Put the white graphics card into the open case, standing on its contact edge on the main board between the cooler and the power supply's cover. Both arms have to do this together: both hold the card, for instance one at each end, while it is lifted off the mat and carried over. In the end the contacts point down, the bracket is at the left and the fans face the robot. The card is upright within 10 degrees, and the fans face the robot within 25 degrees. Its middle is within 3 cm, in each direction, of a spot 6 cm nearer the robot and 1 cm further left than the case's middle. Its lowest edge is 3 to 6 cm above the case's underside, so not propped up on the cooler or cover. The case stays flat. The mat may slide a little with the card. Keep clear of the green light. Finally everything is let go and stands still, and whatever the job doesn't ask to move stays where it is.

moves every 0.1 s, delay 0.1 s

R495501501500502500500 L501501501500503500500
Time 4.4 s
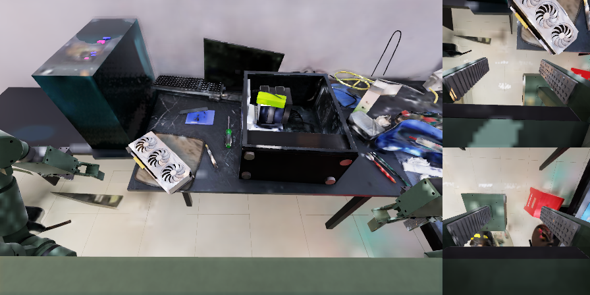C552 R608648293500600497600500502087e636623269 L394646335502595530600498497087e385630278 E500552

R490502502499504500500 L502502501500506500500
R481504505499507500500e504492507 L502504502499510500500
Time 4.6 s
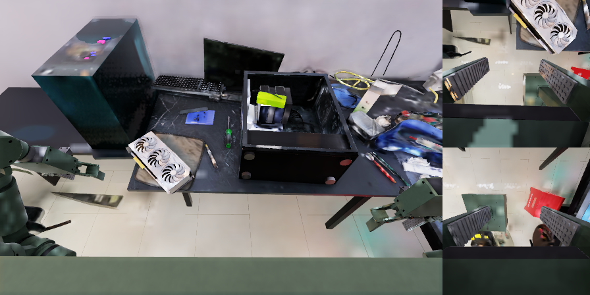C552 R606648294500600496600500500086e636623269 L394646335504595530600498494087e385630278 E500552

R474505507499510500500e504490511 L504506504499515500500
R467507508498514499500 L505507506499521500500
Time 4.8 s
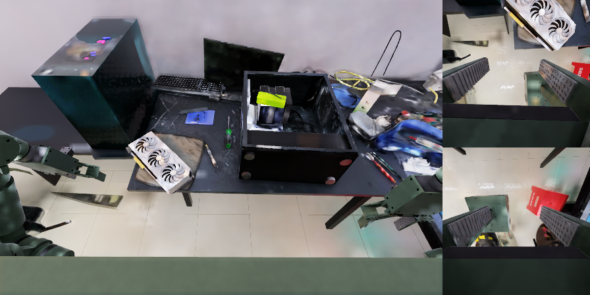C552 R601649295499600496600501493086e635622271 L395647336506596529599498485087e383630277 E500552

R456509510498517500500 L506509506498525500500
R447510512498519500500e472497521 L506510507498528500500
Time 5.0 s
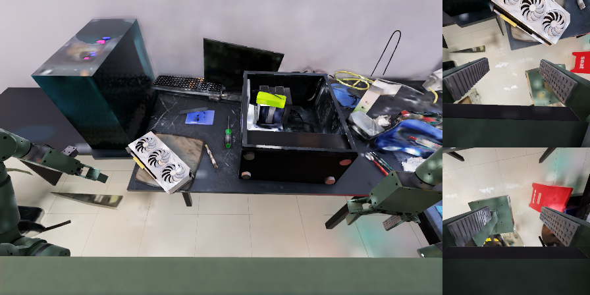C552 R593651297499600494598500481086e632621275 L396649337511596526594498467087e380629277 E500552

R443511513497521500500e470495522 L507510508499531500500
R444511514497521499500 L507510509499532500500
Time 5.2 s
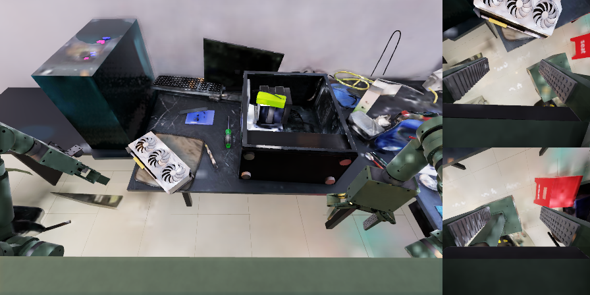C552 R581654300498600493594500465086e625621279 L398651339517596522584497446087e376628277 E500552

R442511514498522499500 L507511509498532500500
R442511513498522500500 L507511508498531500500
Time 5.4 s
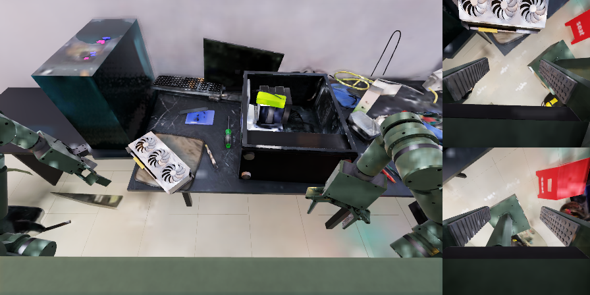C552 R569656303497600491586498450086e616621283 L400654340522596516568497427087e372625279 E500552

R442511512497521500500 L507510508498531500500
R442512510497521500500 L507510508498532500500
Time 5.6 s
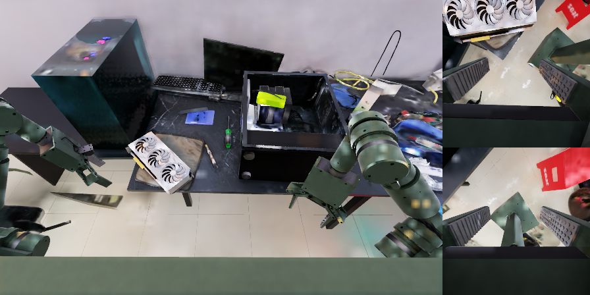C552 R556658306495599490576497436086e607621285 L402656342525596509549495413087e369622281 E500552

R442511507498521500500 L507510508499532500500
R442511500498522500500 L507510507499532501500
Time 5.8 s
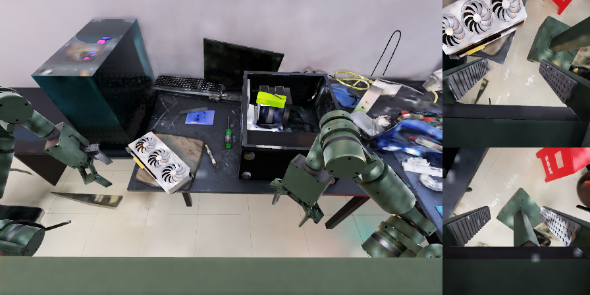C552 R544661309494599489565496424086e598620286 L404658344527596501525494403087e366618285 E500552

R443511496497522501500 L507510505498531501500
R443511490497521502500 L507510505499531501500
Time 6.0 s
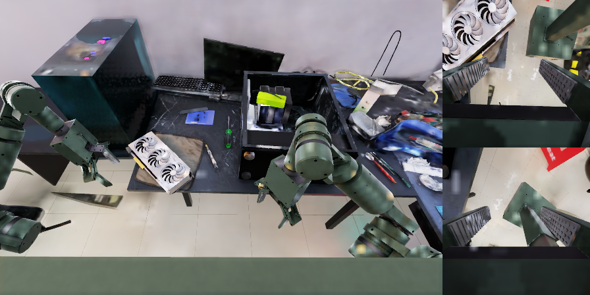C552 R531663309491599489550495414086e589620286 L405661345525597494501494400087e366614289 E500552

R444511485498521502500 L507510504500531501500
R444511481498521502500 L507510503499531502500
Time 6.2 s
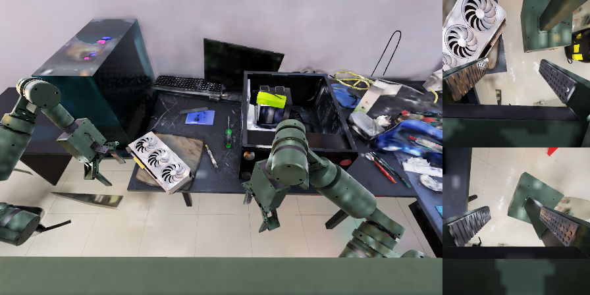C552 R519666307488599489535494407086e582620283 L407663346522597488477493403087e366610293 E500552

R444511478498521502500 L507509503499531502500
R444512477498521502500 L508509504500532501500
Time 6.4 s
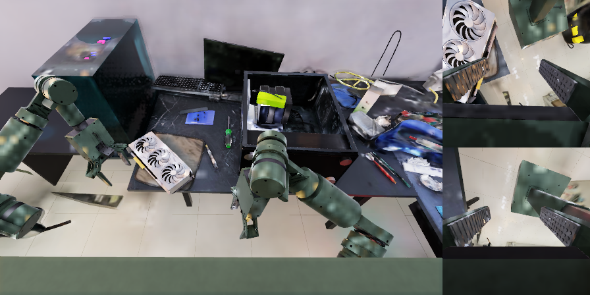C552 R507668303484598490519493402086e574621279 L408665346517597482454492411087e368607297 E500552

R444512478498521502500 L507510504500532501500
R444511478498521501500 L507510503499531502500
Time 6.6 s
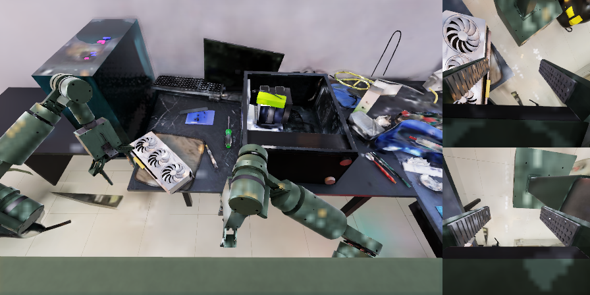C552 R494671299481598492503492400086e567621274 L410667347512597479434492426087e371603300 E500552

R444511478498521501500 L508510503499531502500
R448510479499519502500e476490487 L507509503500528502500
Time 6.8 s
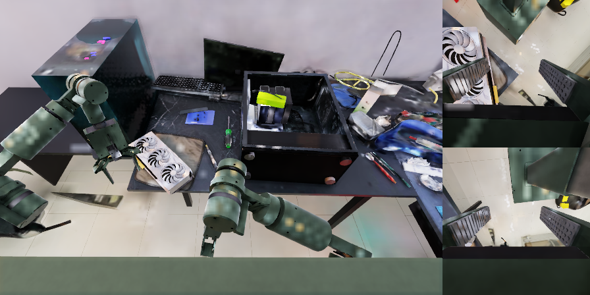C552 R482673295479598494486491401086e560620269 L411670348505597476418490444087e375601303 E500552

R454509481499517502500e480489492 L506508503500526501500
R464508487499514501500 L505507502500521501500
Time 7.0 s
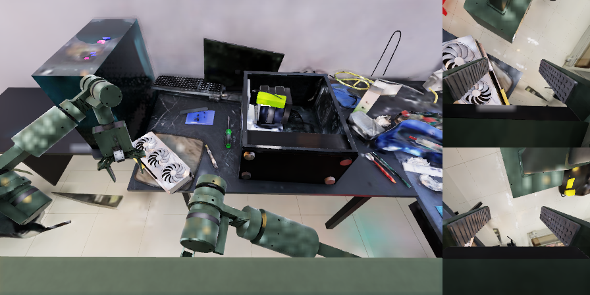C552 R471675290477597496472489405086e555618266 L412672348499597476408489462087e378599306 E500552

R470506488499511501500 L504505502500516501500
R480504491499507500500 L503504501500511501500
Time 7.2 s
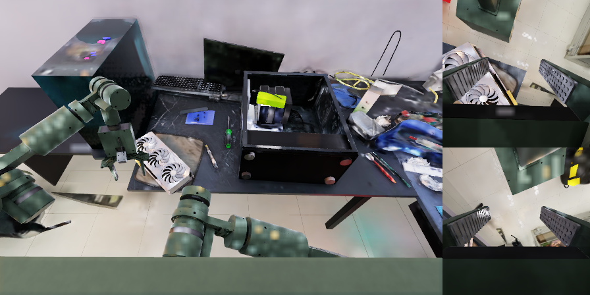C552 R463677288475597498463488408086e551616264 L413673349495597476404489476087e380598307 E500552

R488502494500504500500e496492507 L502502501500507501500
R494501498e502495510 L501501500499504500500
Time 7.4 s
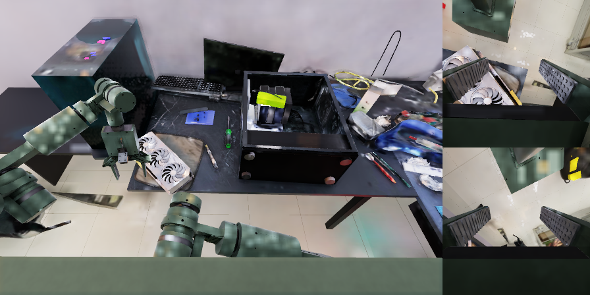C552 R459678286475597498459488410086e549614263 L414674349492597477402488483087e381598307 E500552

R500501502
hold
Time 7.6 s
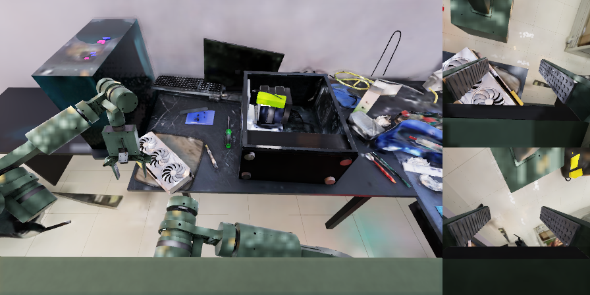C552 R458678286475597499458488410086e549614265 L414674349492597476402488485087e382597307 E500552

hold
hold
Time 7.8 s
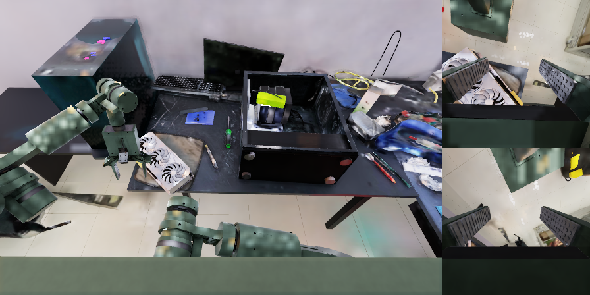C552 R458678286475597499458488410086e549614265 L414674349492597476402488485087e382597308 E500552

B505499501
B509498502
B514497503
B517496504
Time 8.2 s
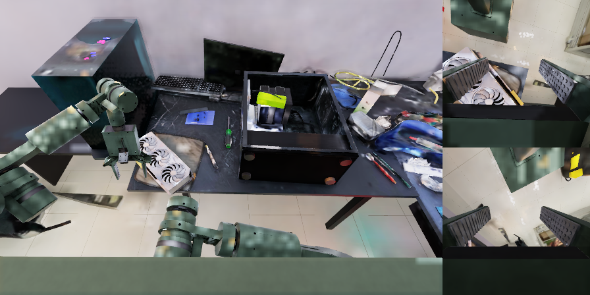C552 R459678286475597499458488410086e549614266 L414674350492597476402488485087e382597308 E500552

B519495504
B519494504
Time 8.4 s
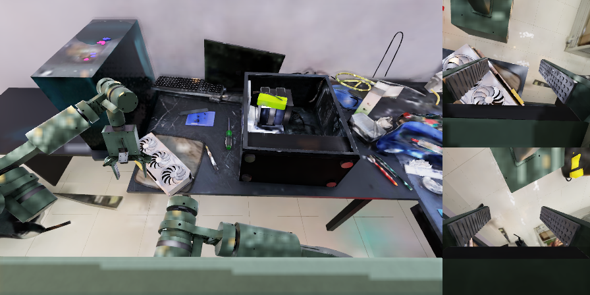C551 R460675289475597499458488410086e550611268 L415671352492597476402488485087e383595310 E500552

B519494504
B519494504
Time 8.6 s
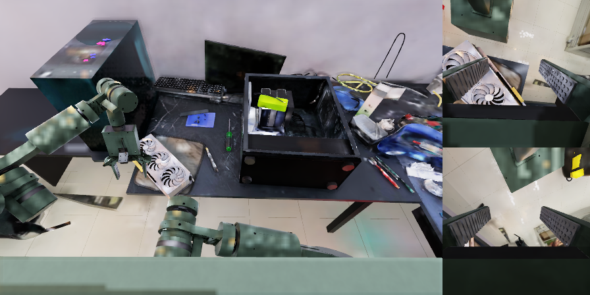C552 R460680288475597499459488410086e550616269 L414676351492597476402488484087e383599309 E500552

B519495504
B519495504
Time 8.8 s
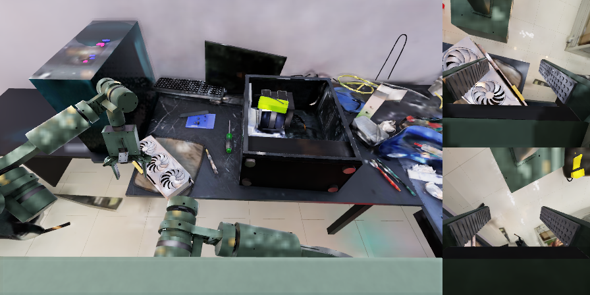C551 R458678287475597499459488410086e549614268 L413674350492597476402488484087e381598308 E500552

B519495504
B519495504
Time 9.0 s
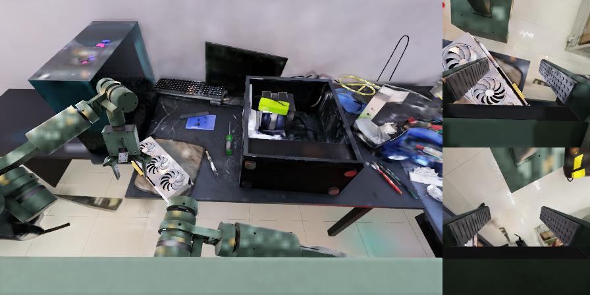C551 R459675288475597499458488410086e550611268 L415671351492597476402488485087e383595309 E500552

B519494504
B519494504
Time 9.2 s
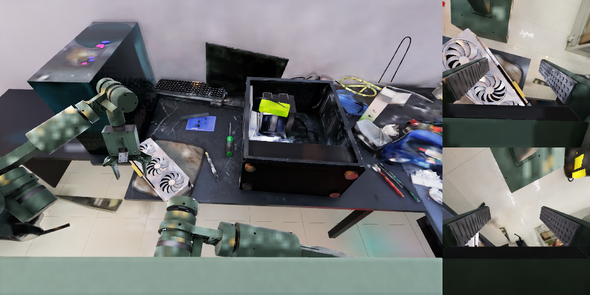C551 R460675288475597499458488410086e551611267 L416671351492597476402488485087e384595309 E500552

B519494504
B519495504
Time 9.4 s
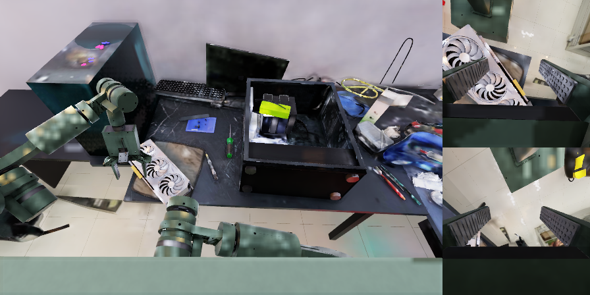C551 R457676288475597499459488410086e548612268 L412672351492597476402488484087e380596309 E500552

B519495504
B519495504
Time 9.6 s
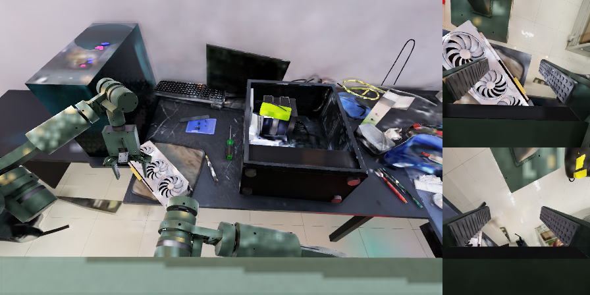C552 R459677288475597499458488410086e549613267 L414673351492597476402488485087e382597310 E500552

B519494504
B519494504
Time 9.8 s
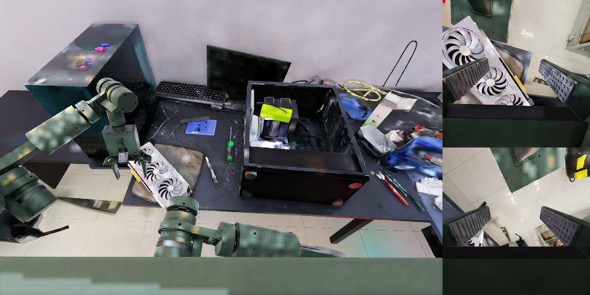C551 R460676285475597499458488410086e550612265 L415672348492597476402488484087e383596306 E500552

B519494504
B519495504
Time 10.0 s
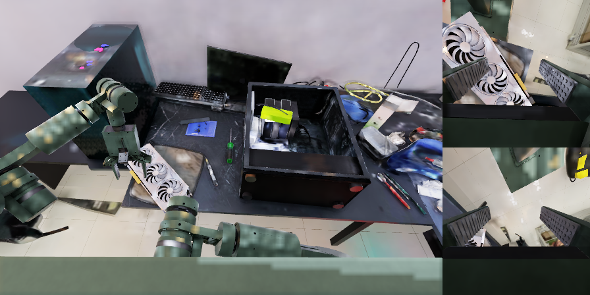C552 R459677289475597499459488410086e549613270 L413673352492597476402488484087e382596310 E500552

B519495504
B519495504
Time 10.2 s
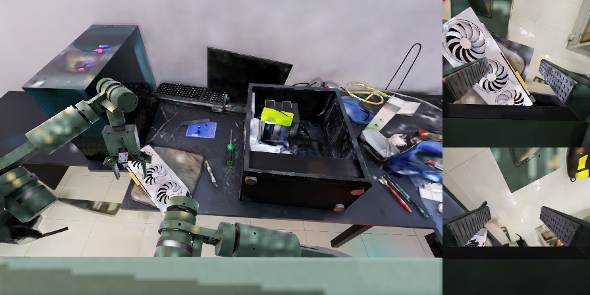C551 R459676289475597499458488410086e549612269 L414672352492597476402488485087e382595310 E500552

B519495504
B519494504
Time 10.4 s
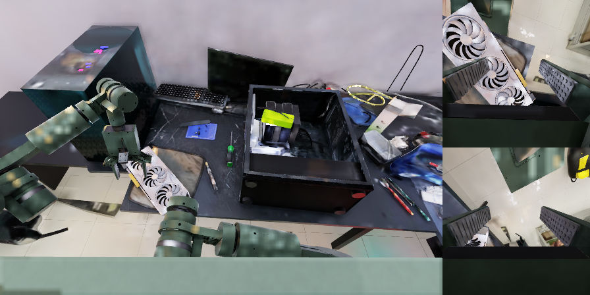C551 R459675286475597499459488410086e550611267 L414671349492597476402488484087e383595307 E500552

B519494504
B519494504
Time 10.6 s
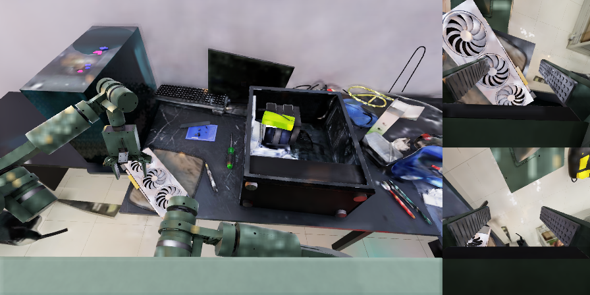C552 R458674286475597499458488410086e549610267 L413670349492597476402488484087e381594308 E500552

B519495504
B519495504
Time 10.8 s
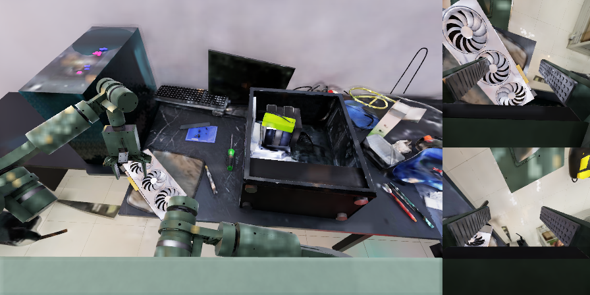C552 R460678285475597499459488409086e551614266 L415674347492597476402488483087e383598305 E500552

B519495504
B519494504
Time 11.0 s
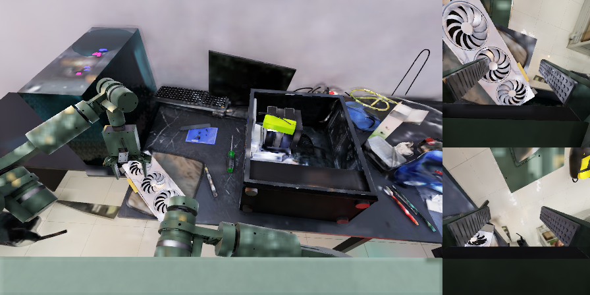C552 R460675287475597499459488410086e551611268 L415671350492597476402488484087e384595308 E500552

B519494504
B519494504
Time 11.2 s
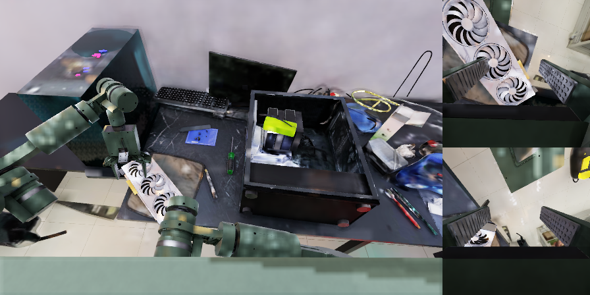C552 R458678289475597499458488410086e548614269 L413674352492597476402488485087e381598311 E500552

B519495504
B519495504
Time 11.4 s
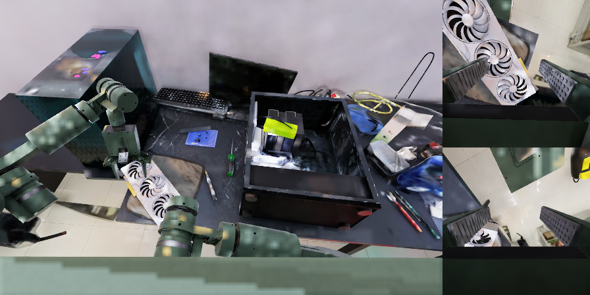C551 R459676290475597499458488410086e550612270 L414672353492597476402488485087e383596311 E500552

B519495504
B519494505
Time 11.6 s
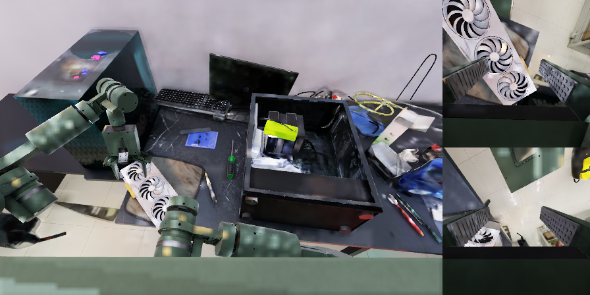C551 R462676291475597499458488410086e553612271 L417672354492597476402488485087e385595312 E500552

B519494504
B519494504
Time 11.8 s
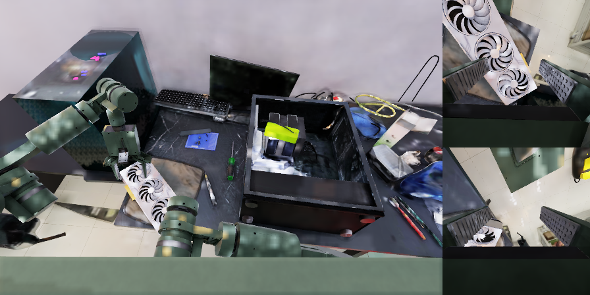C552 R462676288475597499459488410086e552612269 L416672351492597476402488484087e385596309 E500552

B519495504
B519495504
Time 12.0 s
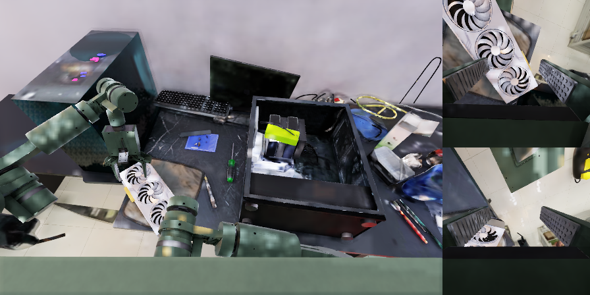C552 R459677285475597499459488410086e549613265 L414673348492597476402488484087e382596306 E500552

B519495504
B519494504
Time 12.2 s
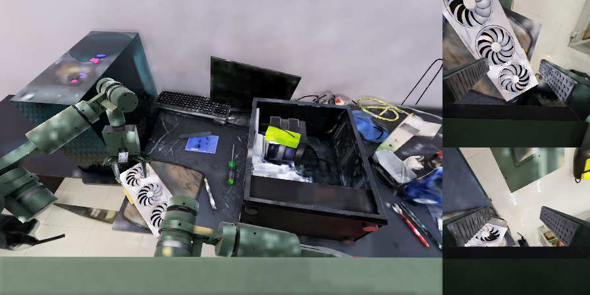C551 R460676286475597499458488410086e551612266 L415672349492597476402488485087e384596308 E500552

B519494504
B519494504
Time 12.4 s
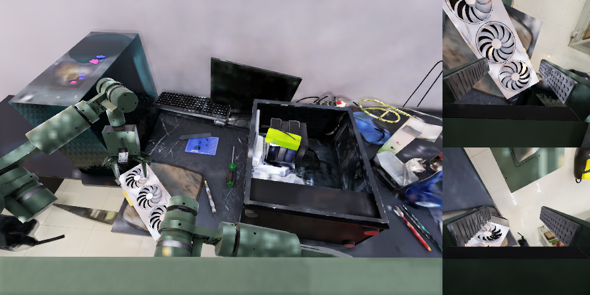C552 R463678287475597499459488409086e554614268 L417674349492597476402488483087e386598307 E500552

B519495504
B519495504
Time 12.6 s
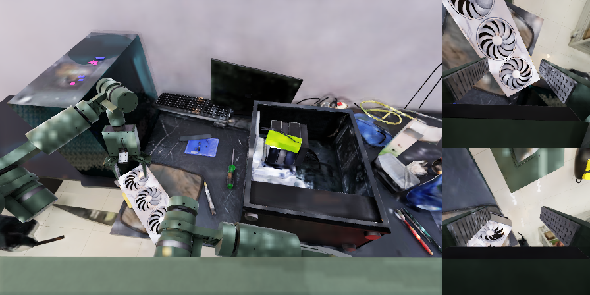C551 R458677291475597499458488410086e548613271 L413673354492597476402488485087e381596313 E500552

B519495504
B519494504
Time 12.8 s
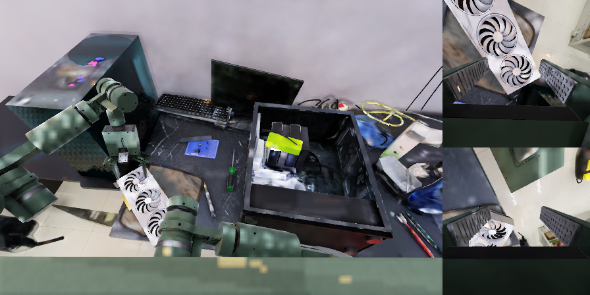C552 R466680286475597499459488410086e556615267 L420676349492597476402488484087e389599307 E500552

B519494504
B519494504
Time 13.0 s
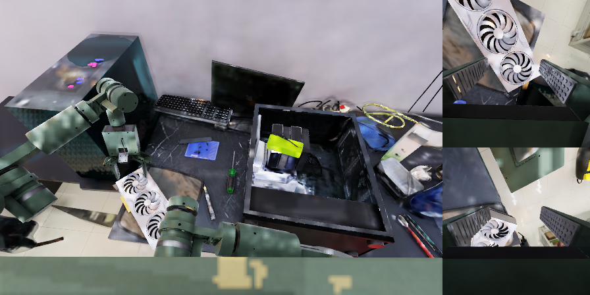C552 R460676288475597499459488410086e551612268 L415672351492597476402488484087e383596309 E500552

B519494504
B519495504
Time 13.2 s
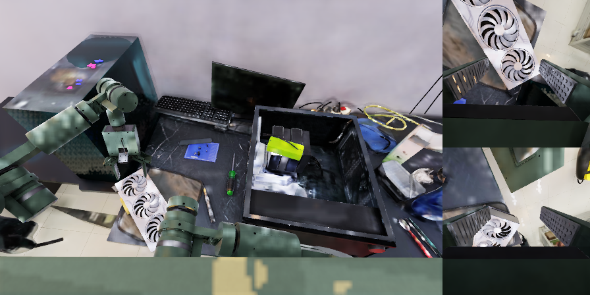C552 R458678286475597499458488410086e549614266 L413674349492597476402488484087e382597307 E500552

B519495504
B519495505
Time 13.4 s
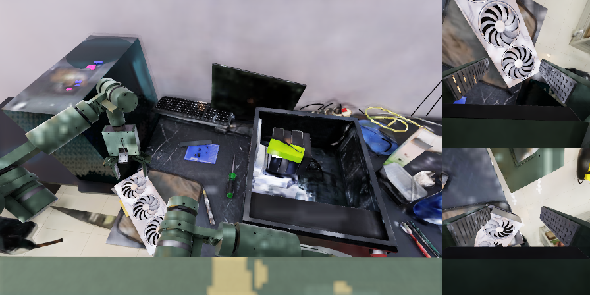C552 R457677286475597499458488410086e547613266 L413673350492597476402488486087e381597308 E500552

B519495504
B519494504
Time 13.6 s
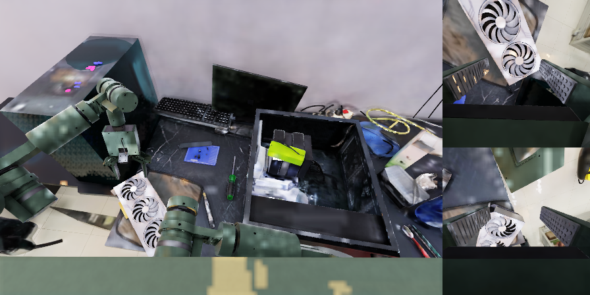C552 R461678285475597499458488410086e552614265 L417674349492597476402488485087e385597307 E500552

B519494504
B519494504
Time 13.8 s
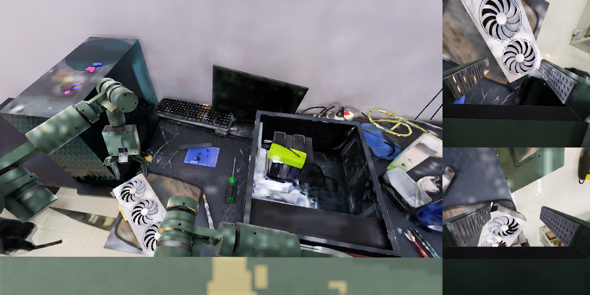C552 R459674285475597499458488410086e549609265 L414670348492597476402488485087e382593306 E500552

B519494504
B519495504
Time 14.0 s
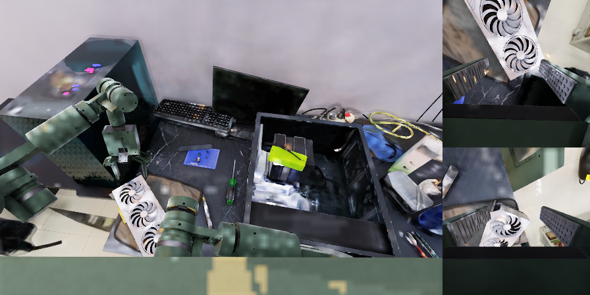C552 R455674290475597499457488410086e545609269 L410669354492597476402488486087e378593312 E500552

B518495504
B518495504
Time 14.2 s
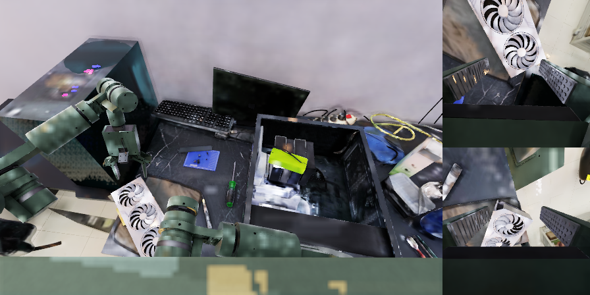C552 R462676286475597499459488410086e553612267 L417672349492597476402488484087e385595307 E500552

B518494504
B519494504
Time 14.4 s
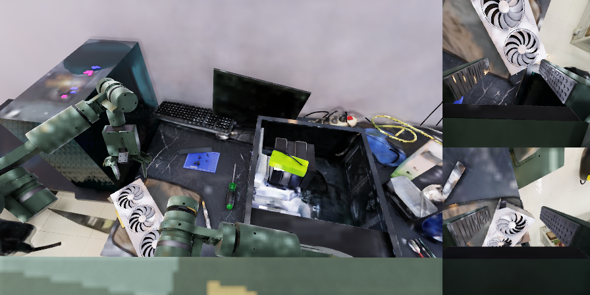C551 R460674286475597499459488409086e551610267 L415670349492597476402488484087e384594307 E500552

B519494504
B519494504
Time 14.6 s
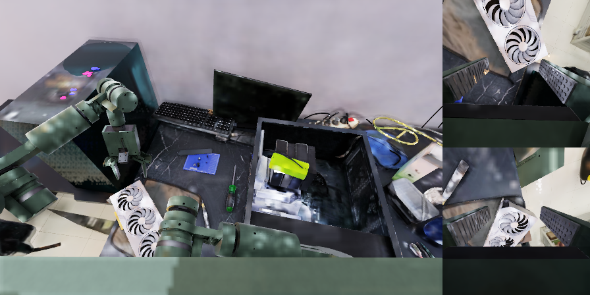C552 R461675287475597499459488410086e551611268 L415671350492597476402488484087e384595308 E500552

B519495504
B519495504
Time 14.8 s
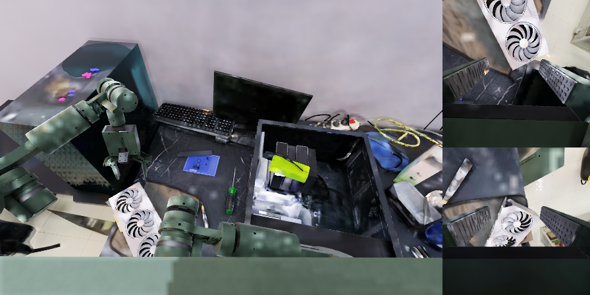C552 R462680286475597499459488410086e553616267 L416676349492597476402488484087e385600307 E500552

B519495504
B519494505
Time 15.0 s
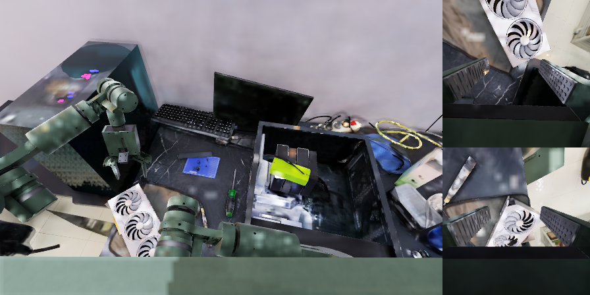C551 R459674289475597499458488410086e549610269 L414670352492597476402488485087e382593310 E500552

B514495503
B509496502
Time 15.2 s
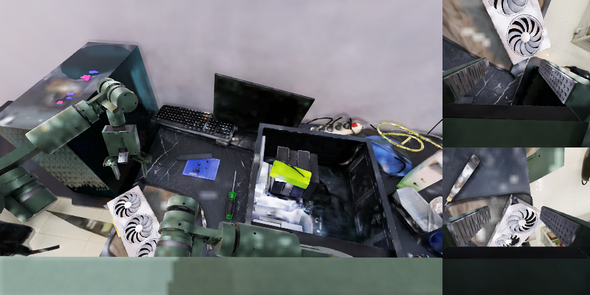C551 R458675287475597499458488410086e548611267 L414671351492597476402488485087e382595309 E500552

B505498501
hold
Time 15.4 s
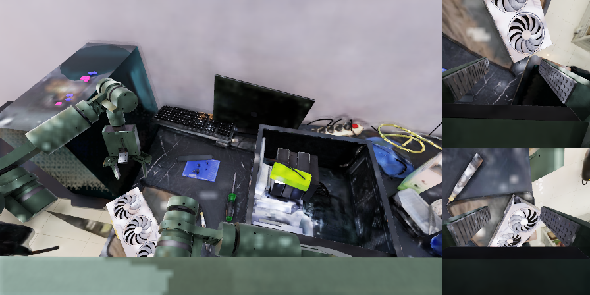C552 R462677287475597499459488410086e553613267 L417673350492597476402488484087e385597308 E500552

hold
hold
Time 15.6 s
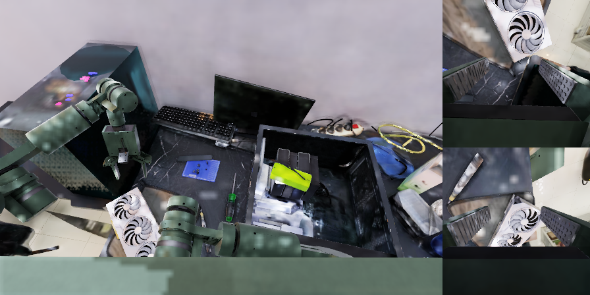C552 R462677287475597499459488410086e553613267 L417673350492597476402488484087e385597308 E500552

hold
R501503499500501500483 L500505500501500500491
R502507498500501500483 L499510501501500500491
R503514497499500500488 L497520501500500500492
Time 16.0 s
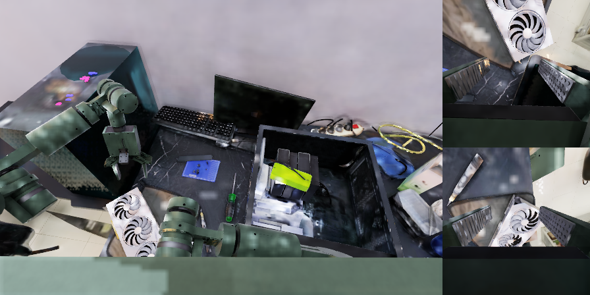C552 R462678286475597499458488410075e553614266 L417675350492597477402488485081e385598307 E500552

R504520496e510505507 L497528501
R505525496500501500505e512506507 L497533500
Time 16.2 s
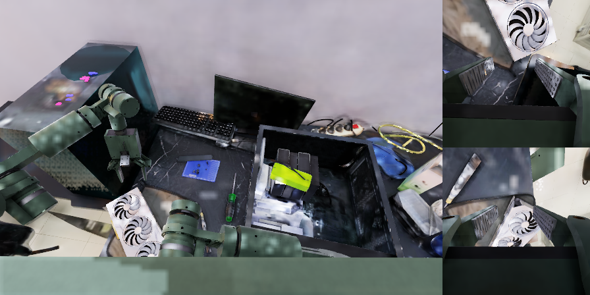C552 R463682285475597498458487410066e554615266 L416680350492597477402489484075e385599307 E500552

R507528498 L497536500
R505528497 L498533499
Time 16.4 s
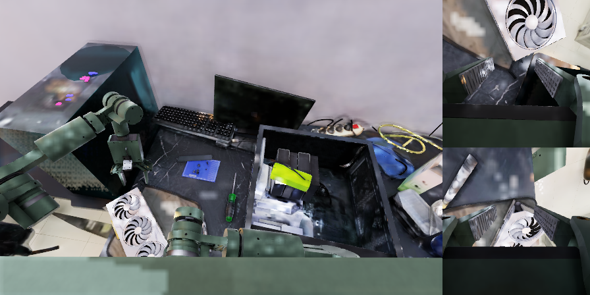C552 R464687285475597499457488410068e557616268 L416687351492597477402489484075e386601306 E500552

R502526498 L499528499500501501500
R500520500 L501521498
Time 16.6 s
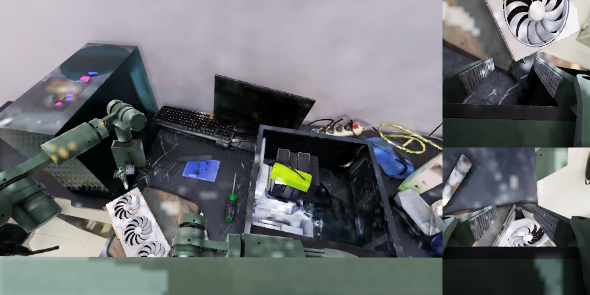C552 R464693284474597499457488411068e558618267 L416694351492597477402488485075e388603305 E500552

R499514502e500497506 L502515496
R498508503e499494509 L503509496
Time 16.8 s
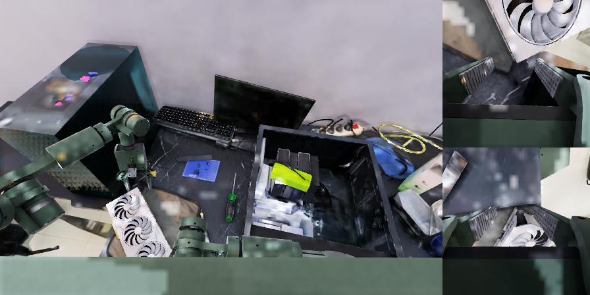C552 R464697284474597499457487411068e558618266 L416698350491597477402488485075e389604304 E500552

R499504506 L503504496
R499502504 L502501497
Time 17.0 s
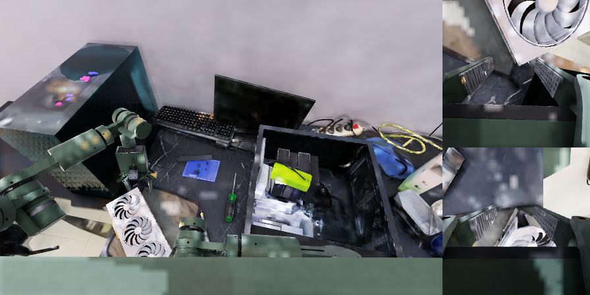C552 R464698285475597499457488411068e558617268 L417699349491597477402488486075e390605304 E500552

R499500502 L501501498
hold
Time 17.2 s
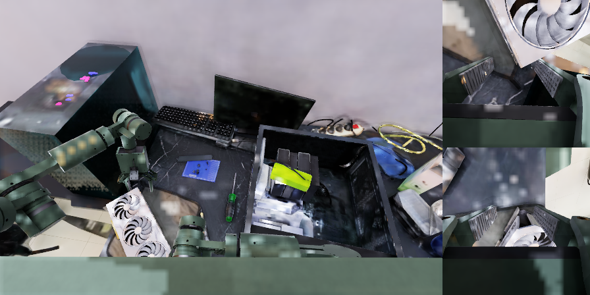C552 R464699286475597499457488411068e558617268 L417699349491597477402488486075e389605304 E500552

Re499497504
Re500497504
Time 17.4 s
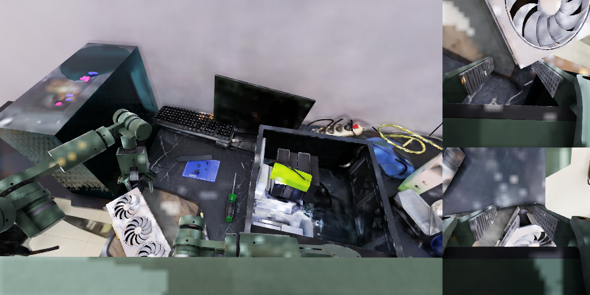C552 R463699286475597499457488411068e558617269 L417700349491597477402488486075e389605304 E500552

hold
hold
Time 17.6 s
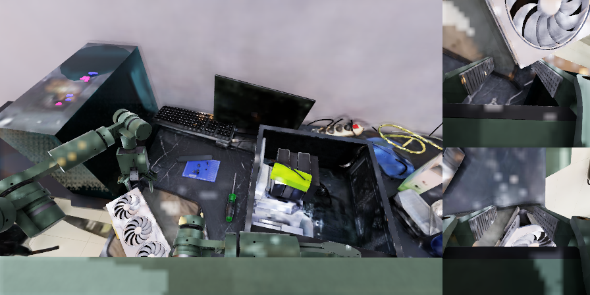C552 R463699286475597499457488410069e558616269 L417700349491597477402488486075e389605304 E500552

hold
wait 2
R499500500 L501500499
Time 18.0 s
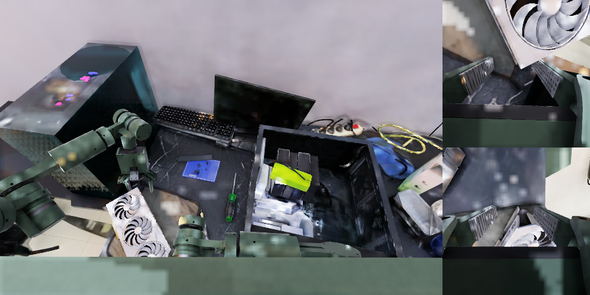C552 R463699286475597499457488410069e558616269 L417700349491597477402488485075e389605304 E500552

hold
hold
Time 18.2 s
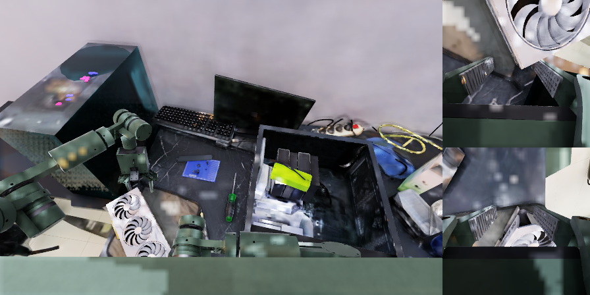C552 R463699286475597499457488410069e558616269 L417700349491597477402488485075e389605304 E500552

hold
R499500502 L502499497
R499500502 L502499497
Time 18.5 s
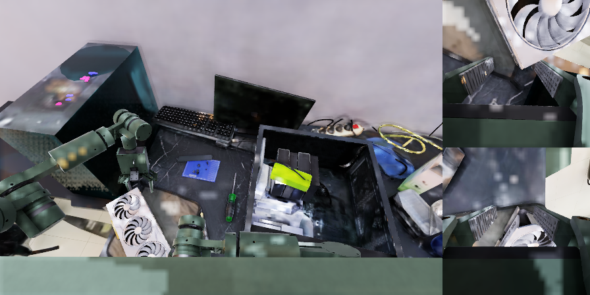C552 R463699286475597499457488410069e558616269 L417699349491597478402488486075e389606303 E500552

L501500498
R499500501
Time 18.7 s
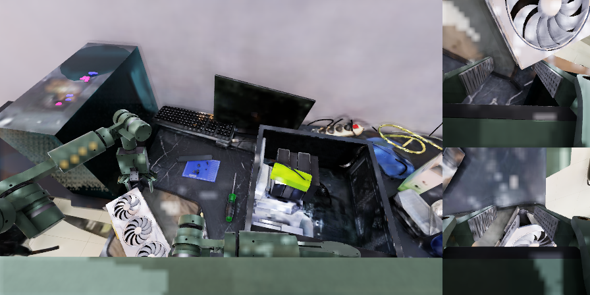C552 R463699286475597498457488410069e558616269 L417699348491597478402488486075e389606303 E500552

hold
hold
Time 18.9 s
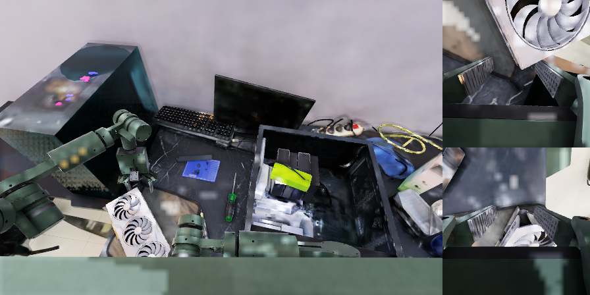C552 R463699286475597498457488410070e558616269 L417699348491597478402488486075e389606303 E500552

R499498501 L502498499
R500495501499501501500 L502496498
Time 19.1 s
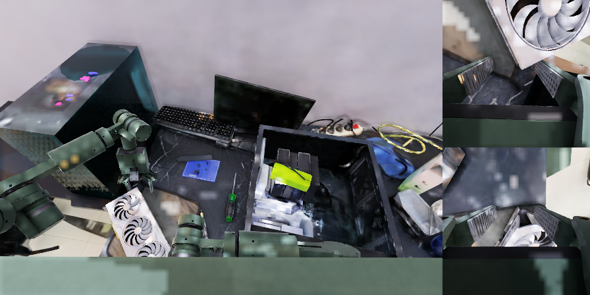C552 R463699286475597498457488410070e558616269 L417699348491597478402488486075e389606303 E500552

R500493500498501502500 L502493498
R500491499498501502500 L502491497
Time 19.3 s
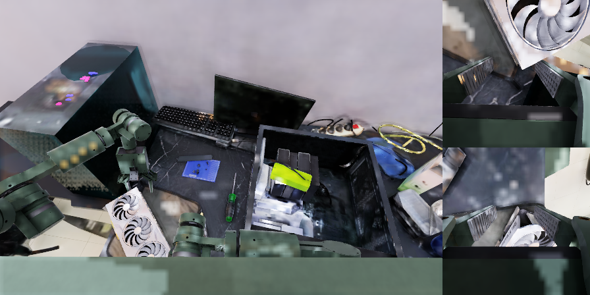C552 R464698286474597497457486411070e558616270 L417698348491597478402487486075e389606303 E500552

R499489498498500503500 L502488496
R498488498498500504500e511501512 L501487496
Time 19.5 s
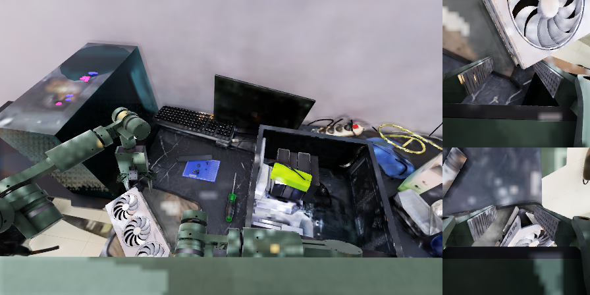C552 R464696285473596496457484411070e560617271 L417696348490597478402487486075e388606303 E500552

R498488497498501504500e512500513 L500487495
R498488497497501504500 L500487494
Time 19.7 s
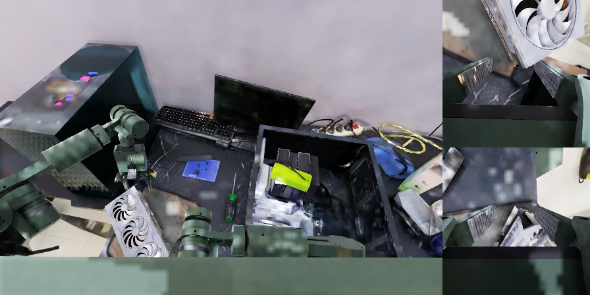C552 R463693284470595494458481411070e562617273 L417693347491597478402487486075e387606303 E500552

R496488495497500505500 L499487493
R495489495497500505500 L498488492
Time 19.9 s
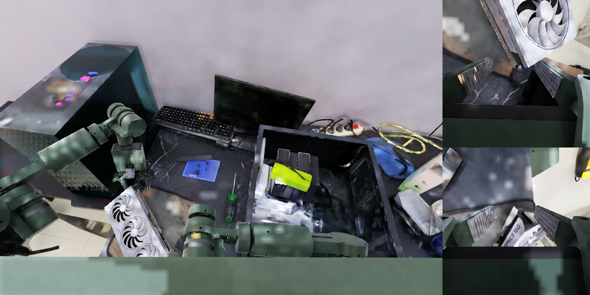C552 R463691283467594492459478412070e564617274 L417690346490597478402487486075e385606302 E500552

R495490494497501504500 L497490492
R494491494497501504500 L497491491
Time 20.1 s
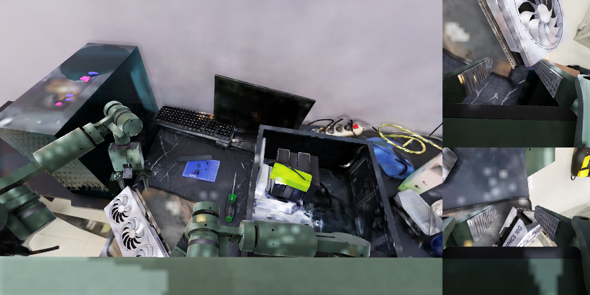C552 R462688282464593490460474412070e566618274 L416688344490597478402487486075e383606302 E500552

R495494495497501504493 L497493493498499501494
R496496496497501504493 L497496495497499503494
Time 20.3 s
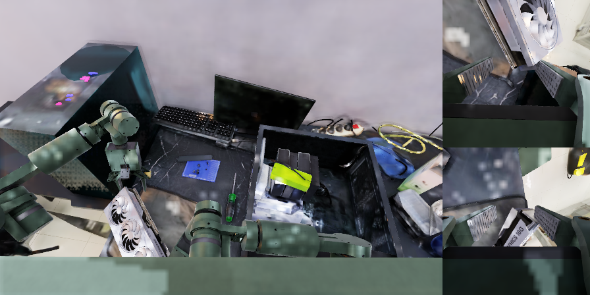C552 R461687280461591488460471413069e566619274 L415686343490597478402487486075e382606301 E500552

R496496497497500504494e508501506 L498497496497500503495
R497497498498500503500e508500507 L499497496498500503500
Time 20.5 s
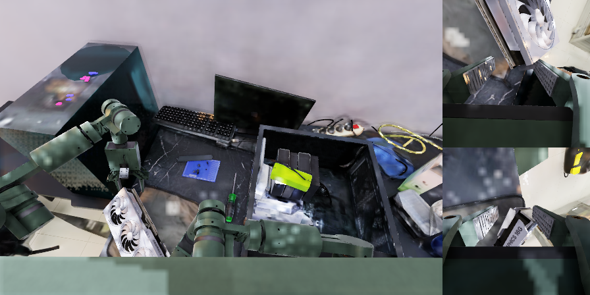C552 R460686279459590485461468414063e568620274 L414685342488596476402484486070e383605302 E500552

R498497499499501503500 L499497496498499502500
R497497498498501503494 L499498496498499502495
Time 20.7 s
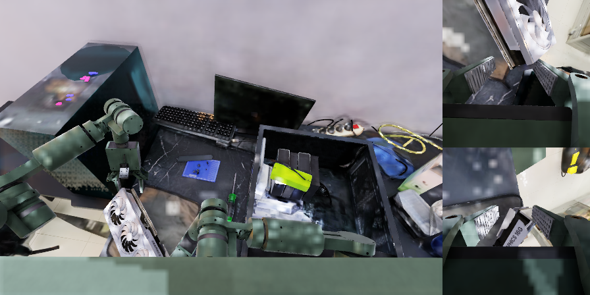C552 R460686278457589484462466414063e569620275 L413684342486596474403482487069e384605303 E500552

R497498498498501503494 L499499497498499503495
R497498499498501503495 L500499497498499503495
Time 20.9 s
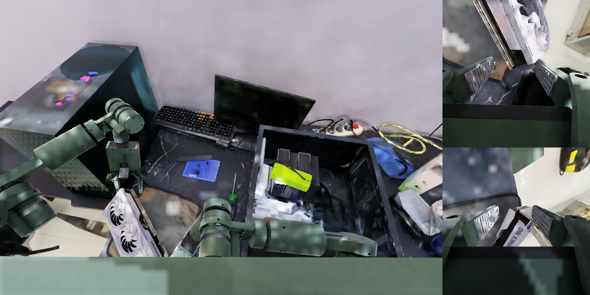C552 R459685278455588483463464415060e570621275 L413684341484595473403480487067e385604303 E500552

R498499499 L500498497498499502500
R498498500499501502500 L500499497498500501500
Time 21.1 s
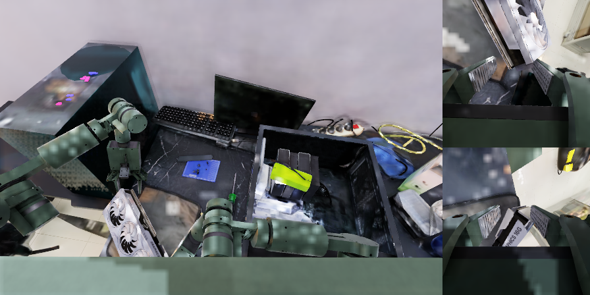C552 R459685277454587482463462415057e571621275 L412684341482594472403478487065e386604304 E500552

R497498500498501502500 L500499497498500501500
R498499499498500502500 L500499497498499502500
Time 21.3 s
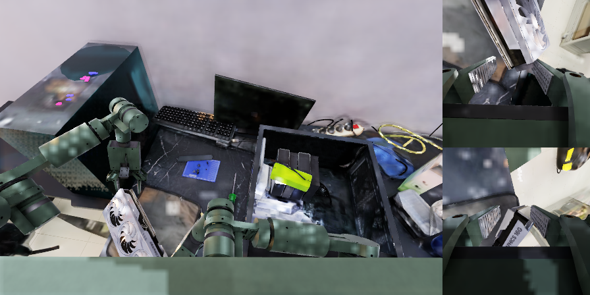C552 R459685277452586481464461416057e572622275 L412684341481594471404476487065e387603305 E500552

R498498500e505500504 L501499498
R498498500499501502500e505500504 L501499498499500501500e506503499
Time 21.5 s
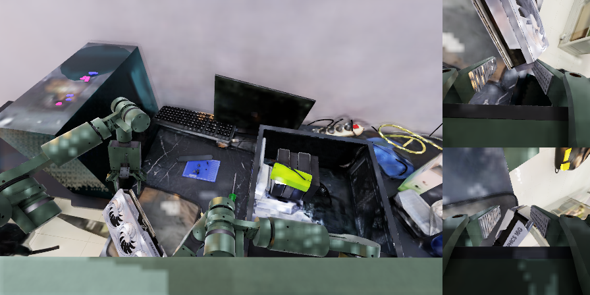C552 R458685276451585480464459416057e573622275 L412684340480593469404475487065e388603305 E500552

R498499500 L499499497499500502500e507503499
R498499499499501502500 L500500496
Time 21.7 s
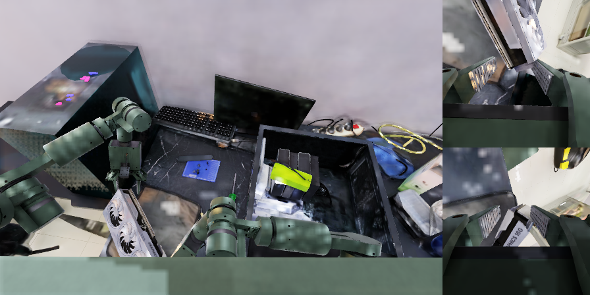C552 R458684276450584479465458416057e573622276 L411683340479593469404474488065e389603305 E500552

R498499499 L500499497498499501500
R498499500499500502500 L500499497498499502500
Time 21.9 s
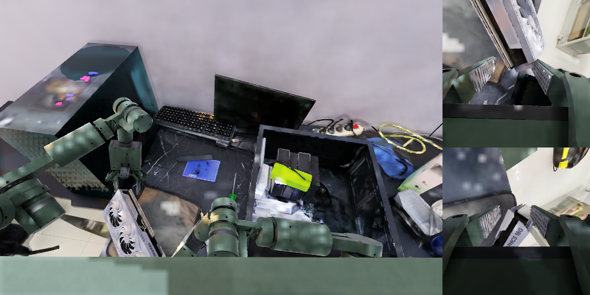C552 R458684276449583479465457417057e574622275 L411683339478592468405473488065e390603305 E500552

R498498500 L501499498
R498499500498501502500 L500500498499500501500
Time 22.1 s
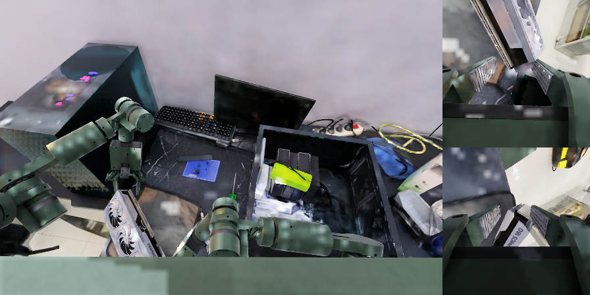C552 R458684275448583478466457417057e575623275 L411683339477592467405472488065e391603305 E500552

R498499500 L500500498498499502500
hold
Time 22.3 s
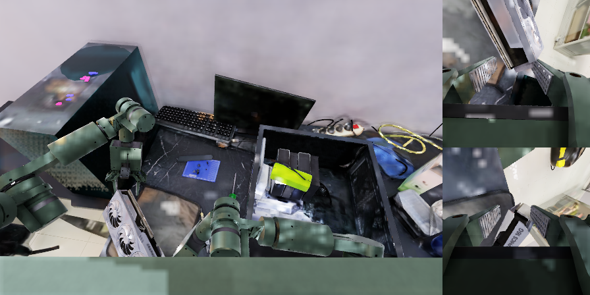C552 R457684275447582477466455417057e575623275 L410683339476591466405470488065e391602306 E500552

hold
hold
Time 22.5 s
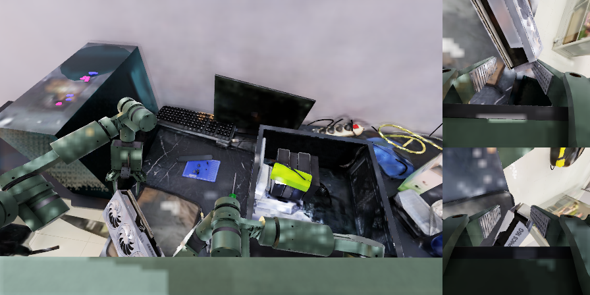C552 R457684275447581477466455417057e575623275 L410683339475591466406469488065e392602306 E500552

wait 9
R497499500 L499499497
R495498499 L498498496
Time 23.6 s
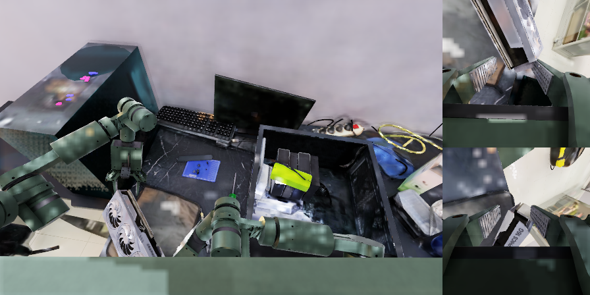C552 R457684275447581477466455418057e575623275 L410683339475591466405470488065e392602306 E500552

R496497499 L498498496
R496497499 L498498497
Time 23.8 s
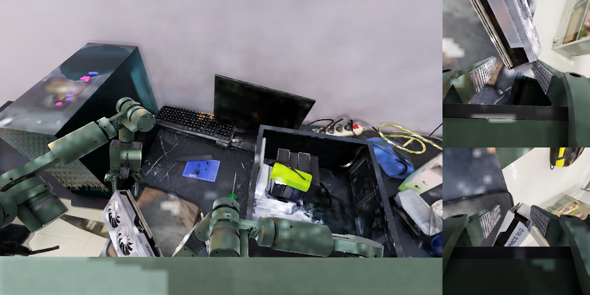C552 R456683274447581477466455418057e574623275 L410682338475591466405469488065e391602306 E500552

R496498499 L498499497
R496498499 L499499496
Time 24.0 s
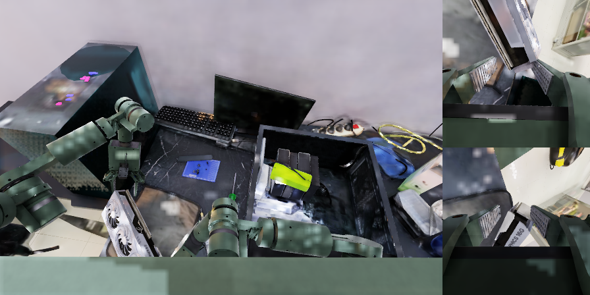C552 R456683274447581477466454418057e574623275 L409682338475591466405470488065e390603306 E500552

R497499500 L499499496
R497499500 L499499497
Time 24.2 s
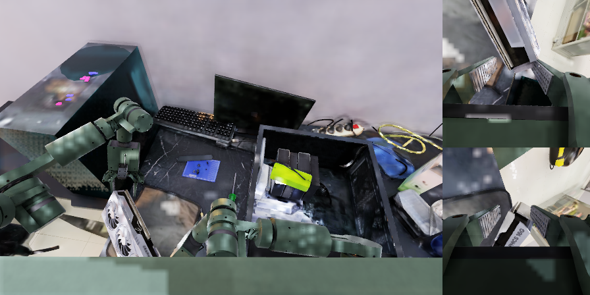C552 R455683273447581477466455418057e573623274 L409682337475591466405470488065e390603305 E500552

R497498500 L499499497
R497498500 L499500497
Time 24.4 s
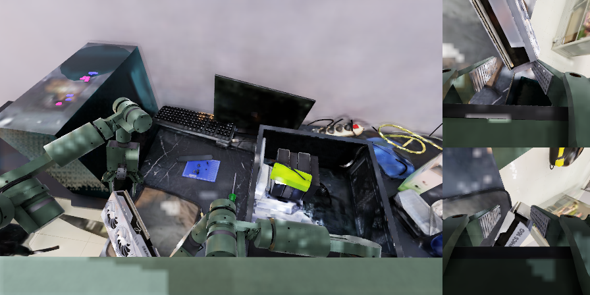C552 R455683273447581477466455418057e573623274 L408682337475591466405470488065e389603305 E500552

R498499501 L500500498
R498499501 L500499498
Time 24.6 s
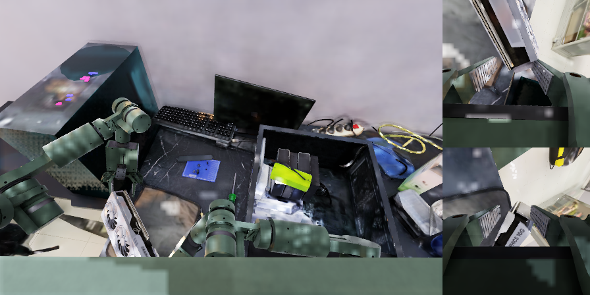C552 R454682273447581477466454418057e573622274 L408682337475591466405470488065e389603305 E500552

R497499500 L500499497
R497499500 L499500497
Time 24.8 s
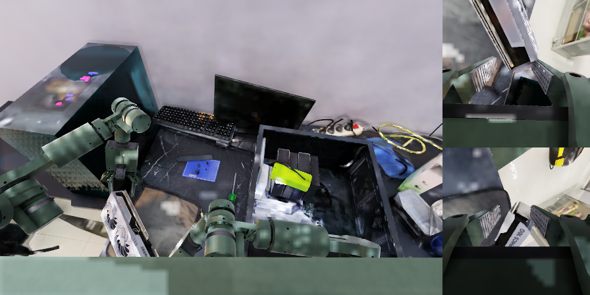C552 R454682273447581477466454418057e572622274 L407681337475591466405470488065e388603305 E500552

R497499500e501497505 L499500497
R497499500e501497505 L500499497
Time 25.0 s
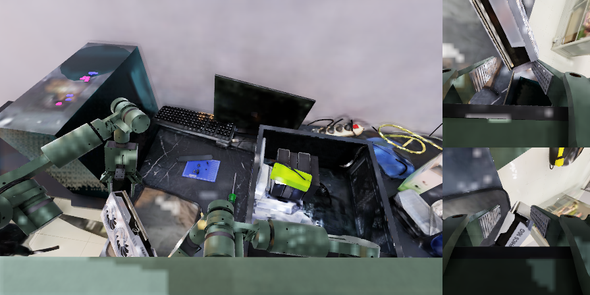C552 R454682272447581477466454418057e572622274 L407681336475591466405470488065e388604304 E500552

R498499501 L500499497
R498499501 L500500498
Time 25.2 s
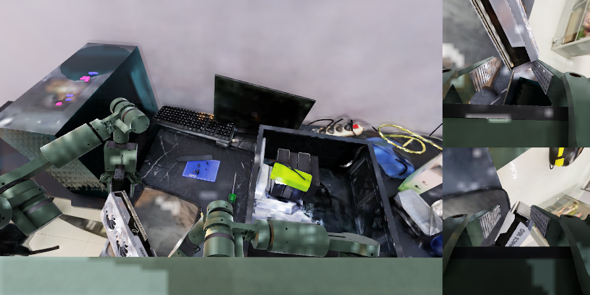C552 R453682272447581477466455417057e572621275 L407681336475591466405469488065e387604304 E500552

R498499501 L500500498
R497499500 L499500497e499505496
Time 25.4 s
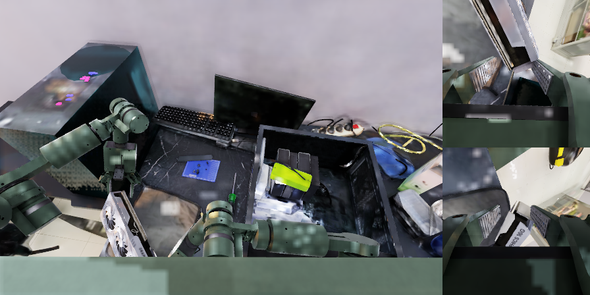C552 R453682272447581477466455418057e572621275 L407681336475591466405470488065e387604304 E500552

R498499501 L500500498e500505497
R499499501 L502500498
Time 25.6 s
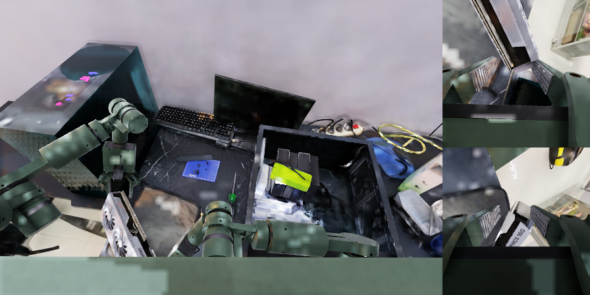C552 R453682272447581477466455418057e572621275 L406681336475591466406469488065e387605304 E500552

R499499501 L501500498
R499499502
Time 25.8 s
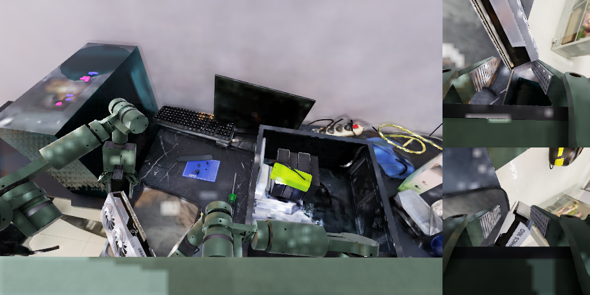C552 R453682272447581477466455418057e572621275 L406681336475591466406469488065e387605303 E500552

R499499502
R499499502
R499499502
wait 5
R499499499 L499499499
R498497497 L497497499
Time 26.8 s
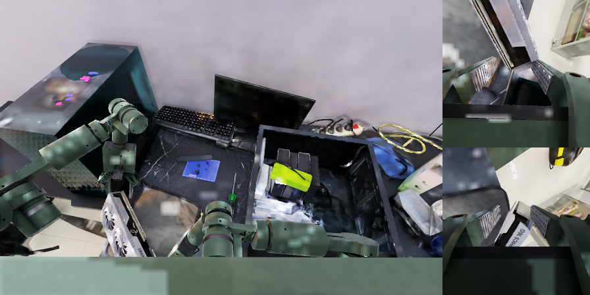C552 R453682272447581477466455418057e571621275 L406681335475591466406469488065e387605303 E500552

R497497495500501501508 L494496499498500502506
R496497493499500501508 L492496499497500505506
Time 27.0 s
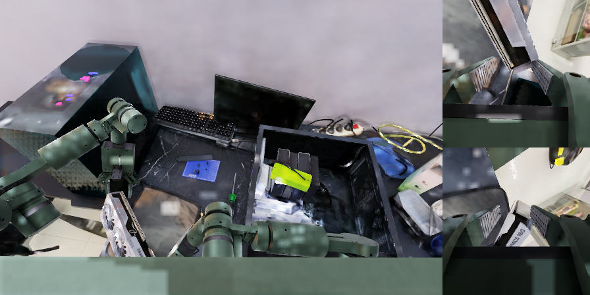C552 R452681271446581478466455418058e571621275 L405680335475590465406469488065e387605304 E500552

R496499492499500501518 L494497499496500506513
R495500493500500501514 L495499498495500506511
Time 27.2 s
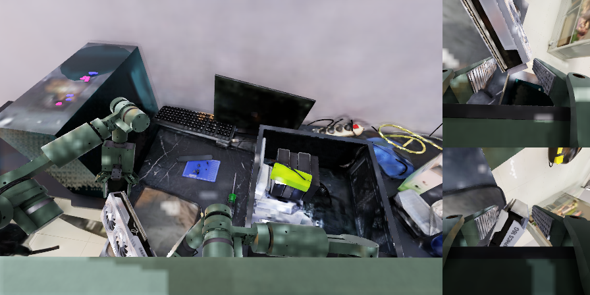C552 R451680270445581477466454418064e571622274 L403680334471588462407465489069e389603305 E500552

R494500496498503501514 L498499497496497506510
R493500500497507501507 L500498495496494507505
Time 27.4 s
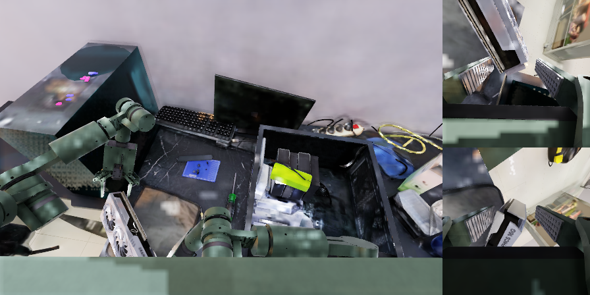C552 R450680269444580477466453419074e571622273 L402680334468585459409460489076e393601307 E500552

R489500507495511501500 L503498491496488509500
R485499513494515501500 L506498487496484511500
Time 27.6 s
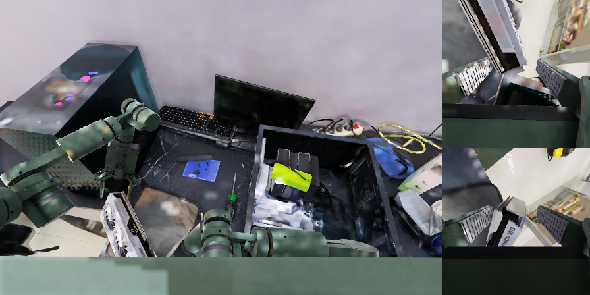C552 R448680270442579479460450423078e571623272 L402679332465582454412454485079e398599308 E500552

R481499519494518501500 L508500484499482509500
R479500521493518501500 L509501482501481507500
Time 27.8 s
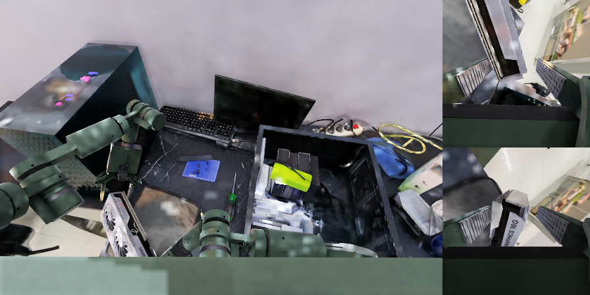C552 R445680273439578483451447431079e569623270 L404679329465578448419447474079e402597309 E500552

R479500521494516501496 L507503480501483505496
R480500521495514501500 L508504482501485504500
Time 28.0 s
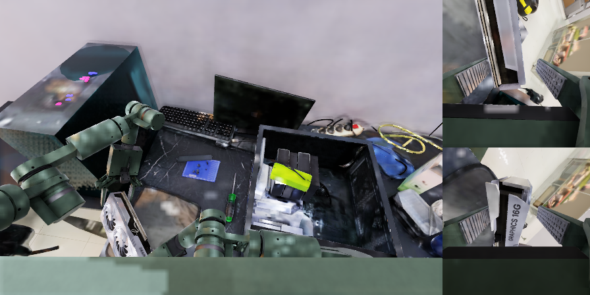C552 R440680278437576487443443441079e567623268 L406679325469577444426443463079e402599308 E500552

R484500517496510500500e489491504 L506504486500489503500
R488500512497507500500e492491507 L504502489500493503500
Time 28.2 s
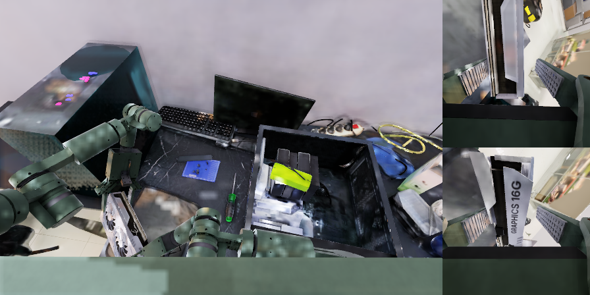C552 R436680282435576491438441449076e564622268 L407680322473576441432442455075e400602307 E500552

R497500509499504500460 L505501497500497501460
R505500506500501500460 L507501503500500500460
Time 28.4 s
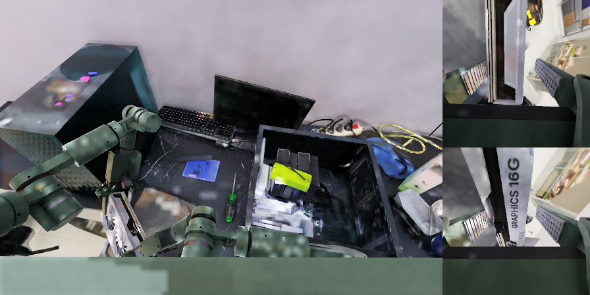C552 R434680285435576492436440452070e563620269 L408681320474576440435440452070e400603306 E500552

R506500505500500500460 L507499504500500500460
R504500504500500500460 L505499503500500500460
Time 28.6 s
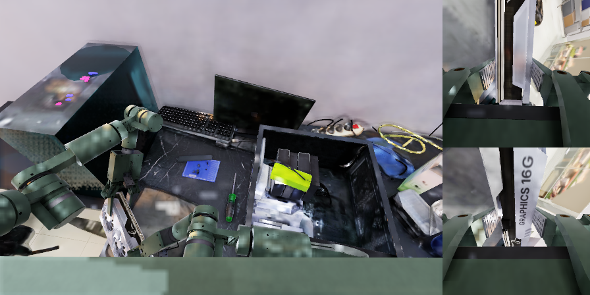C552 R435680286435576493436440452052e564620269 L409681321474576440436440452052e401602307 E500552

R502500502500500500460 L502500502500500500460
R501500500500500500460e503498506 L501500501500500500460
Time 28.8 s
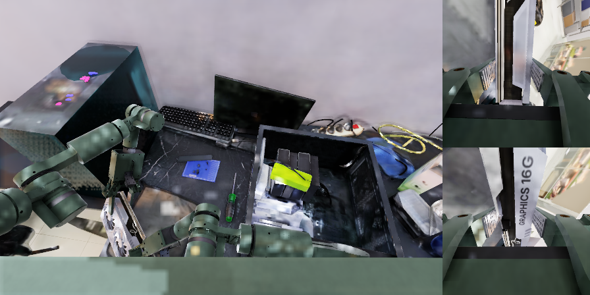C552 R436680286435576493436440452052e564620270 L410681321474576440436440452052e402601307 E500552

Re503498505
hold
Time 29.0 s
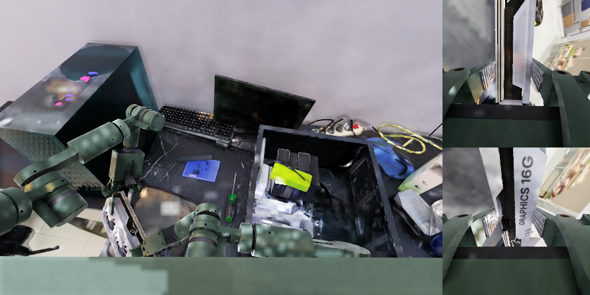C552 R436680286435576493436440452052e565620271 L410681321474576440436440452052e403601307 E500552

hold
hold
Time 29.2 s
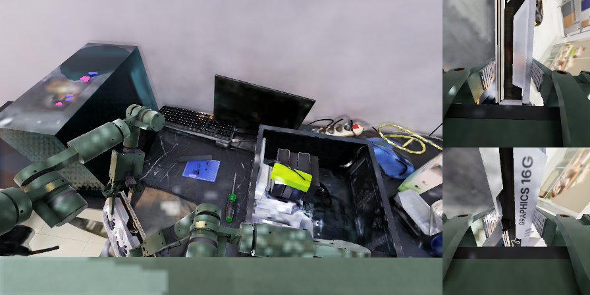C552 R436680286435576493436440452052e565620271 L410681321474576440436440452052e403601307 E500552

R500497501 L500497501
R501494501 L501494501
R502488502501499499490 L502488501501499499490
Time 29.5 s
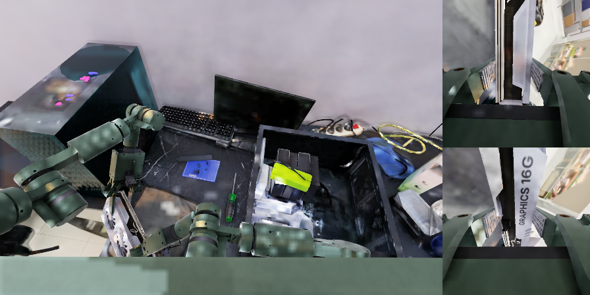C552 R437680287435576493436440452052e565620272 L410680322474576440436440452052e403600307 E500552

R503484503 L502483501
R504477504501499499490 L502477502501498498490
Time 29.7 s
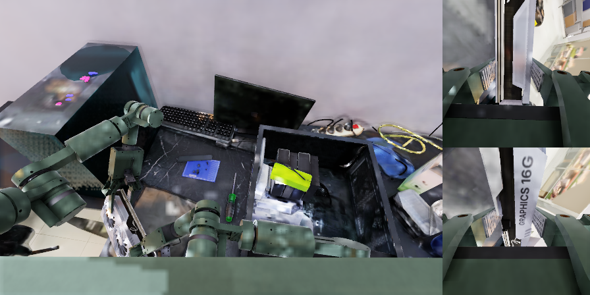C552 R437677287436576493436441451052e565619273 L411677322475577441436441451052e401601307 E500552

R505472505501498498490e501488518 L503473503502498498490
R507467508502498498490e501484522 L505468505502498497490
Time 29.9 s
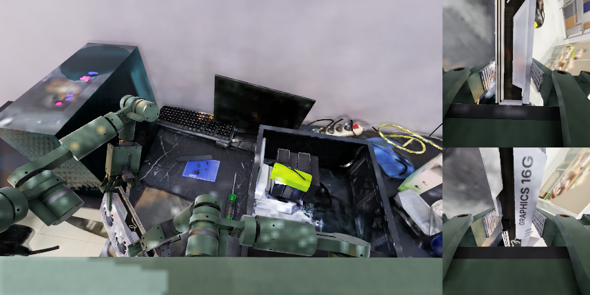C552 R438672288437577492436442449052e565617275 L411672322477577441436443449052e399600307 E500552

R510464510503498498490 L507465507503497497490
R513462513503497497490 L509463509503497497490
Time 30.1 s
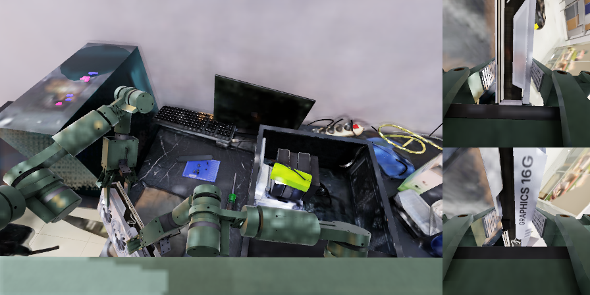C552 R440665290438579493436445447052e565614280 L413664323480579442436445447052e398599308 E500552

R516462515503497497490 L511462510503497496490
R518460518504496497490 L514460513504496496490
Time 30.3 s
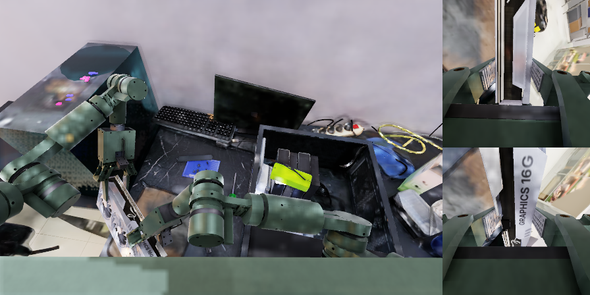C552 R444657292441580493436447444052e565610284 L415656325484581443436447444052e398596309 E500552

R521460520504496496490 L517460516504496496490
R523459522504496496490 L519459517505496496490
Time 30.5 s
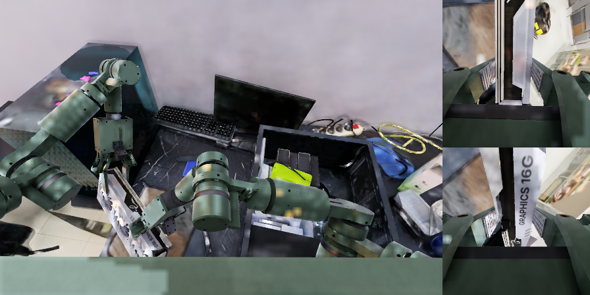C552 R448648296443582493436451441052e565605289 L418648328488583445436451441052e398592311 E500552

R524459523504495496490 L519459517505495496490
R526461522504495496490 L521461516505495495490
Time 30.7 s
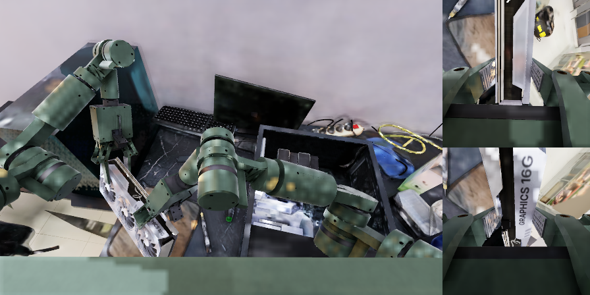C552 R453640301446584494437455437052e566599293 L423639332492585447437455437052e400587313 E500552

R528462520505496496490 L524462514505495495490
R533466517506496496490e502487508 L528466510505495495490
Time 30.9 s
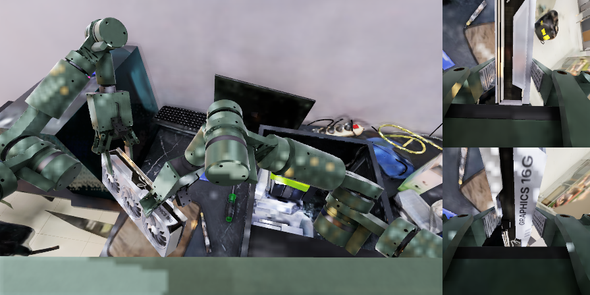C552 R459631305449586495438459433052e567594297 L427631335497587450438460432052e402581315 E500552

R536470513506495496490e502493505 L530470506506494495490
R539475508505494495490 L534475500507494495490
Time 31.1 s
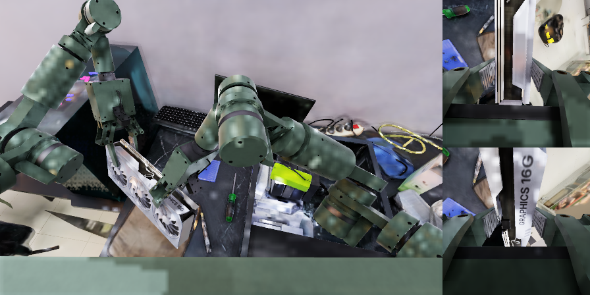C552 R467624308452588497440465428052e568591299 L434624337503589454440465428052e405578315 E500552

R543478506506494495490 L538478497507494495490
R547483505507494495490e510503504 L541483495507493494490
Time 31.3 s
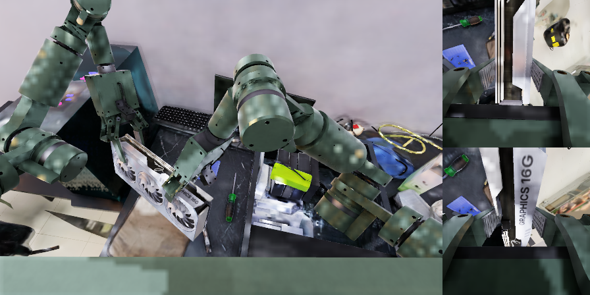C552 R476619310456590498443470424052e570590301 L441619336508591459443471424052e408578315 E500552

R550488505508493495490e508509500 L543487494508493494490e512511496
R549492504508492495490 L543491495509493495490e512512495
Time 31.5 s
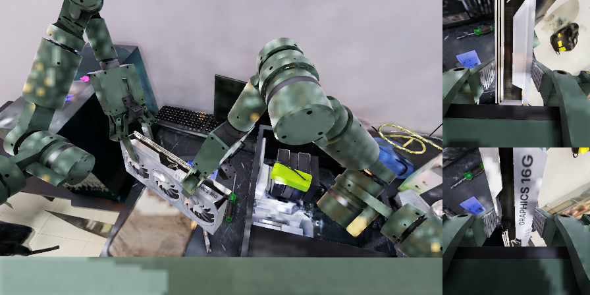C552 R487616311460592502446478419052e572590302 L451615335515592465446478419052e411580314 E500552

R550494507509492495490 L543494496510492495490
R551496510510492495490e514512500 L545497497510492494490
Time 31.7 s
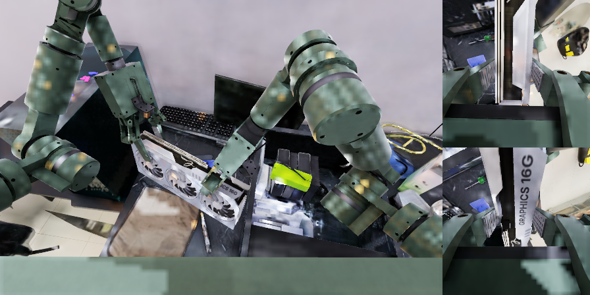C552 R498615312463593505451485414052e575591303 L460614334520594472450485414052e414582313 E500552

R551499512510492495490e511517496 L545499498510492494490
R549500511510492496490 L544500498510492495490
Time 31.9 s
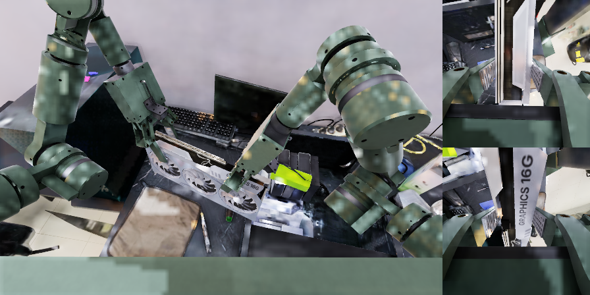C552 R509614314467594510456494410052e579594303 L470613334526595481456494410052e419586311 E500552

R550500511510492496490 L545500497510492495490
R551501508509492496490e520514498 L546501495509492496490
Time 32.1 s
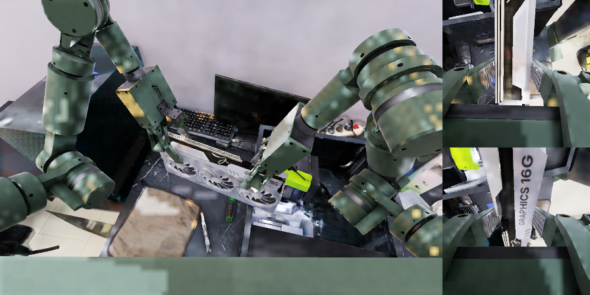C552 R520614317469594516462503408052e583596303 L480613333530595490462503408052e423589309 E500552

R552501505508493496490e518515496 L547501493509493497490
R550501499507494497490 L548501489508494497490
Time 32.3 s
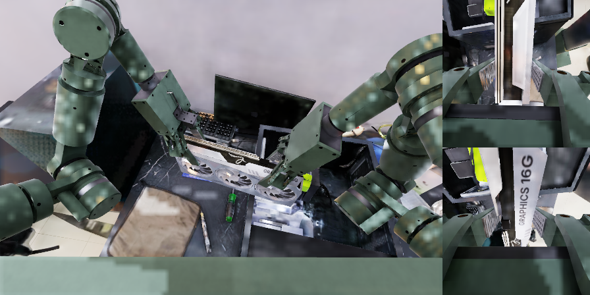C552 R531614318471593520468510406052e588599303 L490613332533594499468510406052e428591307 E500552

R551501497507495498490 L548501487507495497490e515501494
R547501495506496499490 L544501487506496498490e511496497
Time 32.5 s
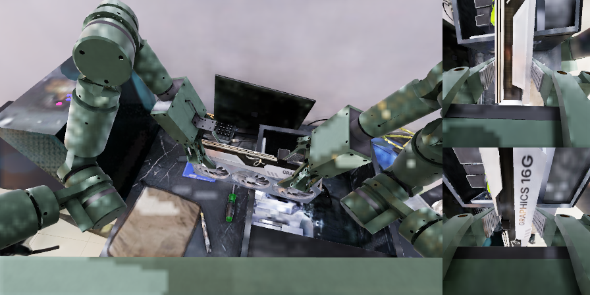C552 R542614318472593524473516405052e593601303 L500614330535593506473516405052e432592305 E500552

R542500493505496499490 L540500487505496499490
R534500493503497499490e535499502 L532500488503497499490
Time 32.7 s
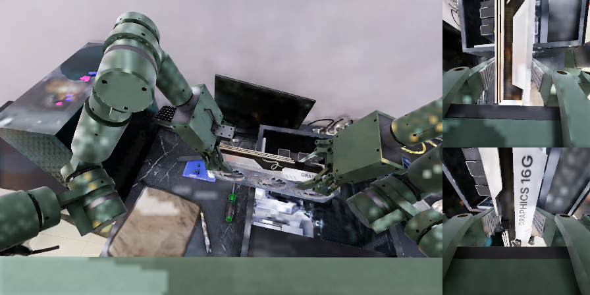C552 R552614316472592527476520405052e599603302 L510614327536593511476521405052e435592304 E500552

R527500494502498499490e540495503 L526500490503498499490
R521500497 L518500494e503492502
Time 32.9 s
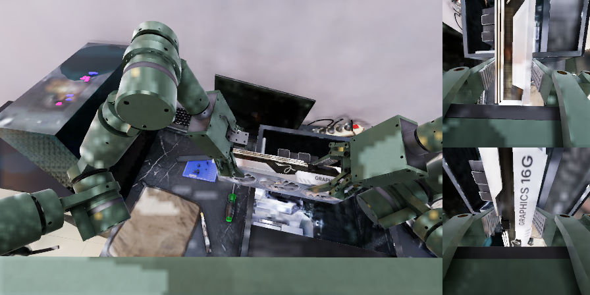C552 R558614315472592528478522405052e605603302 L516614324537592513478522405052e438591303 E500552

R513500498502500500490 L511500496e498491505
R506500499e516497500 L505499499
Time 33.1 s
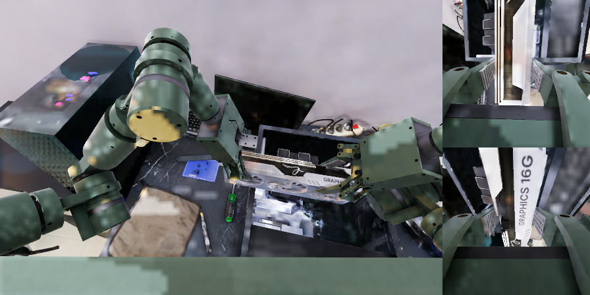C552 R562614314472592529479523405052e610603303 L520614323537592515479524405052e439589303 E500552

Re513496501
R502500501
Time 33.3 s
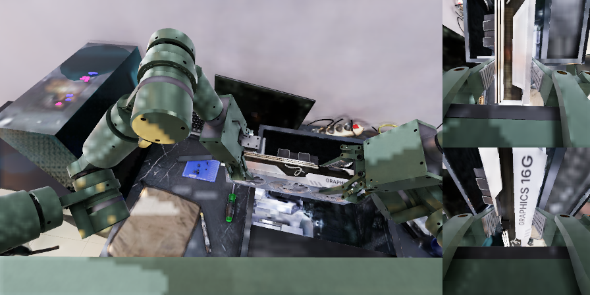C552 R563614314471591529479524405052e612603302 L520614323537592515479524405052e439589303 E500552

hold
hold
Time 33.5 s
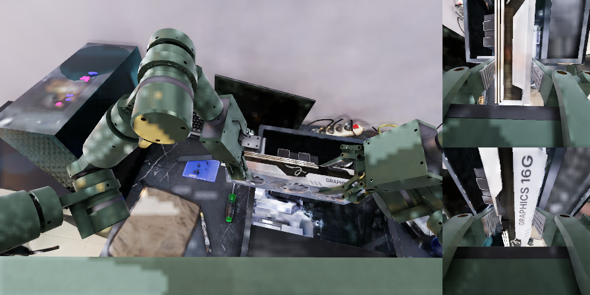C552 R563614314471591529479524405052e613602302 L521614323537592515479524405052e439589303 E500552

B498495500
B496490500
B494486500
B492483500
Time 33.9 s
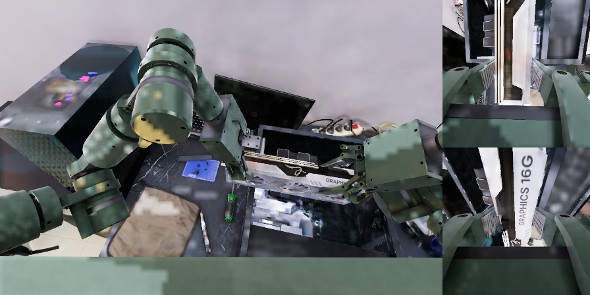C552 R563614314471591529479524405052e613602302 L521614323537592515479524405052e439589303 E500552

B491483500
B490483500
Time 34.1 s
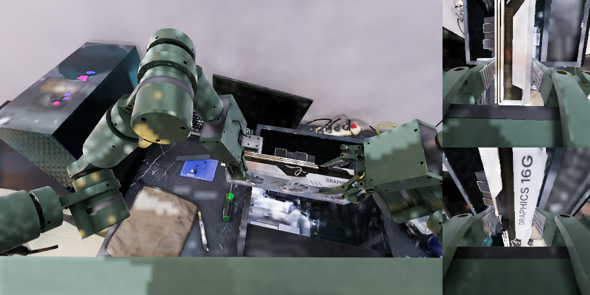C551 R560614314471591529479524405052e610602303 L518614324537592515479524405052e436589304 E500552

B490483500
B490483500
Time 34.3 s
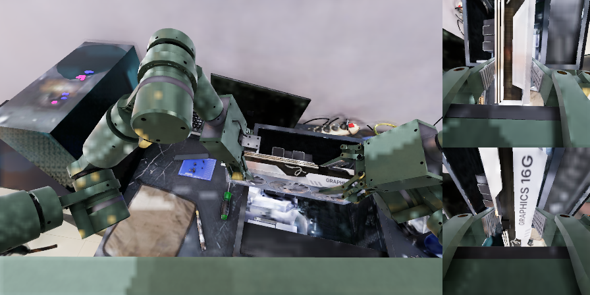C551 R560614315471591529479524405052e610602304 L518614324537592515479524405052e436588305 E500552

B491483500
B491483500
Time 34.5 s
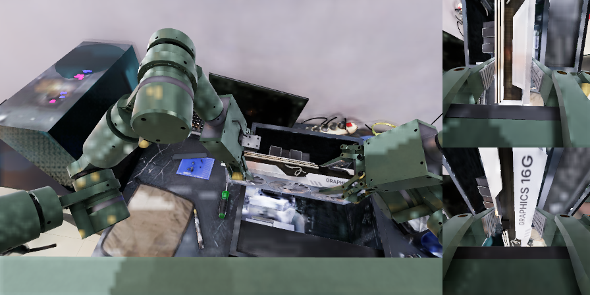C551 R562613313472591530478524405052e612600301 L519612323537592515478524405052e437587303 E500552

B491483500
B490483500
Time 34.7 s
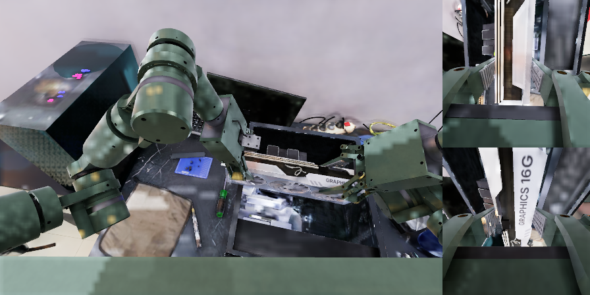C551 R560611314472591530478524405052e610599303 L518611324537592515478524405052e436586305 E500552

B490483500
B490483500
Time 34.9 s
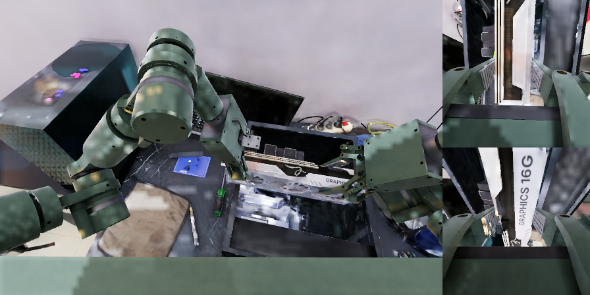C552 R558614313472591530478524405052e608602301 L516613323537592515478524406052e434588304 E500552

B490483500
B491483500
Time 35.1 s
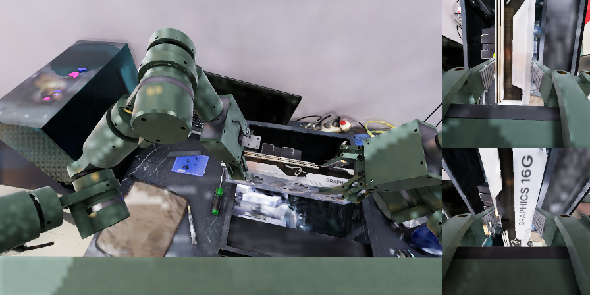C551 R561613314471591529479524405052e612600303 L519612324537592515479524405052e437587303 E500552

B491483500
B491483500
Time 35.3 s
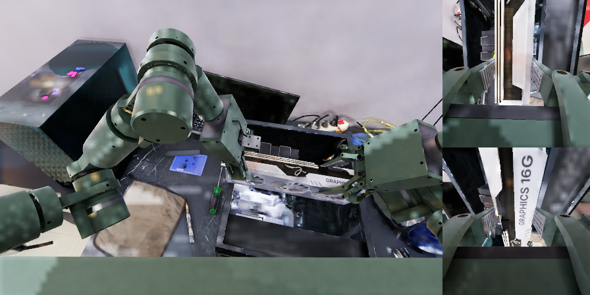C552 R560614314471591529479524405052e610602303 L518614323537592515479524405052e436588303 E500552

B490483500
B490483500
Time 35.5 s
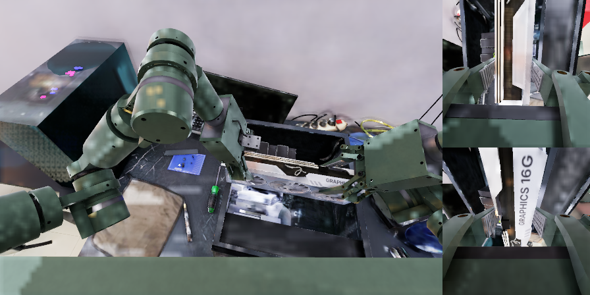C551 R560613316471591529480524405052e610601305 L517613325537592515480524405052e436587304 E500552

B490483500
B490483500
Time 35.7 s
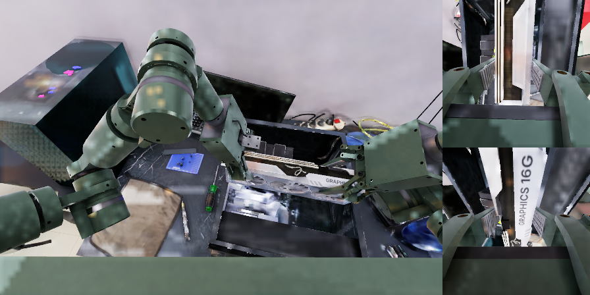C551 R561613314471591529479524405052e611601302 L519612323537592515479524405052e437587303 E500552

B493487500
B495491500
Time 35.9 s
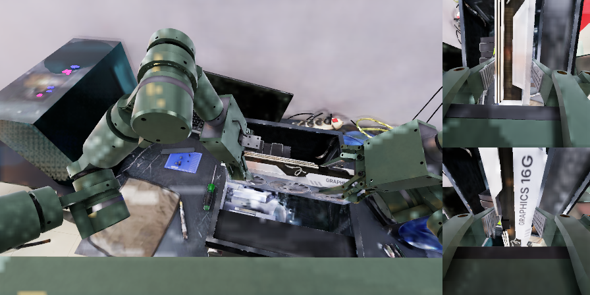C551 R560616312471591529479524405052e610604301 L517616322537592515479524405052e435591302 E500552

B497495500
hold
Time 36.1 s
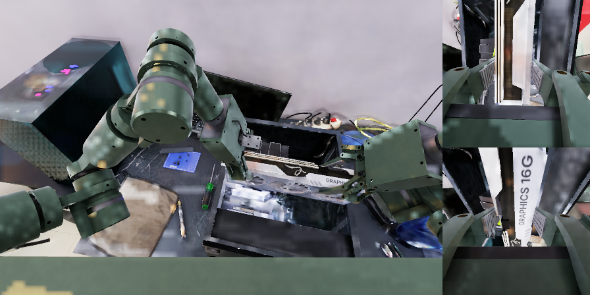C551 R559612315471591529479524405052e609600304 L517612324537592515479524405052e435586304 E500552

hold
hold
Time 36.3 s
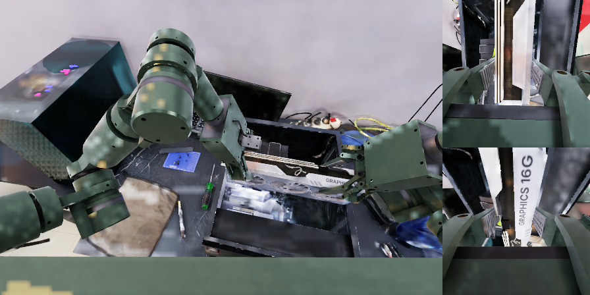C551 R559612315471591529479524405052e609600304 L517612324537592515479524405052e435586305 E500552

hold
R501503500499500500490 L500504500
R501506501 L500507500499499500490
R501513501497500499490 L500514501497499500490
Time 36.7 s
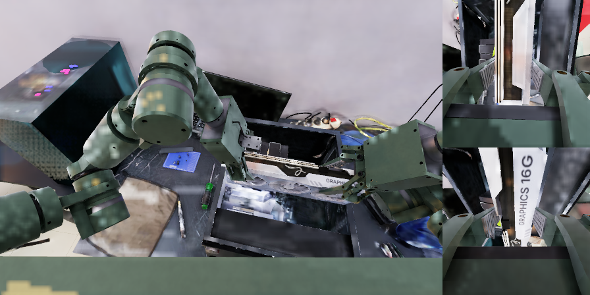C551 R559613315471591529479524405052e610601303 L517612324537592515479524405052e435587304 E500552

R501519502495500499490e519511489 L500520501496499500490
R502526502494500500490e523517483 L500527501495500500490
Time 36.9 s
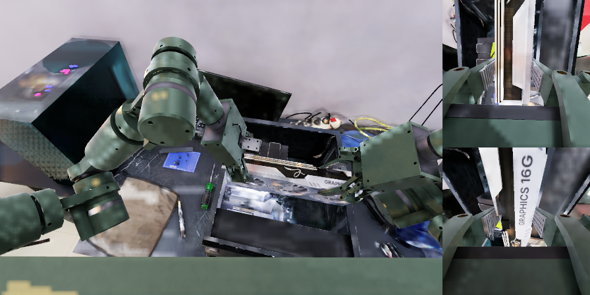C551 R559616316472592526480521404052e612603301 L517616324537592513480521404052e434589304 E500552

R503532502493500501490 L501532502493500500490e490512500
R502536502492500501490 L500536502492500501490e491511499
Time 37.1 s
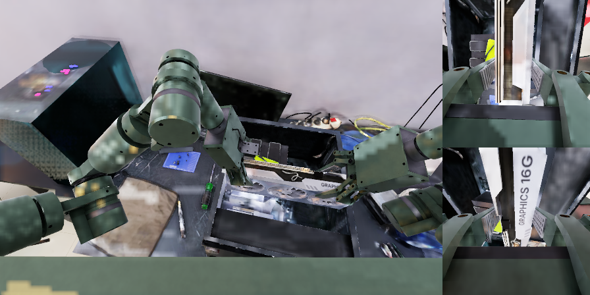C551 R560622316471593522480517403052e616607297 L517622325537593509480517403052e432592304 E500552

R502538502492500501490 L500538503492500502490
R502540502492501501490 L500539502493500502490
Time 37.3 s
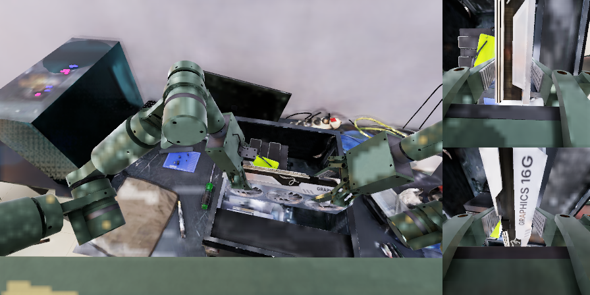C551 R560630317470594517480511403052e620612291 L517630325536593503480511403052e430594303 E500552

R502541501492501501490 L500540502493500502490
R502541500494501501490 L500541502494500501490
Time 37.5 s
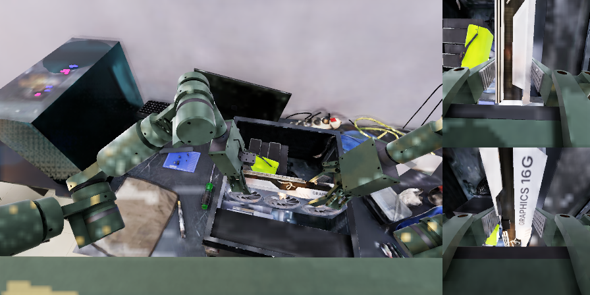C551 R560638317469594511480505402052e623616286 L517638326534594498480506402052e429596302 E500552

R501541500496500500490 L499540501496500501490
R501539499 L499538500
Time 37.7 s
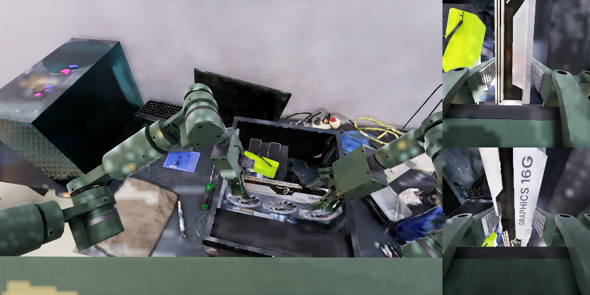C551 R560647318468595508480502402052e625620280 L517647326534594495480502402052e429599301 E500552

R502537499 L500536500e499519487
R502532499 L500531500e501519486
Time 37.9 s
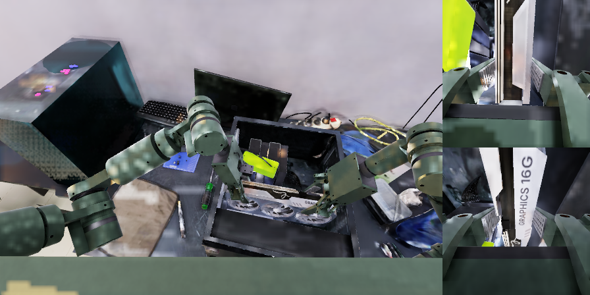C551 R560655318468595507480501402052e627623275 L517655327533594494480501402052e428602299 E500552

R501526498 L500526499
R501519498e499507486 L499519499
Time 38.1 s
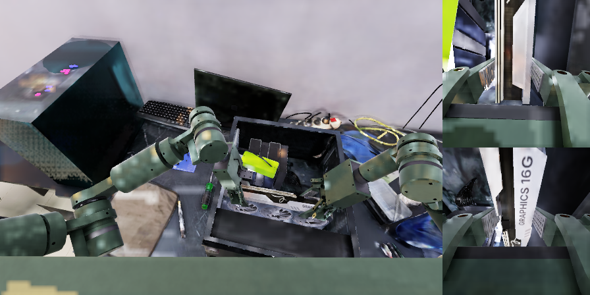C551 R560661318468595507480501402052e628624270 L517661327533594494480501402052e428606297 E500552

R501514499e498506490 L500513499
R500509499 L500508500
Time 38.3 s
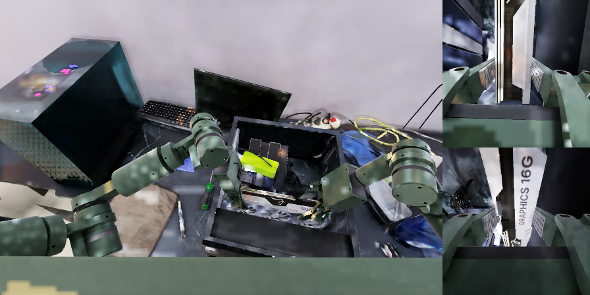C551 R560665318468595507480500402052e628626268 L518665326533594494480501402052e428607296 E500552

R500506499 L500505500e504506492
R500503500 L500503500e504506493
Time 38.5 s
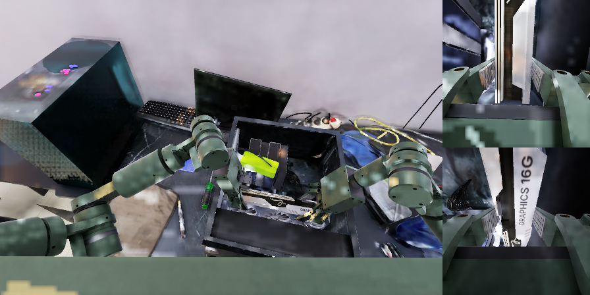C551 R560666318468595507480500402052e628626266 L517667326533594494480501402052e428608295 E500552

hold
hold
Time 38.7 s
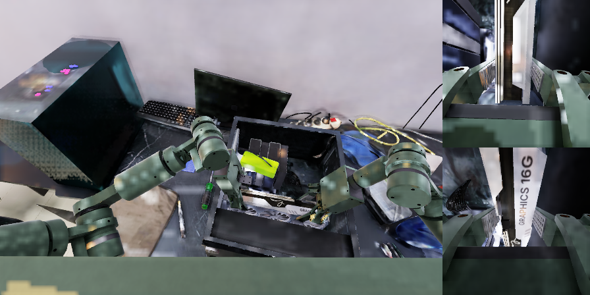C551 R560667318469595507480500402052e628626266 L517667326533594494480501402052e429609294 E500552

hold
R501501500 L500501500
R501502500 L500502500
hold
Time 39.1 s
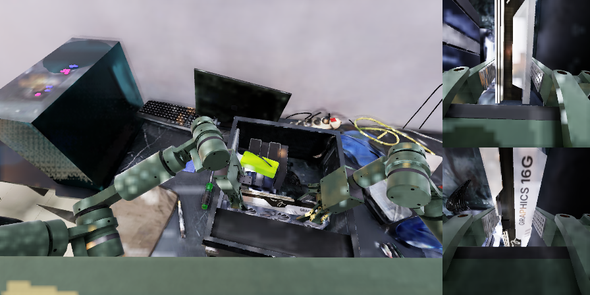C551 R560667318469595507480500402052e628626266 L518667326533594494480500402052e429609294 E500552

R500502499 L500501500
R500502500 L500502500
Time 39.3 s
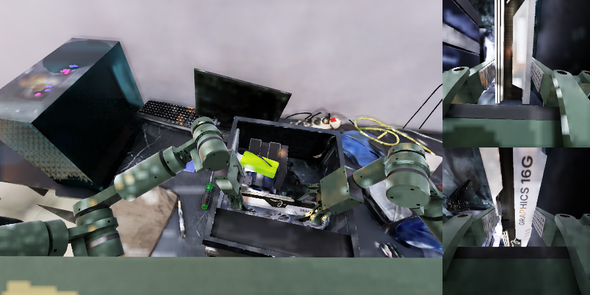C551 R560667318468595507480500402052e629626266 L518668326533594494480500402052e429609294 E500552

R500502500
L500501500e503504495
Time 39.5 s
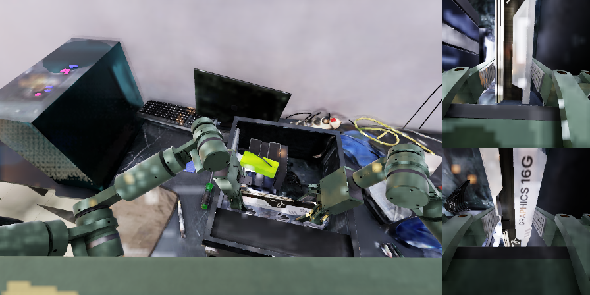C551 R560668318468595507480500402052e629627266 L518668326533594494480500402052e429609293 E500552

R500500500 L500500500
hold
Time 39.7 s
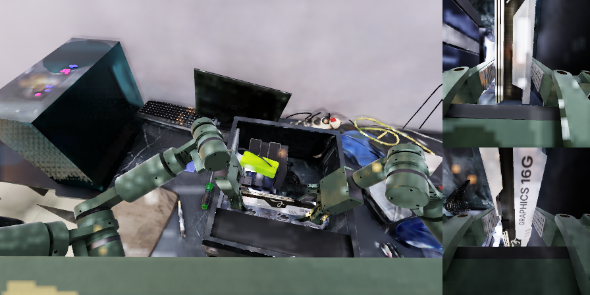C551 R560668318468595507480500402052e629627266 L517668326533594494480501402052e429610293 E500552

R500499500
hold
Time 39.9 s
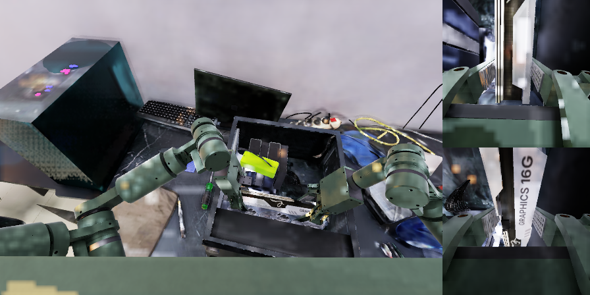C551 R560668318469595507480500402052e629627266 L517668326533594494480501402052e429610293 E500552

hold
hold
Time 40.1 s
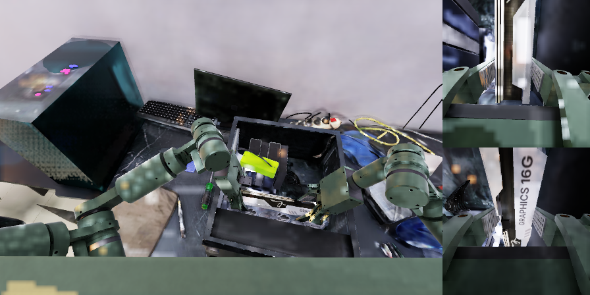C551 R560668318469595507480500402052e628627266 L518668326533594494480501402052e429610293 E500552

R500500500500500500514 L499500500500500500514
R500500500500500500512 L499500500500500500512
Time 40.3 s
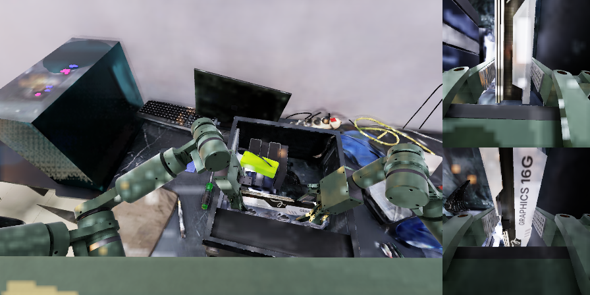C551 R560668318469595507480500402052e628627266 L518668326533594494480500402052e429610292 E500552

R500500500500500500511 L500500500500500500512
R500500500500500500506 L500500500500500500506
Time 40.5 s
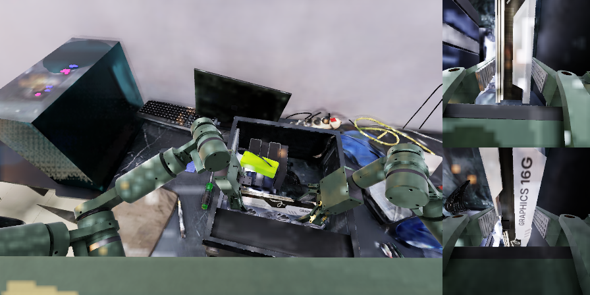C551 R560668317469595507480500402059e628627266 L517668326533594494480501402059e429610292 E500552

hold
hold
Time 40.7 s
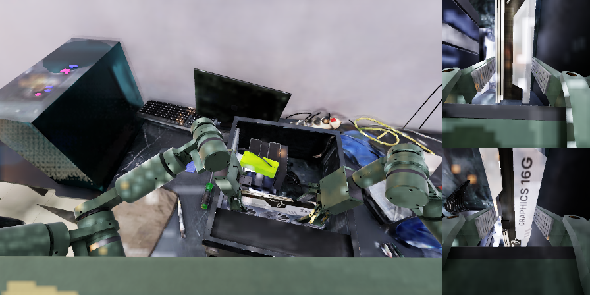C551 R560668317469595507480500402061e628627266 L517668326533594494480501402062e429610292 E500552

hold
R500496500 L500496500
R500492500 L500492500
R500482500 L501482501
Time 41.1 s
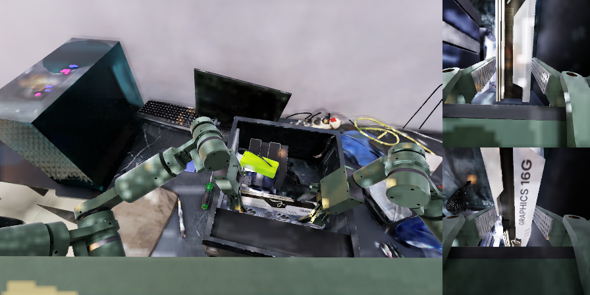C551 R560667317469595507480500402061e628626267 L517667326533594494480501402062e430609293 E500552

R500474500 L501474501
R499462501 L501462500
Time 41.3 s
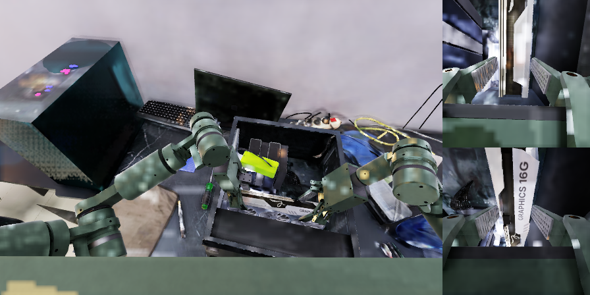C551 R561662317469595506480500402061e627625270 L517663326533594494480500402062e430608294 E500552

R499453501 L501454500
R498450502 L501450501
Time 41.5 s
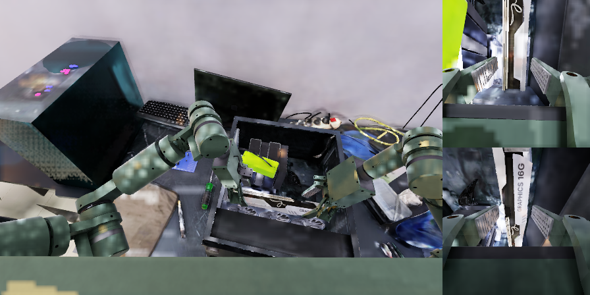C551 R561654317469595506480500402061e625623275 L517654326533594494480500402062e432604295 E500552

R498451502 L501450501
R499459502 L501459501
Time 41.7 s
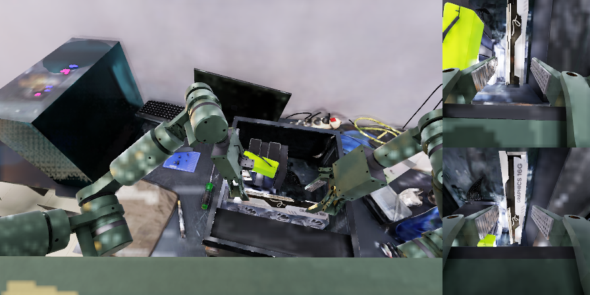C551 R561643317469595506480500402061e622619283 L517643326533594494480500402062e434600297 E500552

R499467502 L501468501e498476515
R499479501 L501479501e493480515
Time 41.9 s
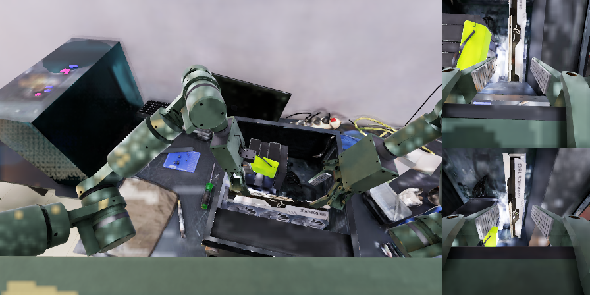C551 R561635317469595506480500402061e619615289 L517635326533594493480500402062e435595300 E500552

R499488501e491495508 L499488503
R500494500e494499503 L500495500
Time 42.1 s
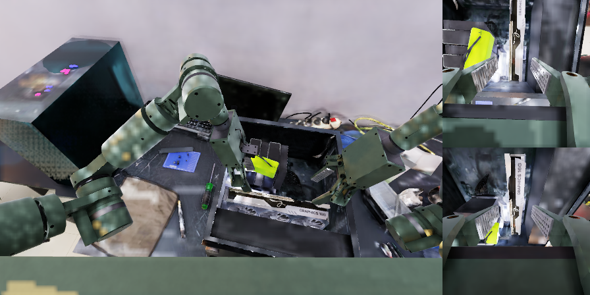C551 R561631317469595507480500402061e618613292 L517631327533594494480501402062e434591302 E500552

R499498500
hold
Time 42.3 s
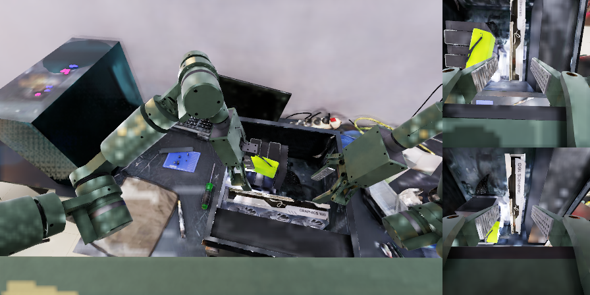C551 R560630317469595507480500402061e617612292 L517631327533594494480501402062e434591303 E500552

hold
hold
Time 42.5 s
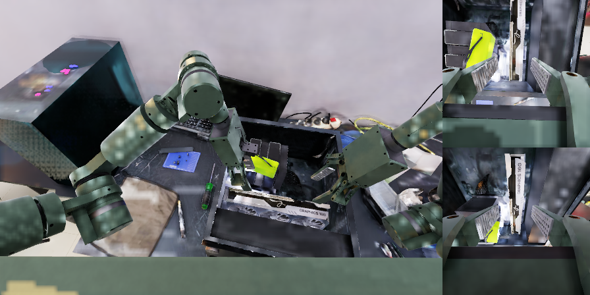C551 R560630317469595507480500402061e617612292 L517631327533594494480501402062e434591303 E500552

hold
hold
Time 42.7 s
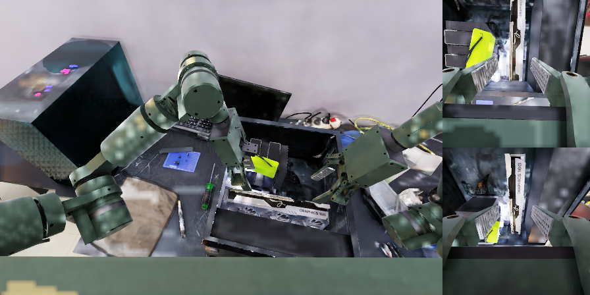C551 R560630317469595507480500402061e617612292 L517631327533594494480501402062e434591303 E500552

hold
hold
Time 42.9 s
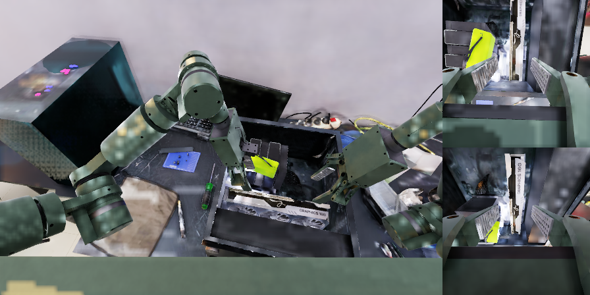C551 R560630317469595507480500402061e617612292 L517631327533594494480501402062e434591303 E500552

hold
hold
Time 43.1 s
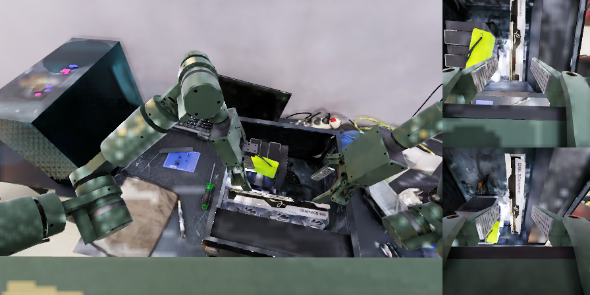C551 R560630317469595507480500402061e617612292 L517631327533594494480501402062e434591303 E500552

hold
hold
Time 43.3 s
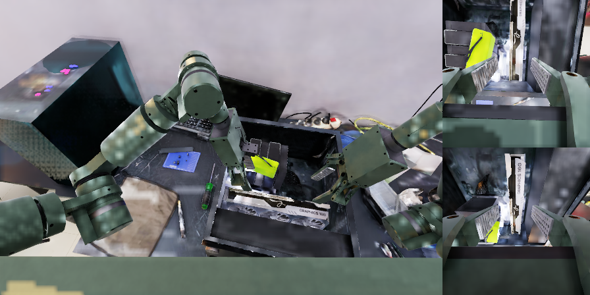C551 R560630317469595507480500402061e617612292 L517631327533594494480501402062e434591303 E500552

hold
hold
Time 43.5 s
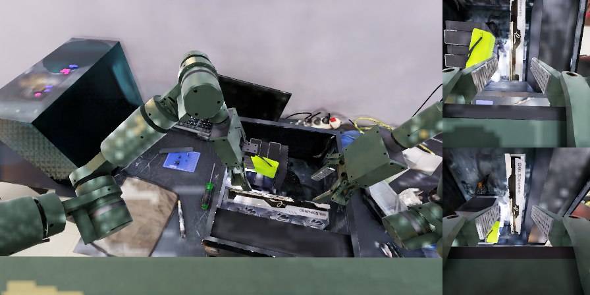C551 R560630317469595507480500402061e617612292 L517631327533594494480501402062e434591303 E500552

done
